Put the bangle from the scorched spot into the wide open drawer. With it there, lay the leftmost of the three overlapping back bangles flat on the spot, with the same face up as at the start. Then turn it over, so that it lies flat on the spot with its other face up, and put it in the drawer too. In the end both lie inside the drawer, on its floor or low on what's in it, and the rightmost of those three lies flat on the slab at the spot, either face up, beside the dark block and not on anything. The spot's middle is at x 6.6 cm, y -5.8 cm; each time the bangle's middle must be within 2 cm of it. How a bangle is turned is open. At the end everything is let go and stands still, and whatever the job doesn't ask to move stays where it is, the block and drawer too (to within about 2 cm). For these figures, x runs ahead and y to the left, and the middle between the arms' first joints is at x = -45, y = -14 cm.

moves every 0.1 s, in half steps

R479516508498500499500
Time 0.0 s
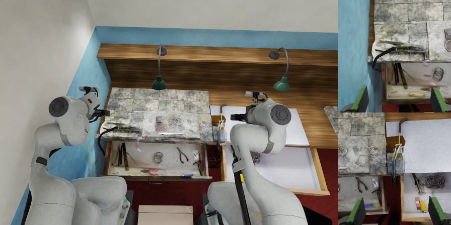C556 R588708385501586551600501495088e568670234 L407709393503586550600499496088e419669242

R457532515494500500500
R419558528489500501492
R391576542487502502492
R371592552485502501486
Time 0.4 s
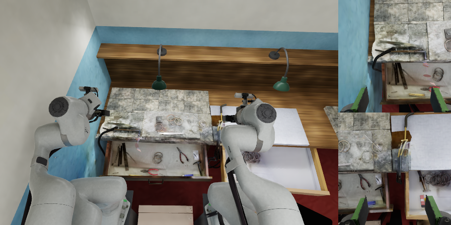C556 R577716387502588547600500496080e569667237 L407709393503586550600499496088e419669242

R363600558484502503493
R362602560482502503488
R362604562482502505494
R362602562482502505489
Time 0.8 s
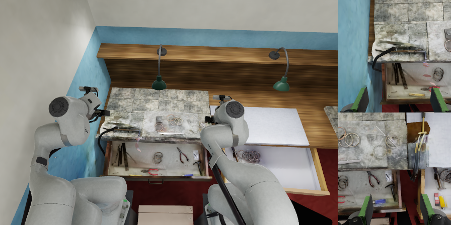C556 R557731393503591540600499496068e569656250 L407709393503586550600499496088e419669242

R359600565482502505494
R356596566479502506489
R351594569479502506493
R349596570479502508488
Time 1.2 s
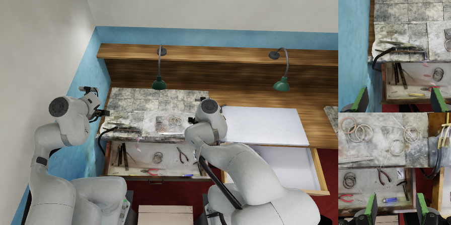C556 R537746399503595532600498496057e565646271 L407709393503586550600499496088e419669242

R348598572479502508494
R352600573479504506488
R357600577480504504494
R356602579480502502489
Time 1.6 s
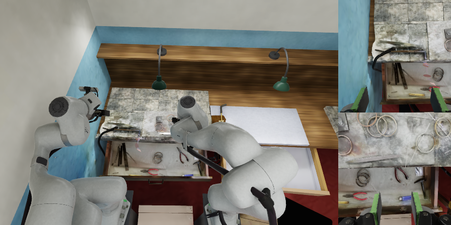C556 R516760406502597523600499496045e561643297 L407709393503586550600499496088e419669242

R354602578482502505494
R354606578482502505489
R355608577482502505494
R359612576480504504489
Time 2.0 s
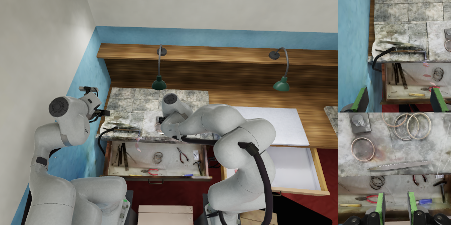C556 R496775414500599515600500497034e558649326 L407709393503586550600499496088e419669242

R364616575479504501494
R380616576481504500494
R395614577484502499500
R417602572486502498500
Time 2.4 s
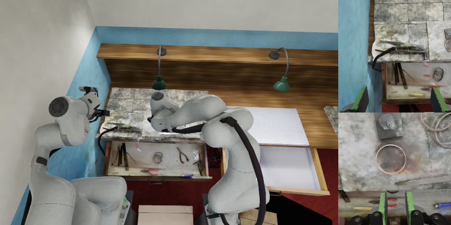C556 R479791422498600505600502497028e552663348 L407709393503586550600499496088e419669242

R432588566489502496500
R450564557493504496500
R463548549495502496500
R478526535
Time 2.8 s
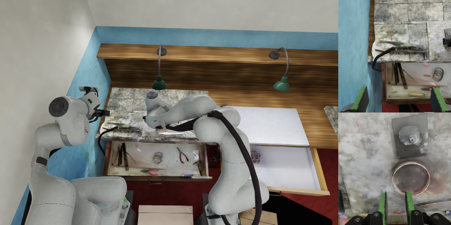C556 R471802428498600499600502495028e546675358 L407709393503586550600499496088e419669242

R487510525
R494500517
R498496514
R500496513
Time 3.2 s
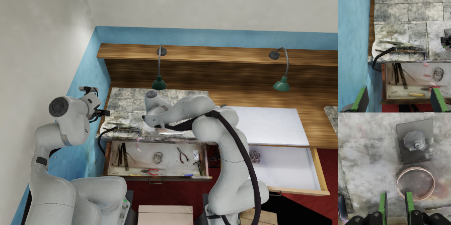C556 R470803429498600499600502495028e546677359 L407709393503586550600499496088e419669242

R501498511
R499500508
R498502506
R499504504
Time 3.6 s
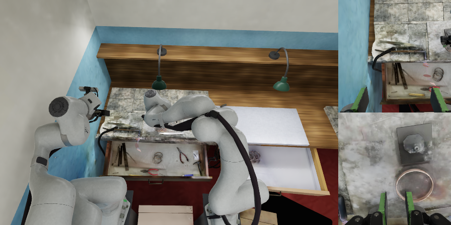C556 R470803430500600500600500496028e545678359 L407709393503586550600499496088e419669242

R499504502
hold
hold
hold
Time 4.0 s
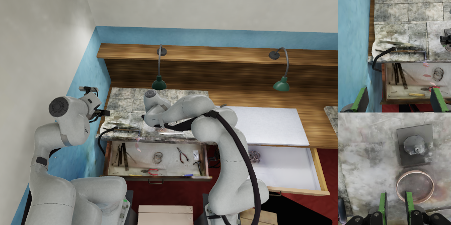C556 R470803430500600500600500496028e545678360 L407709393503586550600499496088e419669242

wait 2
R499504502
R499508504
R498510506
R498516508
R498520508
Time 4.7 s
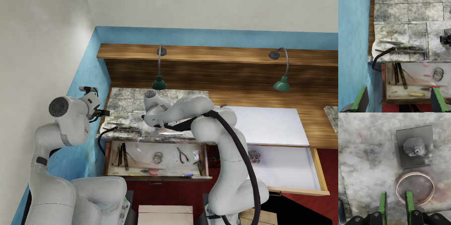C556 R471804431500600500600500495028e545679360 L407709393503586550600499496087e419669242

R498518508
R496520507
R496520507
R494518506
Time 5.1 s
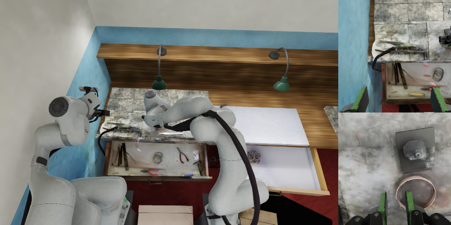C556 R471807431501600499600499495028e544681361 L407709393503586550600499496087e419669242

R494516504
R494514504
R494512504
R494512504
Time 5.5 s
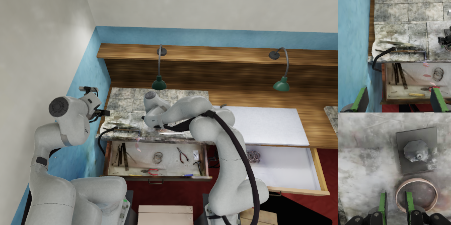C556 R471809431501600499600498495028e543682361 L407709393503586550600499496087e419669242

R494514506
R494514506
R494514506
R494514506
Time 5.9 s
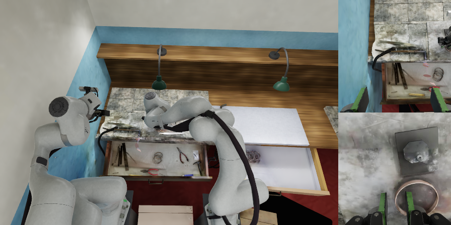C556 R471810431502600498600498495028e543683362 L407709393503586550600499496087e419669242

R494514506
R494518506
R500500500500500500500
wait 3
R500500500500500500472
R500498500500500500472
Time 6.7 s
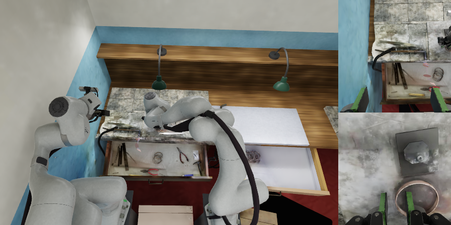C556 R471810431502600499600498496020e543683362 L407709393503586550600499496087e419669242

R500498500500500500473
R503500499500500500487
hold
hold
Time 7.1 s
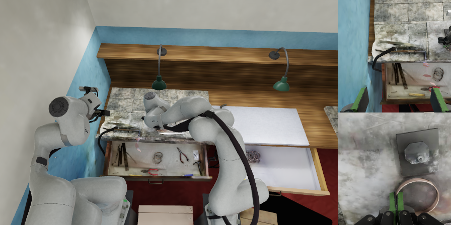C556 R471810432502600499600498496004e543683361 L407709393503586550600499496087e419669242

R501478496
R504456495
R515436473
R526418452
R551428403
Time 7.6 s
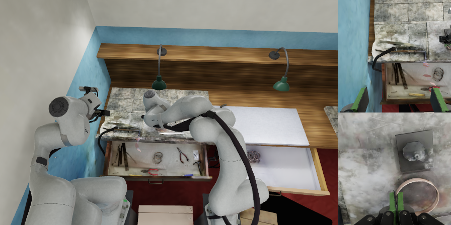C556 R471804431502600500600498496004e544679359 L407709393503586550600499496087e419669242

R576446359499500502497
R596464329
R607474314503502503497
R613478310505504504497
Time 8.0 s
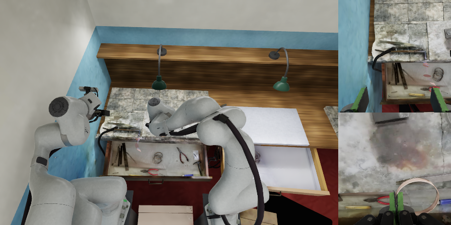C556 R480801412503600500600497497004e549665349 L407709393503586550600499496087e419669242

R614478312505504504497
R612494318508504502497
R611510328508504502497
R597552351508504502497
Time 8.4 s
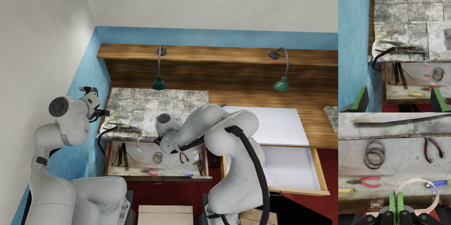C556 R493804387502600501600498496004e552655337 L407709393503586550600499496087e419669242

R586586372510502503497
R562622413510502503497
R536646440505500504497
R511666466501500504497
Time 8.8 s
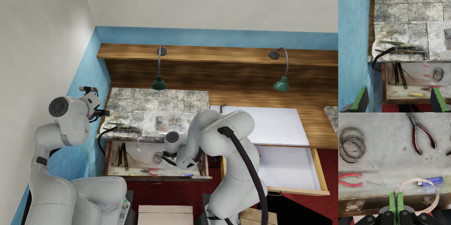C556 R504819375503600507600498495004e545658338 L407709393503586550600499496087e419669242

R497682482498500506497
R490678497501498504497
R489670503
R490646505
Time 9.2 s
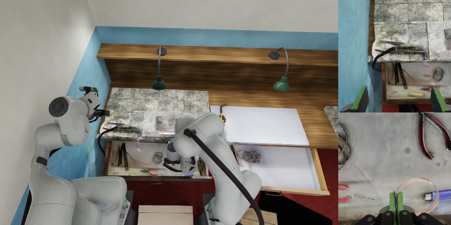C556 R504841373502600508600498494004e526675345 L407709393503586550600499496087e419669242

R491620503
R492586506
R494560506500504506497
R494536504502504507497
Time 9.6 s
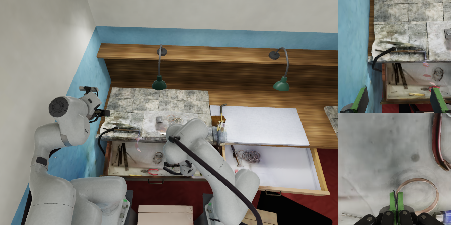C556 R504858374503600508600497497004e514692347 L407709393503586550600499496087e419669242

R493520502502504507497
R494508498501504504519
R495502496501504504519
R497500497501504504519
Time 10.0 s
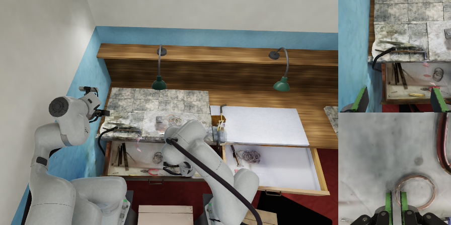C556 R503860374502600509600498497018e513695347 L407709393503586550600499496087e419669242

R499498496499504504509
R499500496499504504500
R500500494
R501500492
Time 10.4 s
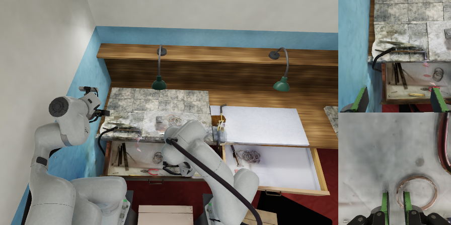C556 R503860375501600509600499496023e512695346 L407709393503586550600499496087e419669242

R502500492
R504498493
R504496495
R504496495
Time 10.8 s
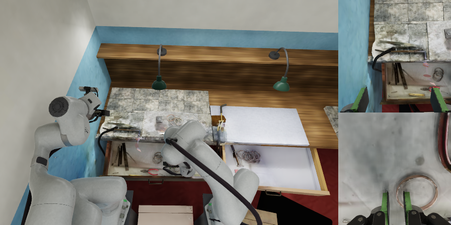C556 R503860374501600508600500495023e512695347 L407709393503586550600499496087e419669242

R503496497
R501496498
R500496500
R500496500
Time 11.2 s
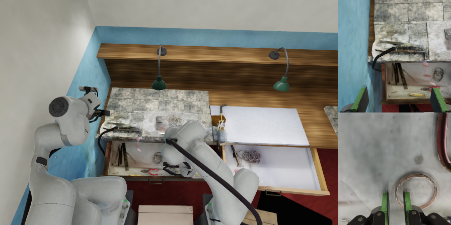C556 R503860374501600508600499495023e512695347 L407709393503586550600499496087e419669242

R500496500
R500496500
R498496499
R498496499
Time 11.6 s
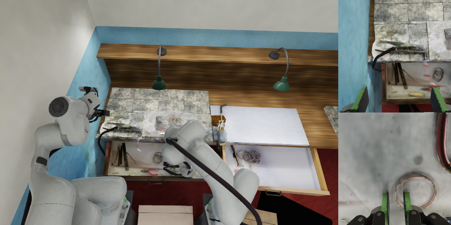C556 R503860374501600508600499495023e512695347 L407709393503586550600499496087e419669242

R498494499
R498494499
R500494500
R500494500
R500496500
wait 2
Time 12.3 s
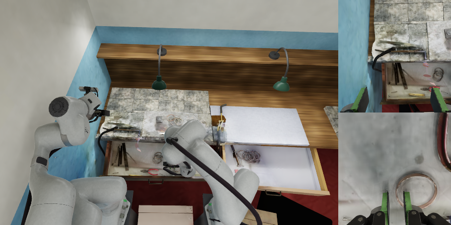C556 R503860374500600508600500495023e513695347 L407709393503586550600499496087e419669242

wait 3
R505478497
R509456492
R509416490
R511386491
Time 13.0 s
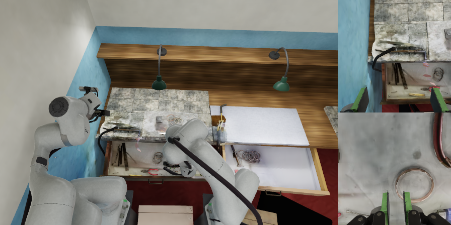C556 R503854373500600508600501495023e516689346 L407709393503586550600499496087e419669242

R512348496
R512322496
R513302498
R516294503
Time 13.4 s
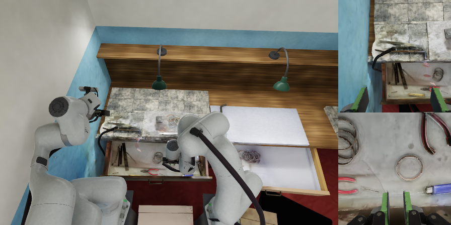C556 R502831372500600507600500495023e533668342 L407709393503586550600499496087e419669242

R515298524
R514308540
R503340581507500498500
R490370615509500497500
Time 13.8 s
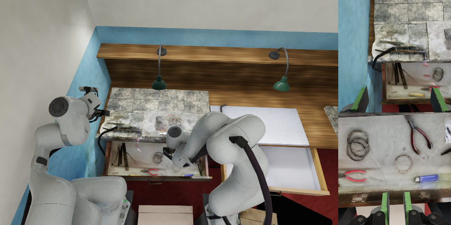C556 R505804379501600508600499496023e554650328 L407709393503586550600499496087e419669242

R473416647511502497500
R456452673509502497500
R443486692509504499500
R439512705507502498500
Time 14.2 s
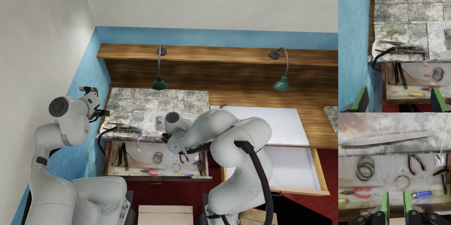C556 R503791400503599514600497495023e556649326 L407709393503586550600499496087e419669242

R440534714507502498500
R439548718505500497500
R440554710506500496500
R442552702508500494500
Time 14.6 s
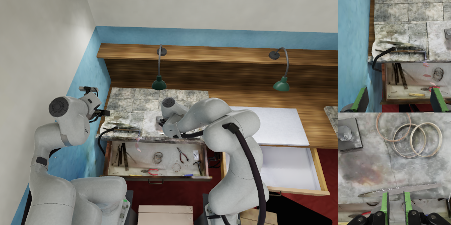C556 R498793425503599516600497495023e553658341 L407709393503586550600499496087e419669242

R452554678508500494500
R460556655508502494500
R472558623506502496500
R480556601506502496500
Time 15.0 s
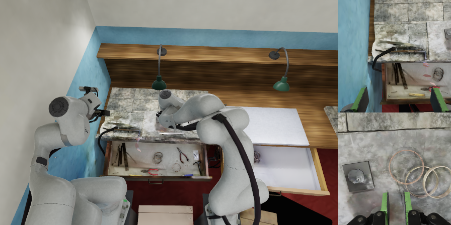C556 R495798443504598517600497495023e550668352 L407709393503586550600499496087e419669242

R485544573506500496500
R486534554506500496500
R486524542506500496500
R488518538506500494500
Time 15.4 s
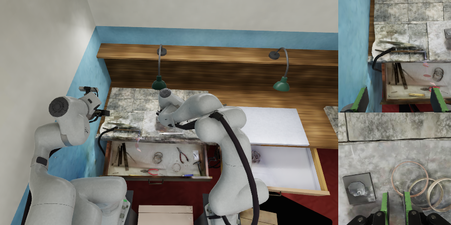C556 R494800446503598517600497495023e549672356 L407709393503586550600499496087e419669242

R488518536506500494500
R491520535506502494500
R489518534505504497500
R488514530504504499500
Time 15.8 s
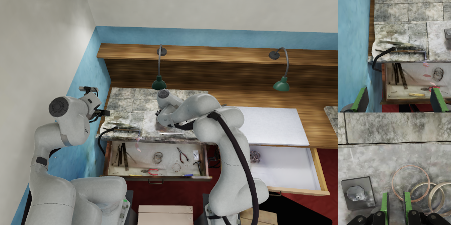C556 R494803448506598518600495496023e547673357 L407709393503586550600499496087e419669242

R491504527
R494496517
R498490508
R500490500
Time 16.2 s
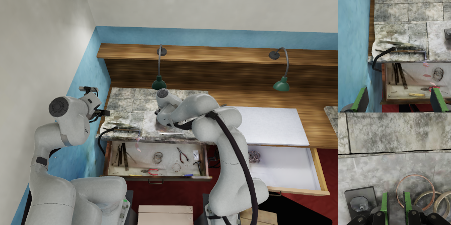C556 R492804451506598520600495495023e547676358 L407709393503586550600499496087e419669242

R501492496
R502494492
R502494492
R504494493
R504494493
R504494493
R504494493
R504494493
R504496493
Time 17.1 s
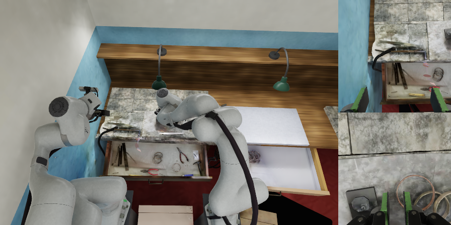C556 R492803451506598520600495495023e547676358 L407709393503586550600499496087e419669242

R502498492
R502500492
R502500494
hold
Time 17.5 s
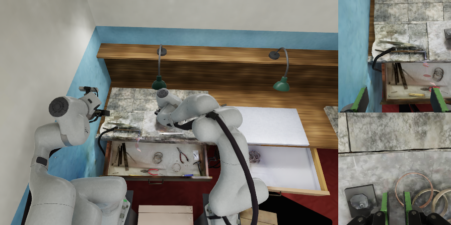C556 R493803450506598520600495495023e547675358 L407709393503586550600499496087e419669242

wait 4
R498506508
R496510511
R496512513
R494518517
R492522518
R489524520
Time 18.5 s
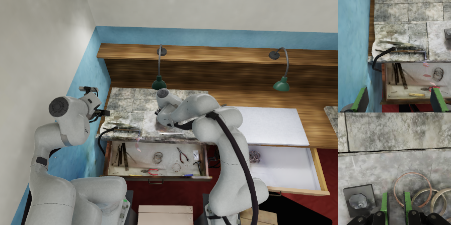C556 R493803450506598520600494495023e547675358 L407709393503586550600499496087e419669242

R489530522
R486534523501500504500
R486536525
R486534525
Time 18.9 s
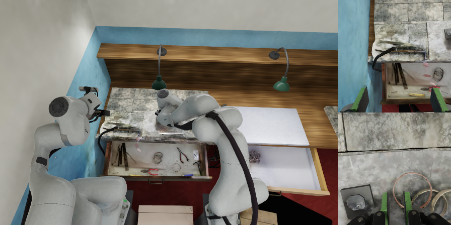C556 R494804450506598519600494495023e547676358 L407709393503586550600499496087e419669242

R485534527
R483532526
R483532526
R483532526
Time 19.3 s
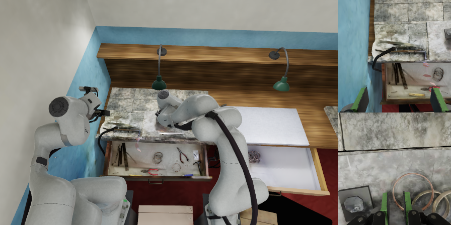C556 R494806450506598519600495495023e547676359 L407709393503586550600499496087e419669242

R482532528
R482532528
R482532528
R482532528
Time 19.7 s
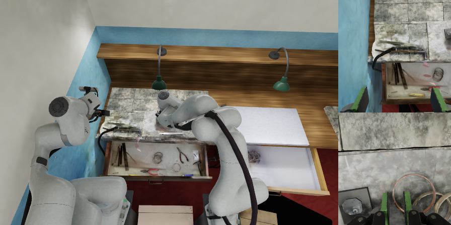C556 R494808450506598519600495495023e546677359 L407709393503586550600499496087e419669242

R482532528
R482532528
R482532528
R482532528
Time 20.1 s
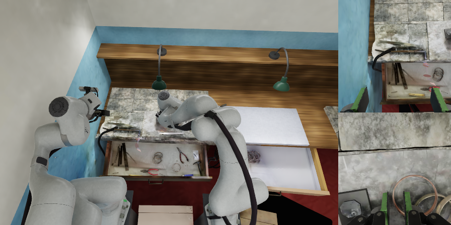C556 R494809450506598518600495495023e546678360 L407709393503586550600499496087e419669242

R482532528
R482532528
R483536526
R483540526
R500500500500500500500
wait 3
R500500500500500500478 L506522513494500498494
R500500500500500500477 L513544525486502498494
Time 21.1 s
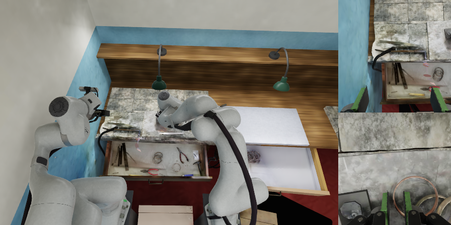C556 R494809450505598519600496494015e546678360 L407710393503587550600499496084e419668243

R500500500500500500478 L520570542478502495487
R500500500500500500492 L527586557473502493492
L534594568471502493485
L536592575470502490492
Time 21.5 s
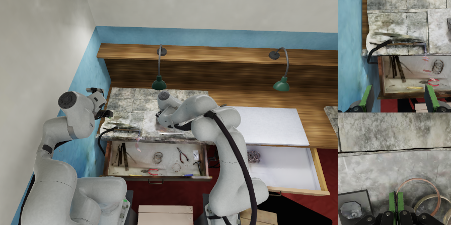C556 R494809450505598519600496494004e546678360 L410722398505592539600497494070e417659254

R501486498 L538588578470502490485
R501472496 L538586578470500490491
R502458494 L536586577470500490485
R502450492 L536586577471500491492
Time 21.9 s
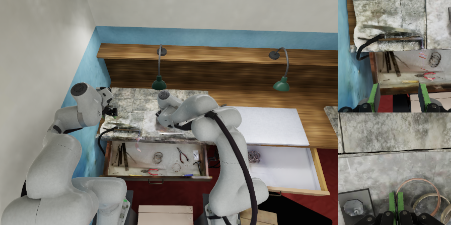C556 R494806451505598520600496495004e546677359 L414736407508597524600493494054e415647275

R482450477501500503496 L534588576471500491485
R462454462503500503496 L534588576471500491491
R423472433508500507496 L533586574471500491485
R392486412516498509496 L531584573471500491493
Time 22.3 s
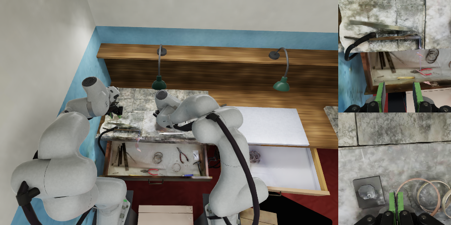C556 R488800446504597523600497494004e545672354 L419750415511599510599489495039e415642297

R384500409518496510496 L526570563475500492490
R395506415518496508496 L523558552480502491500
R428522443515498507496 L517532533485502493500
R455536470513498506496 L511510518492502493500
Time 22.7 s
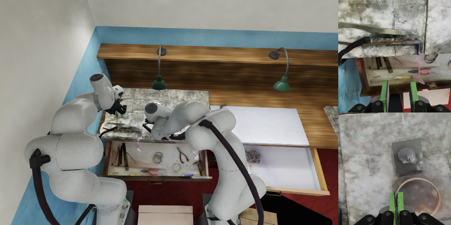C556 R472802432500595530600502495004e538670349 L421760422512599501599488496032e416642314

R481538494509498505496 L508496507496502494500
R493540508506498502496 L508488501498502493500
R494538513 L507488498498502493500
R489536515 L508490496498502493500
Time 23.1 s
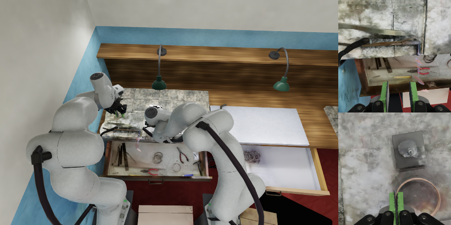C556 R472805430500595532600502495004e535670348 L421760423513599499599487496032e417643316

R483530513503498503524 L507492498
R480524515503498503524 L505494497
R482518515503498503524 L504496499
R482516515503498503514
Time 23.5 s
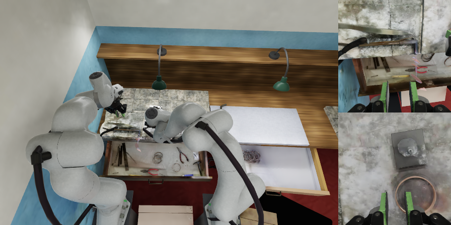C556 R472806430499595532600502495026e535671348 L422759423515599499599485495032e416643316

R486510512495498503500
R491504510485498501500
R494496506470498501500
R498488506458498499500
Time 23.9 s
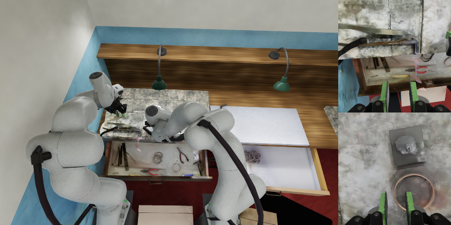C556 R473806429500597524600501494028e538671350 L422759423515599499599485495032e416643316

R494490511456498500500
R487496513458498501500
R480508510465498503500
R472518508471498505500
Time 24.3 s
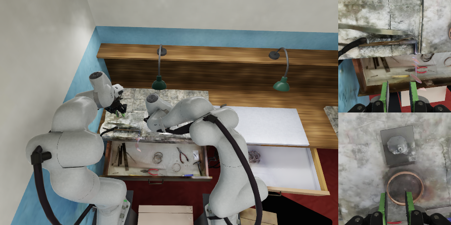C556 R475803430503600507600498494028e542672354 L422759423515599499599485495032e416643316

R471520505479496506500
R473518504485496506500
R475512505490498505500
R478508503490498505500
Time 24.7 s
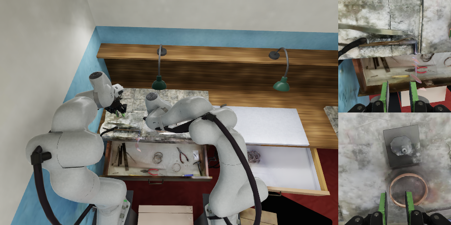C556 R474804430502600503600498494028e542675356 L422759423515599499599485495032e416643316

R480506502490498505500
R482504505492498504500
R489506507
R494504504
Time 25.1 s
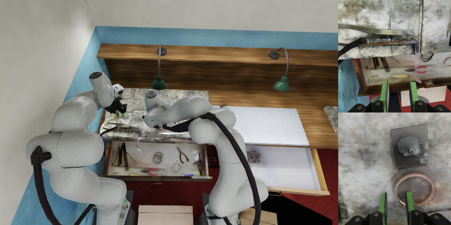C556 R472805431501600500600499495028e542677358 L422759423515599499599485495032e416642316

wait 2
R501496496
R501496496
R503496499
R503496499
R503496499
R503496499
R503496499
R503496499
R503496499
R503496499
R503496499
R503496499
R503496499
R503498499
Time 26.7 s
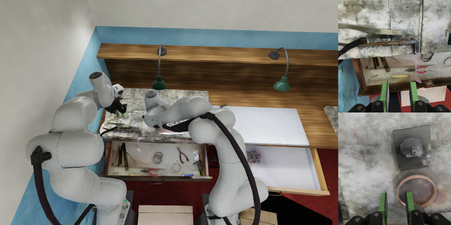C556 R472805431500600499600500495028e542678358 L422759423515599499599485495032e416642316

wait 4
R503506499
R502512501
R502516501
R500520500
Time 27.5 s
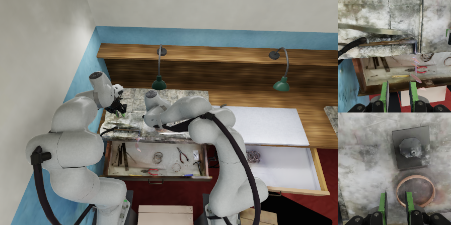C556 R472805431501600499600499495028e542678358 L422759423515599499599485495032e416642316

R498526499
R497528501
R495528503
R494530504
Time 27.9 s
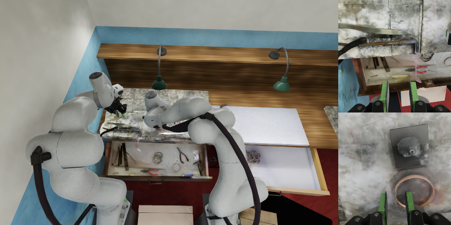C556 R472806430502600499600498496028e542678358 L422759423515599499599485495032e416642316

R494530504
R492532506
R492532506
R491532508
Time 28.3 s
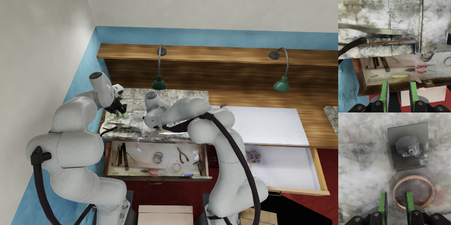C556 R473807430502600498600498496028e541679358 L422759423515599499599485495032e416642316

R489532509
R489532509
R488534511503500505500
R487534513504500506500
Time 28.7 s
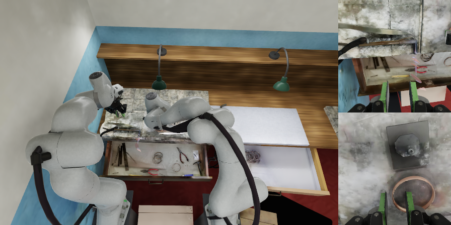C556 R473809429502600498600498496028e541679359 L422759423515599499599485495032e416642316

R487534513504500506500
R488534511
R488534511
R489534509
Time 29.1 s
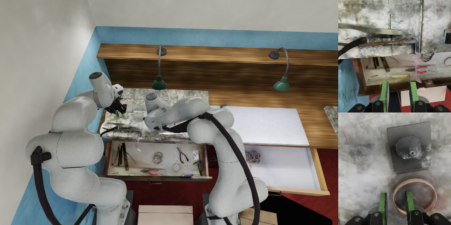C556 R473810430502600499600498495028e541680359 L422759423515599499599485495032e416642316

R489536509
R489540509
R500500500500500500500
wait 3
R500500500500500500472
R500500500500500500472
R500500500500500500472
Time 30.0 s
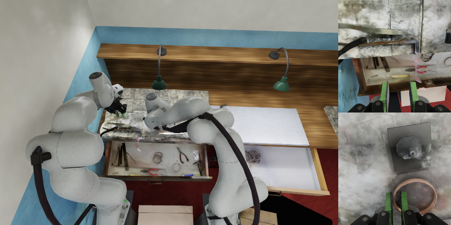C556 R473810430502600499600498495009e541680359 L422759423515599499599485495032e416642316

R500500500500500500486
hold
hold
R501478498501500504500
R503456497501500511497
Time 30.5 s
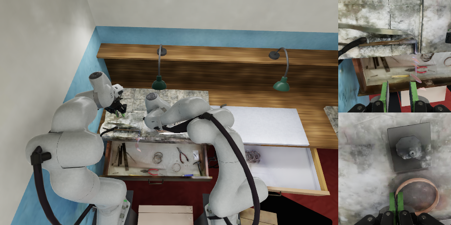C556 R473809430501600499600499495004e542679359 L422759423515599499599485495032e416642316

R509436490501500523497
R516424484501500534497
R530424478503500547497 L518504497501500490500
R540428473505500556497 L535508495500500481500
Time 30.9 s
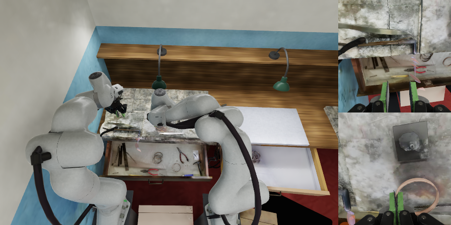C556 R473799429483599498598517495004e551672356 L423759423518598499598482496032e416642316

R549432468505500561497 L564512490499500464500
R551434466507500561497 L584516488497500451500
R549436468510500560497 L597520486497500444500
R545434471510502560497 L602524485495502439500
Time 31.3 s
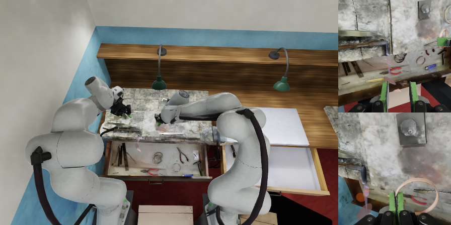C556 R480789425453588498588547495004e572666354 L436760420542591500591458496032e416643316

R542434474509504562497 L606528486493502439500
R534434480509504564497 L609530489493504439500
R525432489509504570497 L609530494493504439500
R518428497507506574497 L611530494493504439500
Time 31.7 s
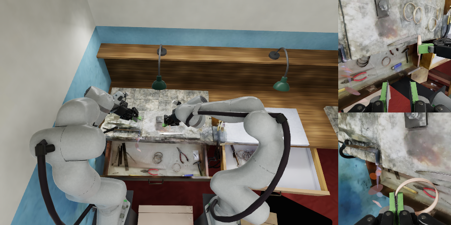C556 R488781418432573499573568497004e596669350 L452762417569572498572431497032e417644323

R514420502507508580497 L611530494493504437500
R513412506507510582497 L609530496493502437500
R515406507508510585497 L609530496495502437500
R515400505508510585497 L608530498495502437500
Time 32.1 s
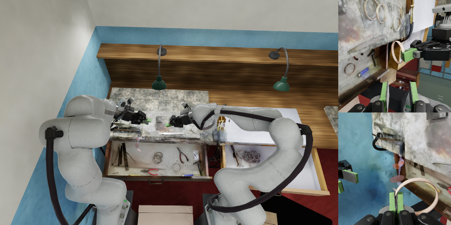C556 R493774415412548500548588497004e622687347 L468764414589545497545411498032e418648334

R518398502507510582497 L608530498495504437500
R522396503507510580497 L607530501495504437500
R522402505506510571497 L597528507495502444500
R523408507507510563497 L585526511495502450500
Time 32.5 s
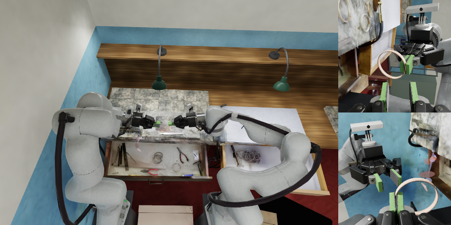C556 R496764412401517501517599498004e638709339 L484767411598517496517401499032e420655348

R518426508506508552497 L575522514497502465500
R516440508505508542497 L569516514499502479500
R511456510503508528497e516552478 L560510516497502489500
R510468514502508520497e506522487 L553504511498502493500
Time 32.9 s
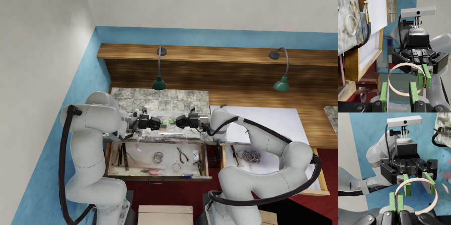C556 R497758411400499502499600499004e643721334 L494769412600507496506400499032e422661355

R508476515503508511497 L546504509
R508484515503506505497 L544510508
R510486516503506503497 L534514507
R508486515503504503497 L527516507
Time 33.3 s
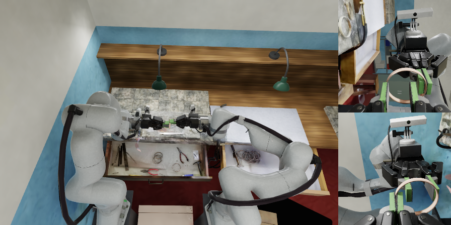C556 R498757411400496503496600499004e643721333 L497768412600505496505400499032e423661355

R506486513 L526516504
R504488512 L524518504
R503492509 L522518503
R500494506 L521520501
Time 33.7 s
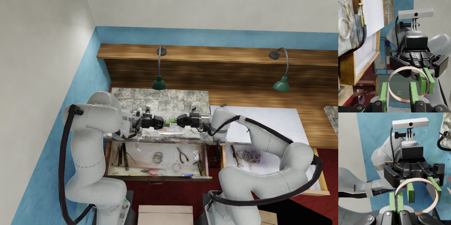C556 R499756412400496504496600500004e643721333 L498768413600505496505400499032e423661356

R497494503 L517518499
R493496502 L513516498
R496500501 L508510502
R497506501 L498502508
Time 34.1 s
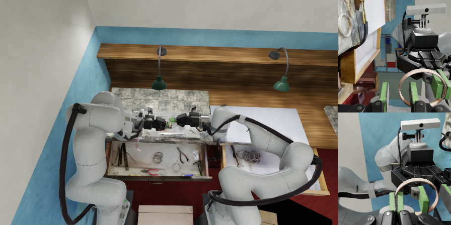C556 R498755412400495504495600501004e643721333 L501770412600505494505400500032e425663357

R501508503 L491496510
R503508503 L489494507
R503508503 L488494504
R501506503 L489494503
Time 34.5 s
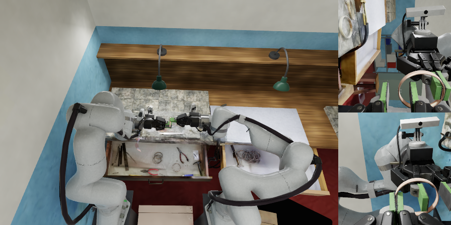C556 R498755413400495504495600500004e643721333 L501770413600505495505400500032e425663358

L491494501
L494494498
L499494496
L500494494
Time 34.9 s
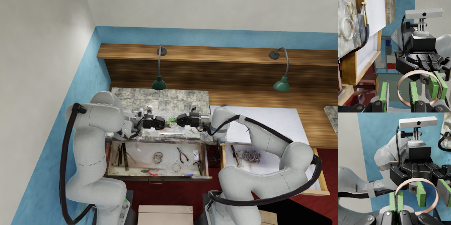C556 R498756413400495504495600500004e643721333 L500770414600505495505400500032e424663358

L500494494
L500494494
L500494494
L500494494
L500494494
L500496494
L500498494
L500500494
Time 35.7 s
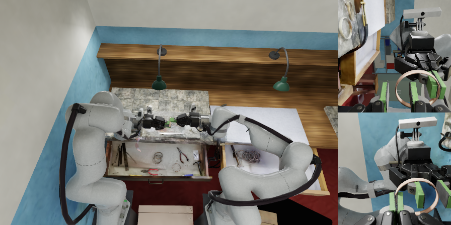C556 R498756413400495504495600500004e643722333 L500770413600505495505400500032e424663358

L499500496
hold
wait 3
L503504499
L506508500
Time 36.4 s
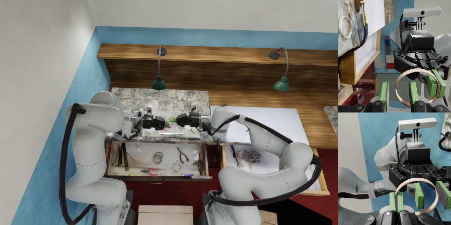C556 R498756413400495504495600500004e643722333 L500770413600505495505400500032e424662357

L506508500500500500468
L506508500500500500468
Re497482503 L506508500500500500469
Re497484503 L504508499502500501485
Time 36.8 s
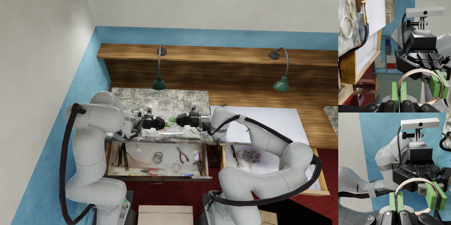C556 R498755413400495504495600501004e643722333 L500770413600505495505400501005e424662357

R502506501 L506504500503500499495
R502506501 L506504500503500499495
R502506501 L506504500503500499495
R502506501 L506504500
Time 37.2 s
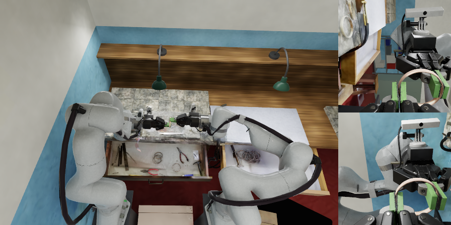C556 R498755413400494504494600501004e643722333 L500770413600505495505400501005e424662357

R502504501499502497525 L506504500
R502504501499500497525 L506504502
R508504501499500496525 L499502502
R513506498499500496514e499462497 L491504503
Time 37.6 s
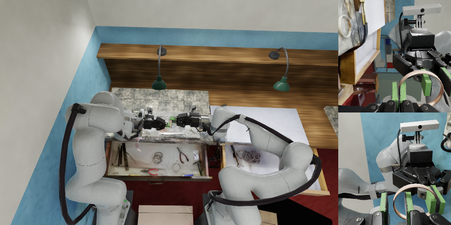C556 R499755414400493506493600500027e643721333 L501770412600505495505400499004e424662357

R535508495e505452485 L471508512500498506496
R558512492502498494500 L456512513498498512496
R562518491501496477500 L449526521501498530496
R559522492500496462500 L445538526501500547496
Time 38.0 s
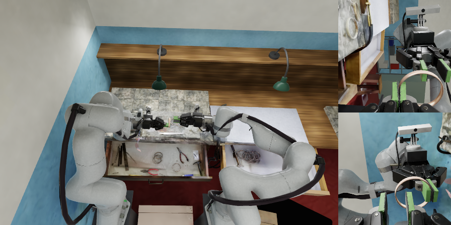C556 R505757415400496507496600500029e643715331 L498773414599511496511401499004e424662357

R547532492499496445500 L446538529501500561496
R535538488497492434500 L451532532499500567496
R530548485495492425500 L453528533500500570496
R530558485495492418500 L453530533500500570496
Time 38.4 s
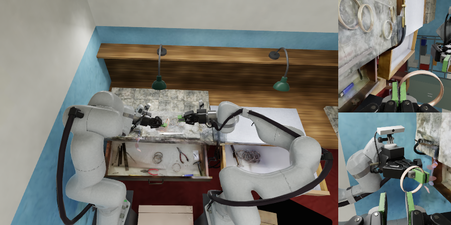C556 R511760418402519507519598499029e639696330 L492780417591541495541409497004e426657350

R532566485494494416500 L451534534500498570496
R536568487496496417500 L448536538501498568496
R539568490495496418500 L446536541503496568496
R544566493495498418500 L447536546503496568496
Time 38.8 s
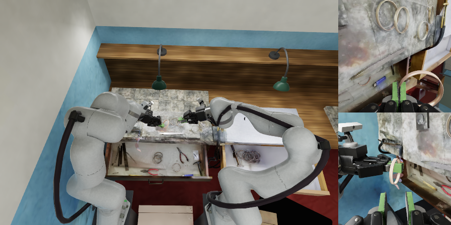C556 R515767418414551504551586497029e623674332 L487787420572570495570428495004e430654345

R547564497497498419500 L448534548503496566496
R552562502497500419500 L450532551505494567496
R556562508499500420500 L449532553506494565496
R560556516499500420500 L448536555508494566496
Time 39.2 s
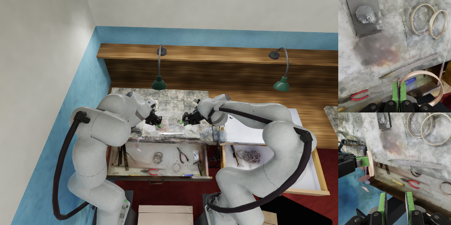C556 R519776418437577501577563496029e602658332 L481793423544590495589456494004e435654343

R560550522500502422500 L449542559506494565496
R560542524500502424500 L450548563508494566496
R556536521500502429500 L457548562508494559496
R555532518499500432500 L464546560510494554496
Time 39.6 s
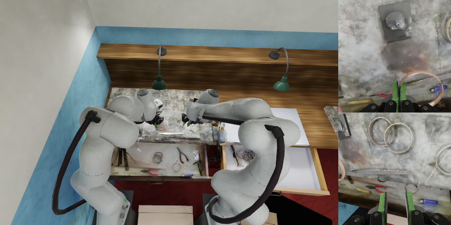C556 R525783421469595502595531496029e583652334 L475799426514599496599486493004e442657344

R551530512497500440500 L472548554508494539496
R547530511496502448500 L475552551508494526496
R541528509497502459500 L477546545508494515496
R538526506496502467500 L476538542509494511496
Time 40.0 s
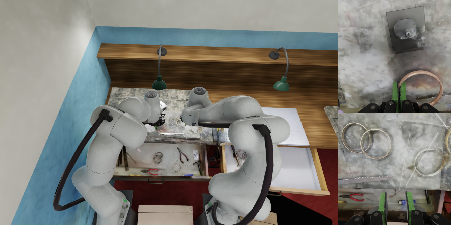C556 R529786422492600501600508496029e575652335 L474807428503600496600497493004e449662348

R530522504497502478500 L481526540508496509496
R523520501496502486500 L484516537508496507496
R519520500497502491500 L488506536507496504524
R519520500496502492500 L489500534507496504524
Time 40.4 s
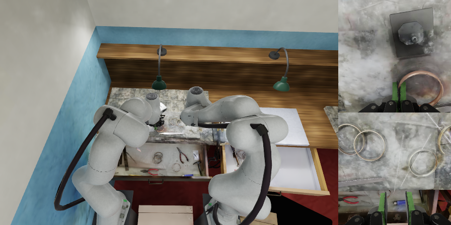C556 R530786423497600501600503496029e574652336 L473811429501600497600498493010e451664349

R517520499498500493500 L489496534507496504524
R515520499498500493500 L489496534507496504512
R511518499 L487472525507496504500
R504516499 L486450517507494504500
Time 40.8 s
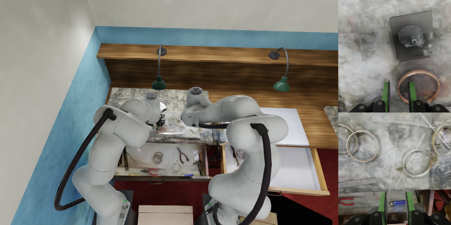C556 R532787423501600501600499495029e574652337 L473810430501600498600499493028e450664349

R475518505 L451428503505496504511
R451518509 L418410488504496501511
R408524516 L373398471502496501525
R375530522 L342394456500496500516
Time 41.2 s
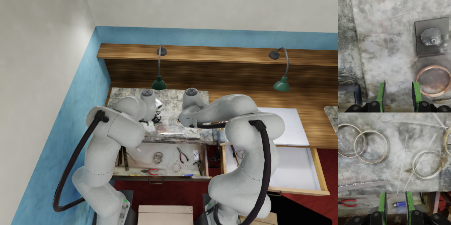C556 R525790423501600501600499495029e573655341 L463801432499600500600501495046e445659345

R350536527 L326394447500498500530
R339540529e440564579 L325396445499500497517
R346542532e436568574 L341404446499500496526
R361542532 L359412449499502496513
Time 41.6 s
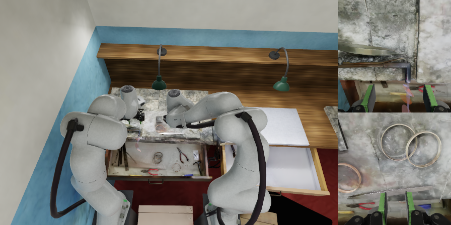C556 R502796425501600500600499495029e565663351 L437788427499600500600501496075e431649335

R388544533 L388428457501502496517
R410544531 L409440464501502498507
R441540527 L444460473501502498506
R459534522 L468474481
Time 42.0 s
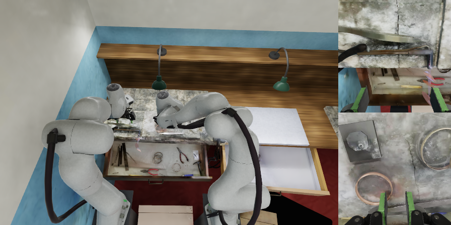C556 R489803428501600500600499496029e558672358 L424780423500600500600500496087e422645328

R477518518 L485484487
R486504512 L490488491
R491492510 L490488492
R493486508 L492488493
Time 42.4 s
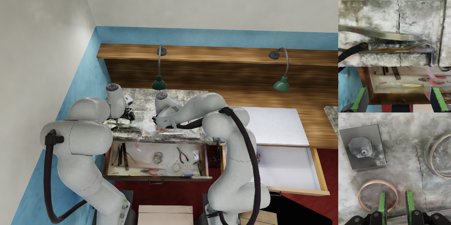C556 R487807429501600499600499495029e556675361 L423780422499600500600501495087e421645327

R494484506 L492488493
R494486504 L494492494
R495488503 L497494497
R496490499
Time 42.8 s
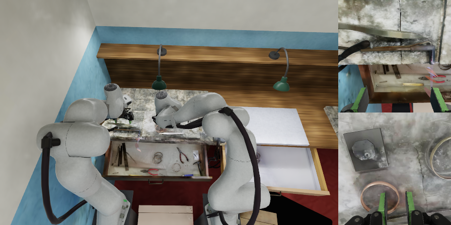C556 R487806430501600500600499495029e556675361 L423778421500600500600500495087e419645325

R497492497
R499492496 L501504503
R501494496 L499504502
R503494497 L499504502
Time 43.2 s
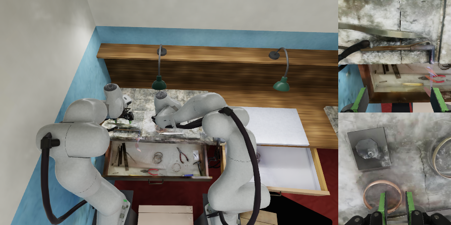C556 R486805430500600500600500495029e556675361 L423778421500600500600500495087e419644325

R505494497 L501504503
R504496499 L501504503
R505496497 L501504503
R505496497 L501504503
R503498497 L501504503
R503500497 L501504503
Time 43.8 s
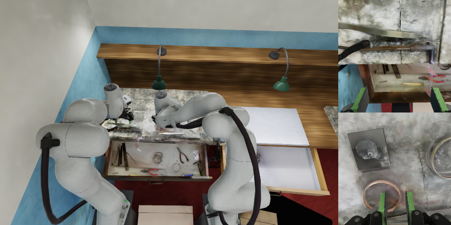C556 R486805430501600500600499495029e556675360 L423778421500600500600500495087e419644325

R501500496 L501504503
R501502496 L501504503
R501502496 L501502504
R501502496 L501502504
R501502496 L501500504
L501500504
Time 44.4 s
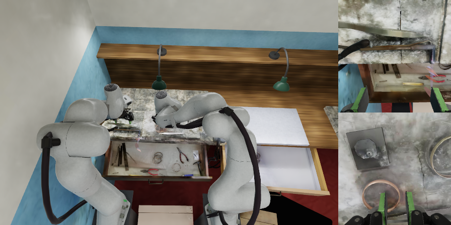C556 R486805430501600500600499495029e556675360 L423779421500600500600500495087e420645325

L500498506
L500498506
L500498506
L501498504
hold
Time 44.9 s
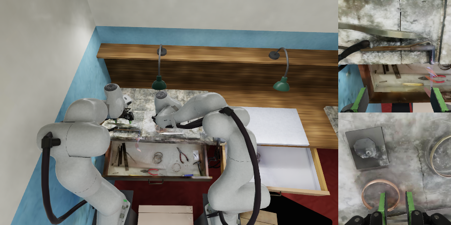C556 R486805430501600500600499495028e557675360 L423779421500600500600500495087e420645325

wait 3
R497506501
R496512501
R495514503
R495518503
R494524504
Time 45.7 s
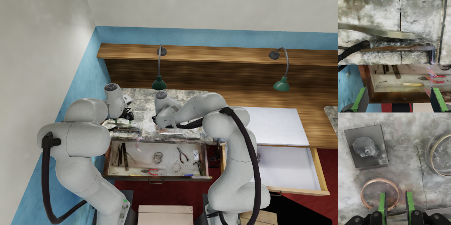C556 R487805429501600500600499496028e557675360 L423779422500600500600500495087e420645325

R494526506
R493528508
R492528510
R491530510
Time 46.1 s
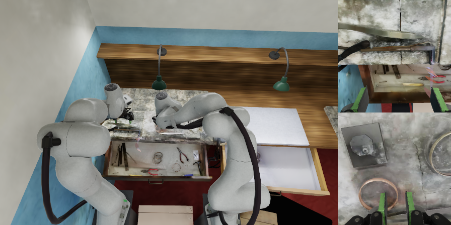C556 R487806429501600499600499496028e557675360 L423779422500600500600500495087e420645325

R490532511
R490534511
R488536511
R487536513
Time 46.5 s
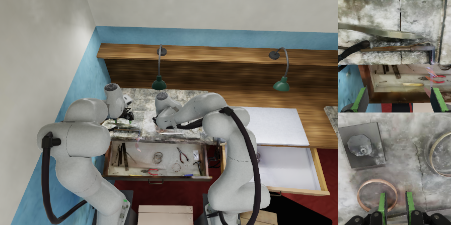C556 R487807429501600499600499496028e557675361 L423779422500600500600500495087e420645325

R487536513
R487536513
R487536513
R487536515
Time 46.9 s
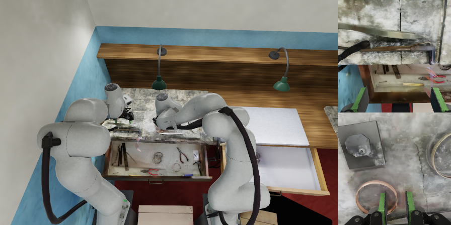C556 R487809428501600499600499496028e556676361 L423779422500600500600500495087e420645325

R487536515
R487536515
R487536515
R487536515
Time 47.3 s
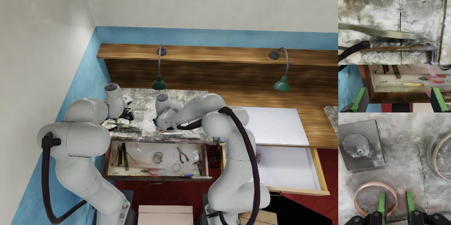C556 R487810428501600499600499496028e556676362 L423779422500600500600500495087e420645325

R486538517
R487540515
R487544515
R500500500500500500500
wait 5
R500500500500500500471
R500500500500500500471
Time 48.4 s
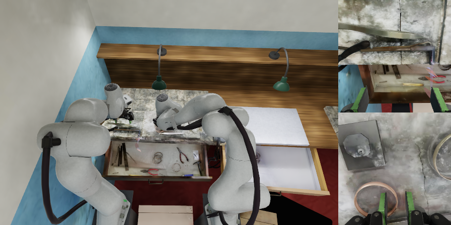C556 R487810428500600499600500496028e556676362 L423779422500600500600500495087e420645325

R500500500500500500472
R502500501500500500486
hold
hold
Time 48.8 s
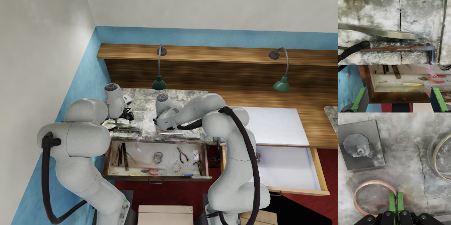C556 R487810428500600499600500496004e557676361 L423779422500600500600500495087e420645325

R500478500
R501454498
R507436473
R514426446
R522444394501500498496
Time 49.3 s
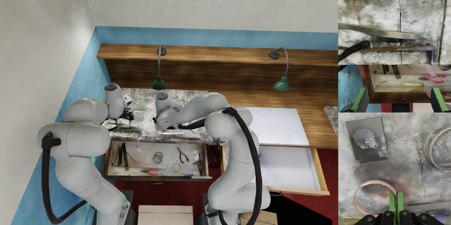C556 R487803426500600500600500498004e558671358 L423779422500600500600500495087e420645325

R529462354
R531480327503504499497
R535486318504508499497
R538504321506508500497
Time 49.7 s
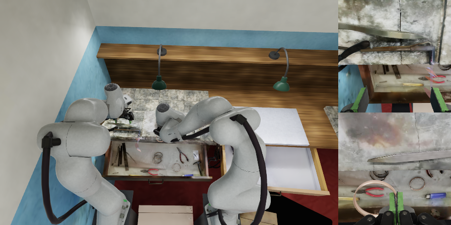C556 R490801401501600500600499500004e559660347 L423779422500600500600500495087e420645325

R538516327508508501497
R531554354508508502497e464468442
R524586382510508501497e446502486
R511622428510506501497
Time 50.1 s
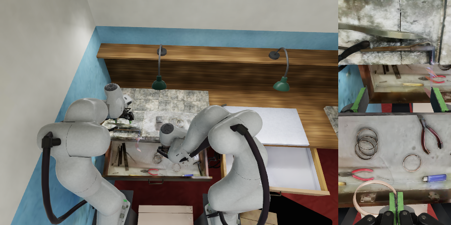C556 R496808379502600503600498498004e556654338 L423779422500600500600500495087e420645325

R497646459508506502497
R485670489504506506497
R479692506501504504497
R476696522
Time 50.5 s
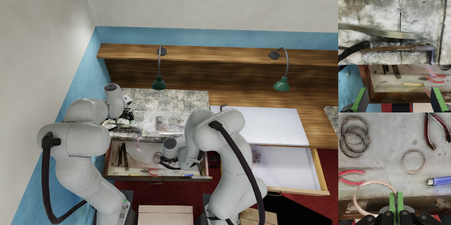C556 R499829371501600507600500496004e541666345 L423779422500600500600500495087e420645325

R475692530502502501497
R475670532e353660523
R477646530e368646503
R481612527506498500497
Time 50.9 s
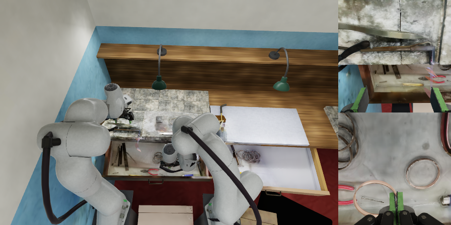C556 R498851371501600506600500495004e524684351 L423779422500600500600500495087e420645325

R482584528506500500497
R484560530506500500497e452566493
R486544531
R488532530506502500517
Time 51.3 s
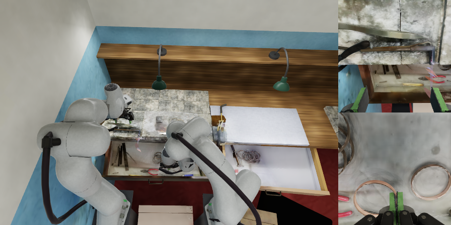C556 R497857371501600506600499496004e517692350 L423779422500600500600500495087e420645325

R491524527504502501517
R491522522504500501517
R491520520504500501507
R491520520
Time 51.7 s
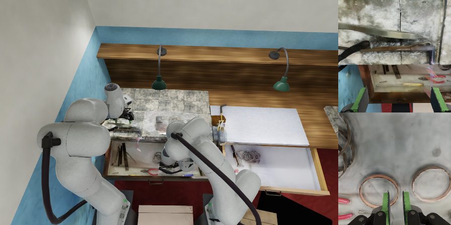C556 R496858372501600507600500495021e517693350 L423779422500600500600500495087e420645325

R491520520
R492520516
R494516511
R497510503
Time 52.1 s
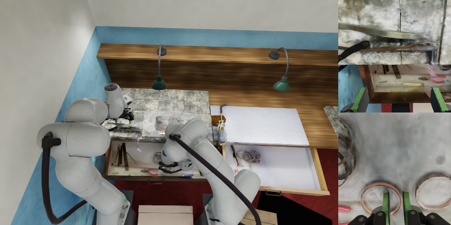C556 R496860375500600508600500495021e515695350 L423779422500600500600500495087e420645325

R499504502
hold
R502494501
R502494501
R503494499
R501494498
R501494498
R501494498
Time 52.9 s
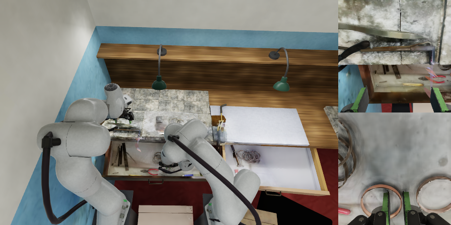C556 R495861375500600508600500496021e514697349 L423779422500600500600500495087e420645325

R501494498
R501494498
R501494498
R501494498
R501494498
R501494498
R503494499
R503494499
R503496497
R505498497
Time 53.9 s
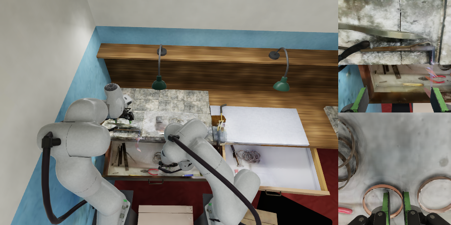C556 R495861375500600509600500496021e514696349 L423779422500600500600500495087e420645325

R505498497
R505500497
hold
hold
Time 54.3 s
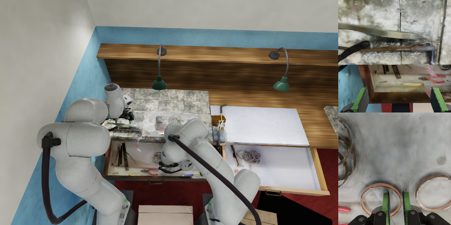C556 R496860375500600508600500495021e515695349 L423779422500600500600500495087e420645325

hold
R503478497
R507454492
R509418490
R509388490
R510350495
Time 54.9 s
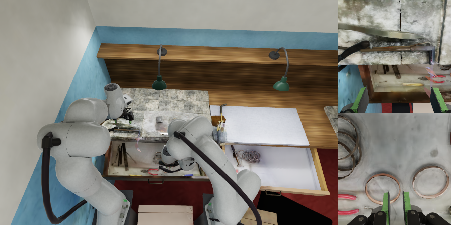C556 R495851373500600508600501495021e521686349 L423779422500600500600500495087e420645325

R511324497
R516306501
R521302499
R530308510
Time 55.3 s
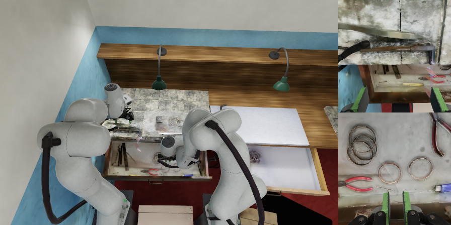C556 R495824375499600508600501495021e543664344 L423779422500600500600500495087e420645325

R533318521
R542342558498492499500
R548364591497486501500
R551406626494480504500
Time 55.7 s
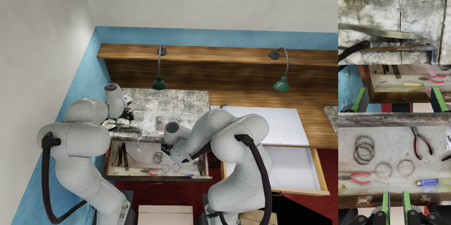C556 R503800384501600508600499500021e558650329 L423779422500600500600500495087e420645325

R548440648493478508500
R536474666490478511500
R522494676487478515500
R512510681486478518500e539566626
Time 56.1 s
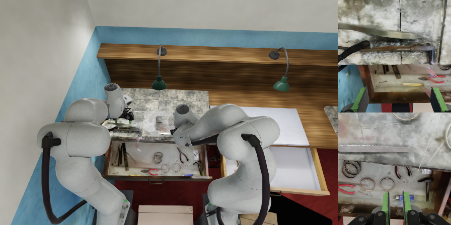C556 R517792406501600507599498512021e564649330 L423779422500600500600500495087e420645325

R508524688483478520500e540580641
R503534682483480520500
R501540675484484518500
R491552651486488518500
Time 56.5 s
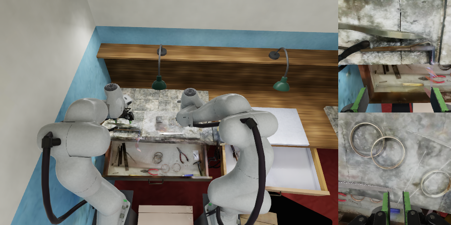C556 R524792429498600502597502523021e569657344 L423779422500600500600500495087e420645325

R483564629488490517500
R473568594491494514500
R467568569494496513500
R467554548495498509500
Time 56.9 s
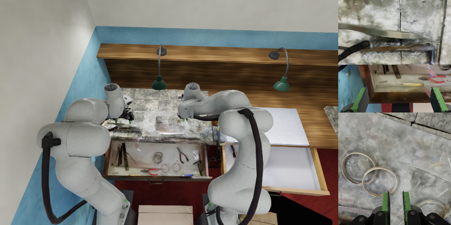C556 R525799440493600498597507525021e572666354 L423779422500600500600500495087e420645325

R469538536498498508500
R473524531
R476518528
R477518526
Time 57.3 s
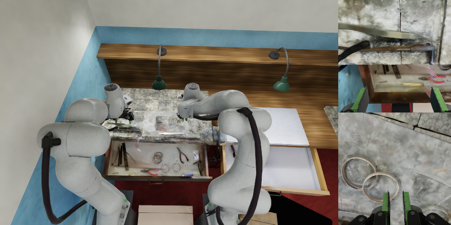C556 R524801441492600498596508525021e572668356 L423779422500600500600500495087e420645325

R477518526
R479518525
R484516522
R491510516
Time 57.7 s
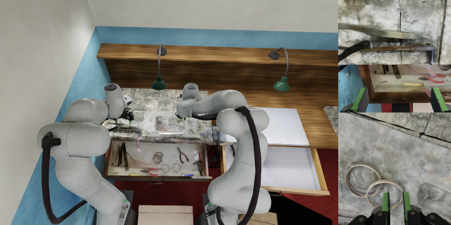C556 R522803443491600498596509526020e572670358 L423779422500600500600500495087e420645325

R497502510
R501496503
R501492498
R501492496
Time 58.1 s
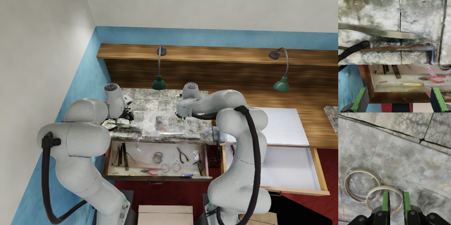C556 R521804445490599498596510526020e572672360 L423779422500600500600500495087e420645325

R500492494
R500494494
R500494494
R500494494
R500494494
R500494494
R500494494
R500494494
R502494494
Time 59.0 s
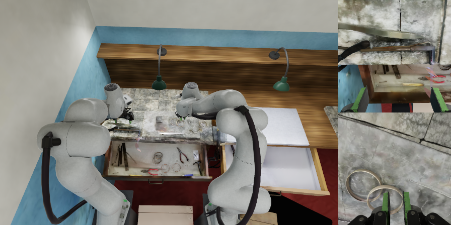C556 R521803445490599497596510526020e572672360 L423779422500600500600500495087e420645325

R502498492
R502500492
R502502494
hold
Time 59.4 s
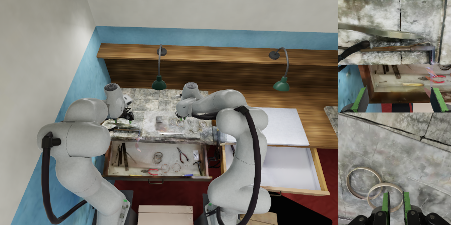C556 R521803444490599497596510526020e571671359 L423779422500600500600500495087e420645325

hold
hold
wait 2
R506502500501500498506
R511504499501500498506
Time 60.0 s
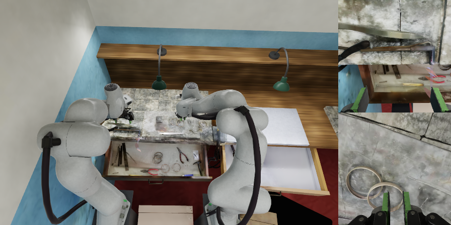C556 R521803444490600497596510526021e571671359 L423779422500600500600500495087e420645325

R515506499501500498506
R515512499
R515516501
R510516501
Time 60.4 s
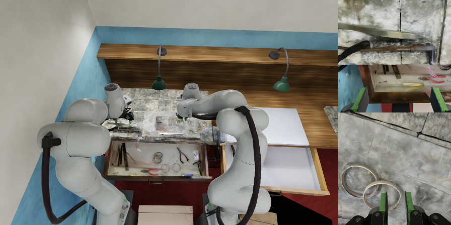C556 R523804443491600496596510526026e572671359 L423779422500600500600500495087e420645325

R507518504
R503522505
R502524507
R499526508
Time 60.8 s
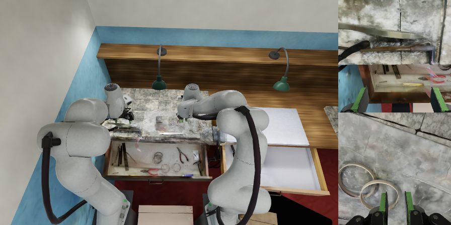C556 R524805442491600496596510525026e572671359 L423779422500600500600500495087e420645325

R499528510
R498528512
R496530511
R496532513
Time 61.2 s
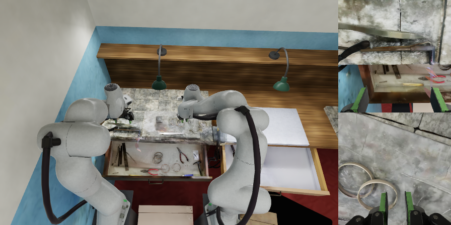C556 R524806442491600496596510525026e572671359 L423779422500600500600500495087e420645325

R494534513
R493534515
R493536515
R492536516
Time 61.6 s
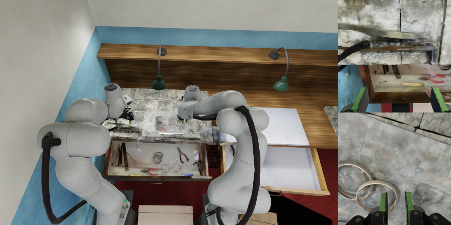C556 R524807441491600496596510525026e572672359 L423779422500600500600500495087e420645325

R492536516
R494536517
R494536517
R494536517
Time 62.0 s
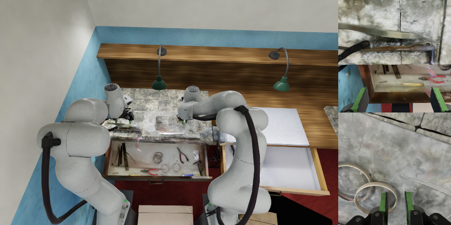C556 R524809441491599496596510525026e572672360 L423779422500600500600500495087e420645325

R494536519
R494538519
R494538519
R494540519
R500500500500500500500
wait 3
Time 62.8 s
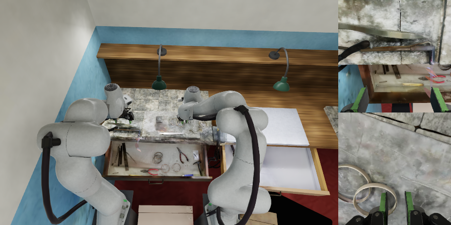C556 R524810441490599496596510525026e572673360 L423779421500600500600500495087e420645325

hold
hold
hold
hold
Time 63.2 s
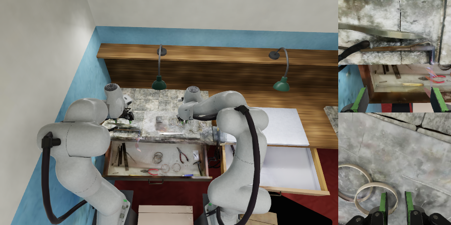C556 R524809441490599496596511525026e572673360 L423779421500600500600500495087e420645325

hold
R502502501501500498474
R502502501501500498474
R502500501501500498474
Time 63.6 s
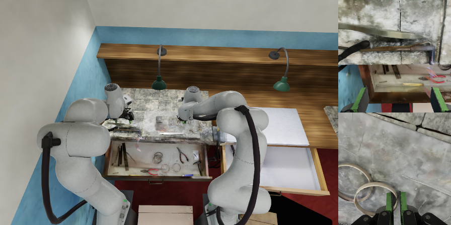C556 R524809441490599496596511525008e573673360 L423779421500600500600500495087e420645325

R501500503500500500488
hold
hold
R500488500
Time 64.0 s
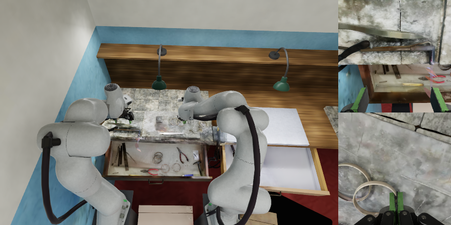C556 R524809441490599496596511525004e573673360 L423779421500600500600500495087e420645325

R499474497
R499462496
R502450494
R482446490499502496497
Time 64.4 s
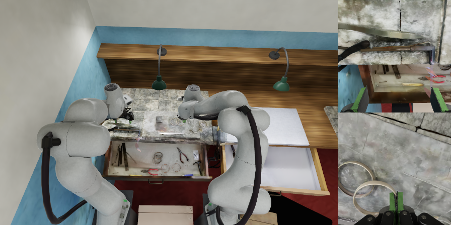C556 R524806441490599496596511525004e573671359 L423779421500600500600500495087e420645325

R461448485
R413464476501500492497
R373480471501498490497
R348494469502498488497
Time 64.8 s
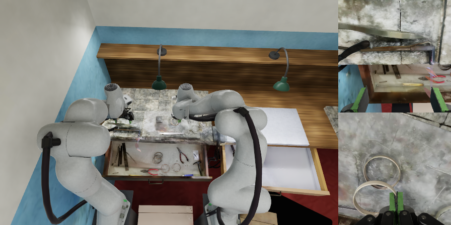C556 R512800437493600496597507525004e568669357 L423779422500600500600500495087e420645325

R340500475502498486497
R358506489502498486497
R377516502502498488497
R413540514500500494497
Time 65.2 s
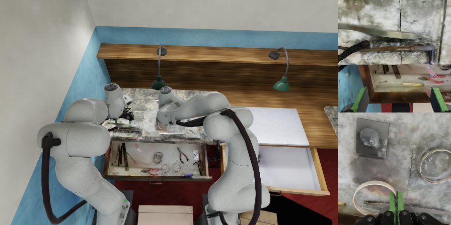C556 R490799431500600497596500527004e556670356 L423779422500600500600500495087e420645325

R443562521
R470568526e462558534
R482562528e469552530
R484548529
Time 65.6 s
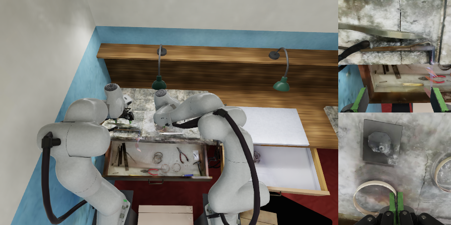C556 R487806431503600496597499526004e552675359 L423779422500600500600500495087e420645325

R479536525
R478524522501498503525
R478518522503498503525
R479516520503498503525
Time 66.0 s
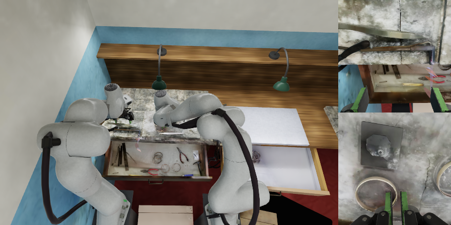C556 R487808431503600496597499526020e551676360 L423779422500600500600500495087e420645325

R480516521503498503514
R484494516
R487474513
R500448494503498503518
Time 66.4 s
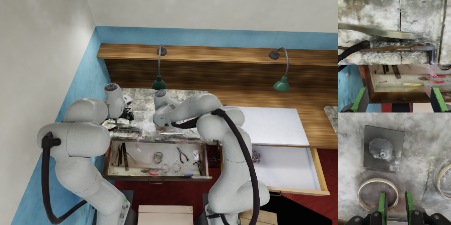C556 R486807432502600497597499526029e551676360 L423779422500600500600500495087e420645325

R513422473503498503518
R528408448503498503540
R540402425501500503533
R545414420501500503540
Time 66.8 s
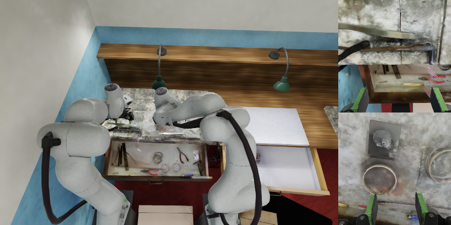C556 R488796429502600500597498526062e553668354 L423779422500600500600500495087e420645325

R544426424501500503532
R531452443499498504520
R519474460498498506508
R508488475498498506500
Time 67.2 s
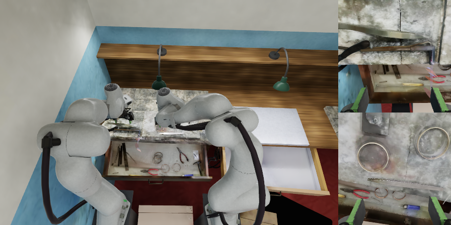C556 R493789423503600501597497526088e556660346 L423779422500600500600500495087e420645325

R501496484498498508500
R498496487498498508500
R497494489498498508500
R499494491
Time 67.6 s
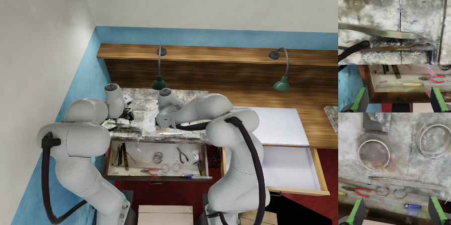C556 R493789421501600499596499527088e556660345 L423779422500600500600500495087e420645325

R500492494
R500492494
R501494496
hold
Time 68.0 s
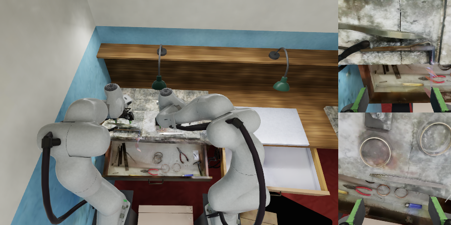C556 R493788421500600500596500527088e557659344 L423779422500600500600500495087e420645325

hold
hold
R499504502
R497504501
R497502501
R497502503
R497502503
R497502503
R497502503
R497502503
R497502503
R497502503
R497502503
R497502503
R497502503
R497502503
R497502503
R497502503
R497502503
R497502503
R497502501
R497504501
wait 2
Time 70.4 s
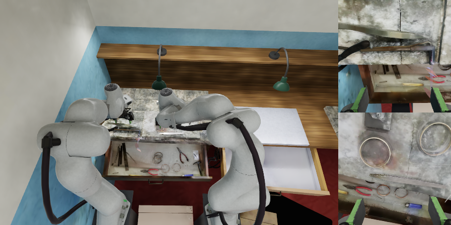C556 R493788421500600499596500527088e557659344 L423779422500600500600500495087e420645325

done
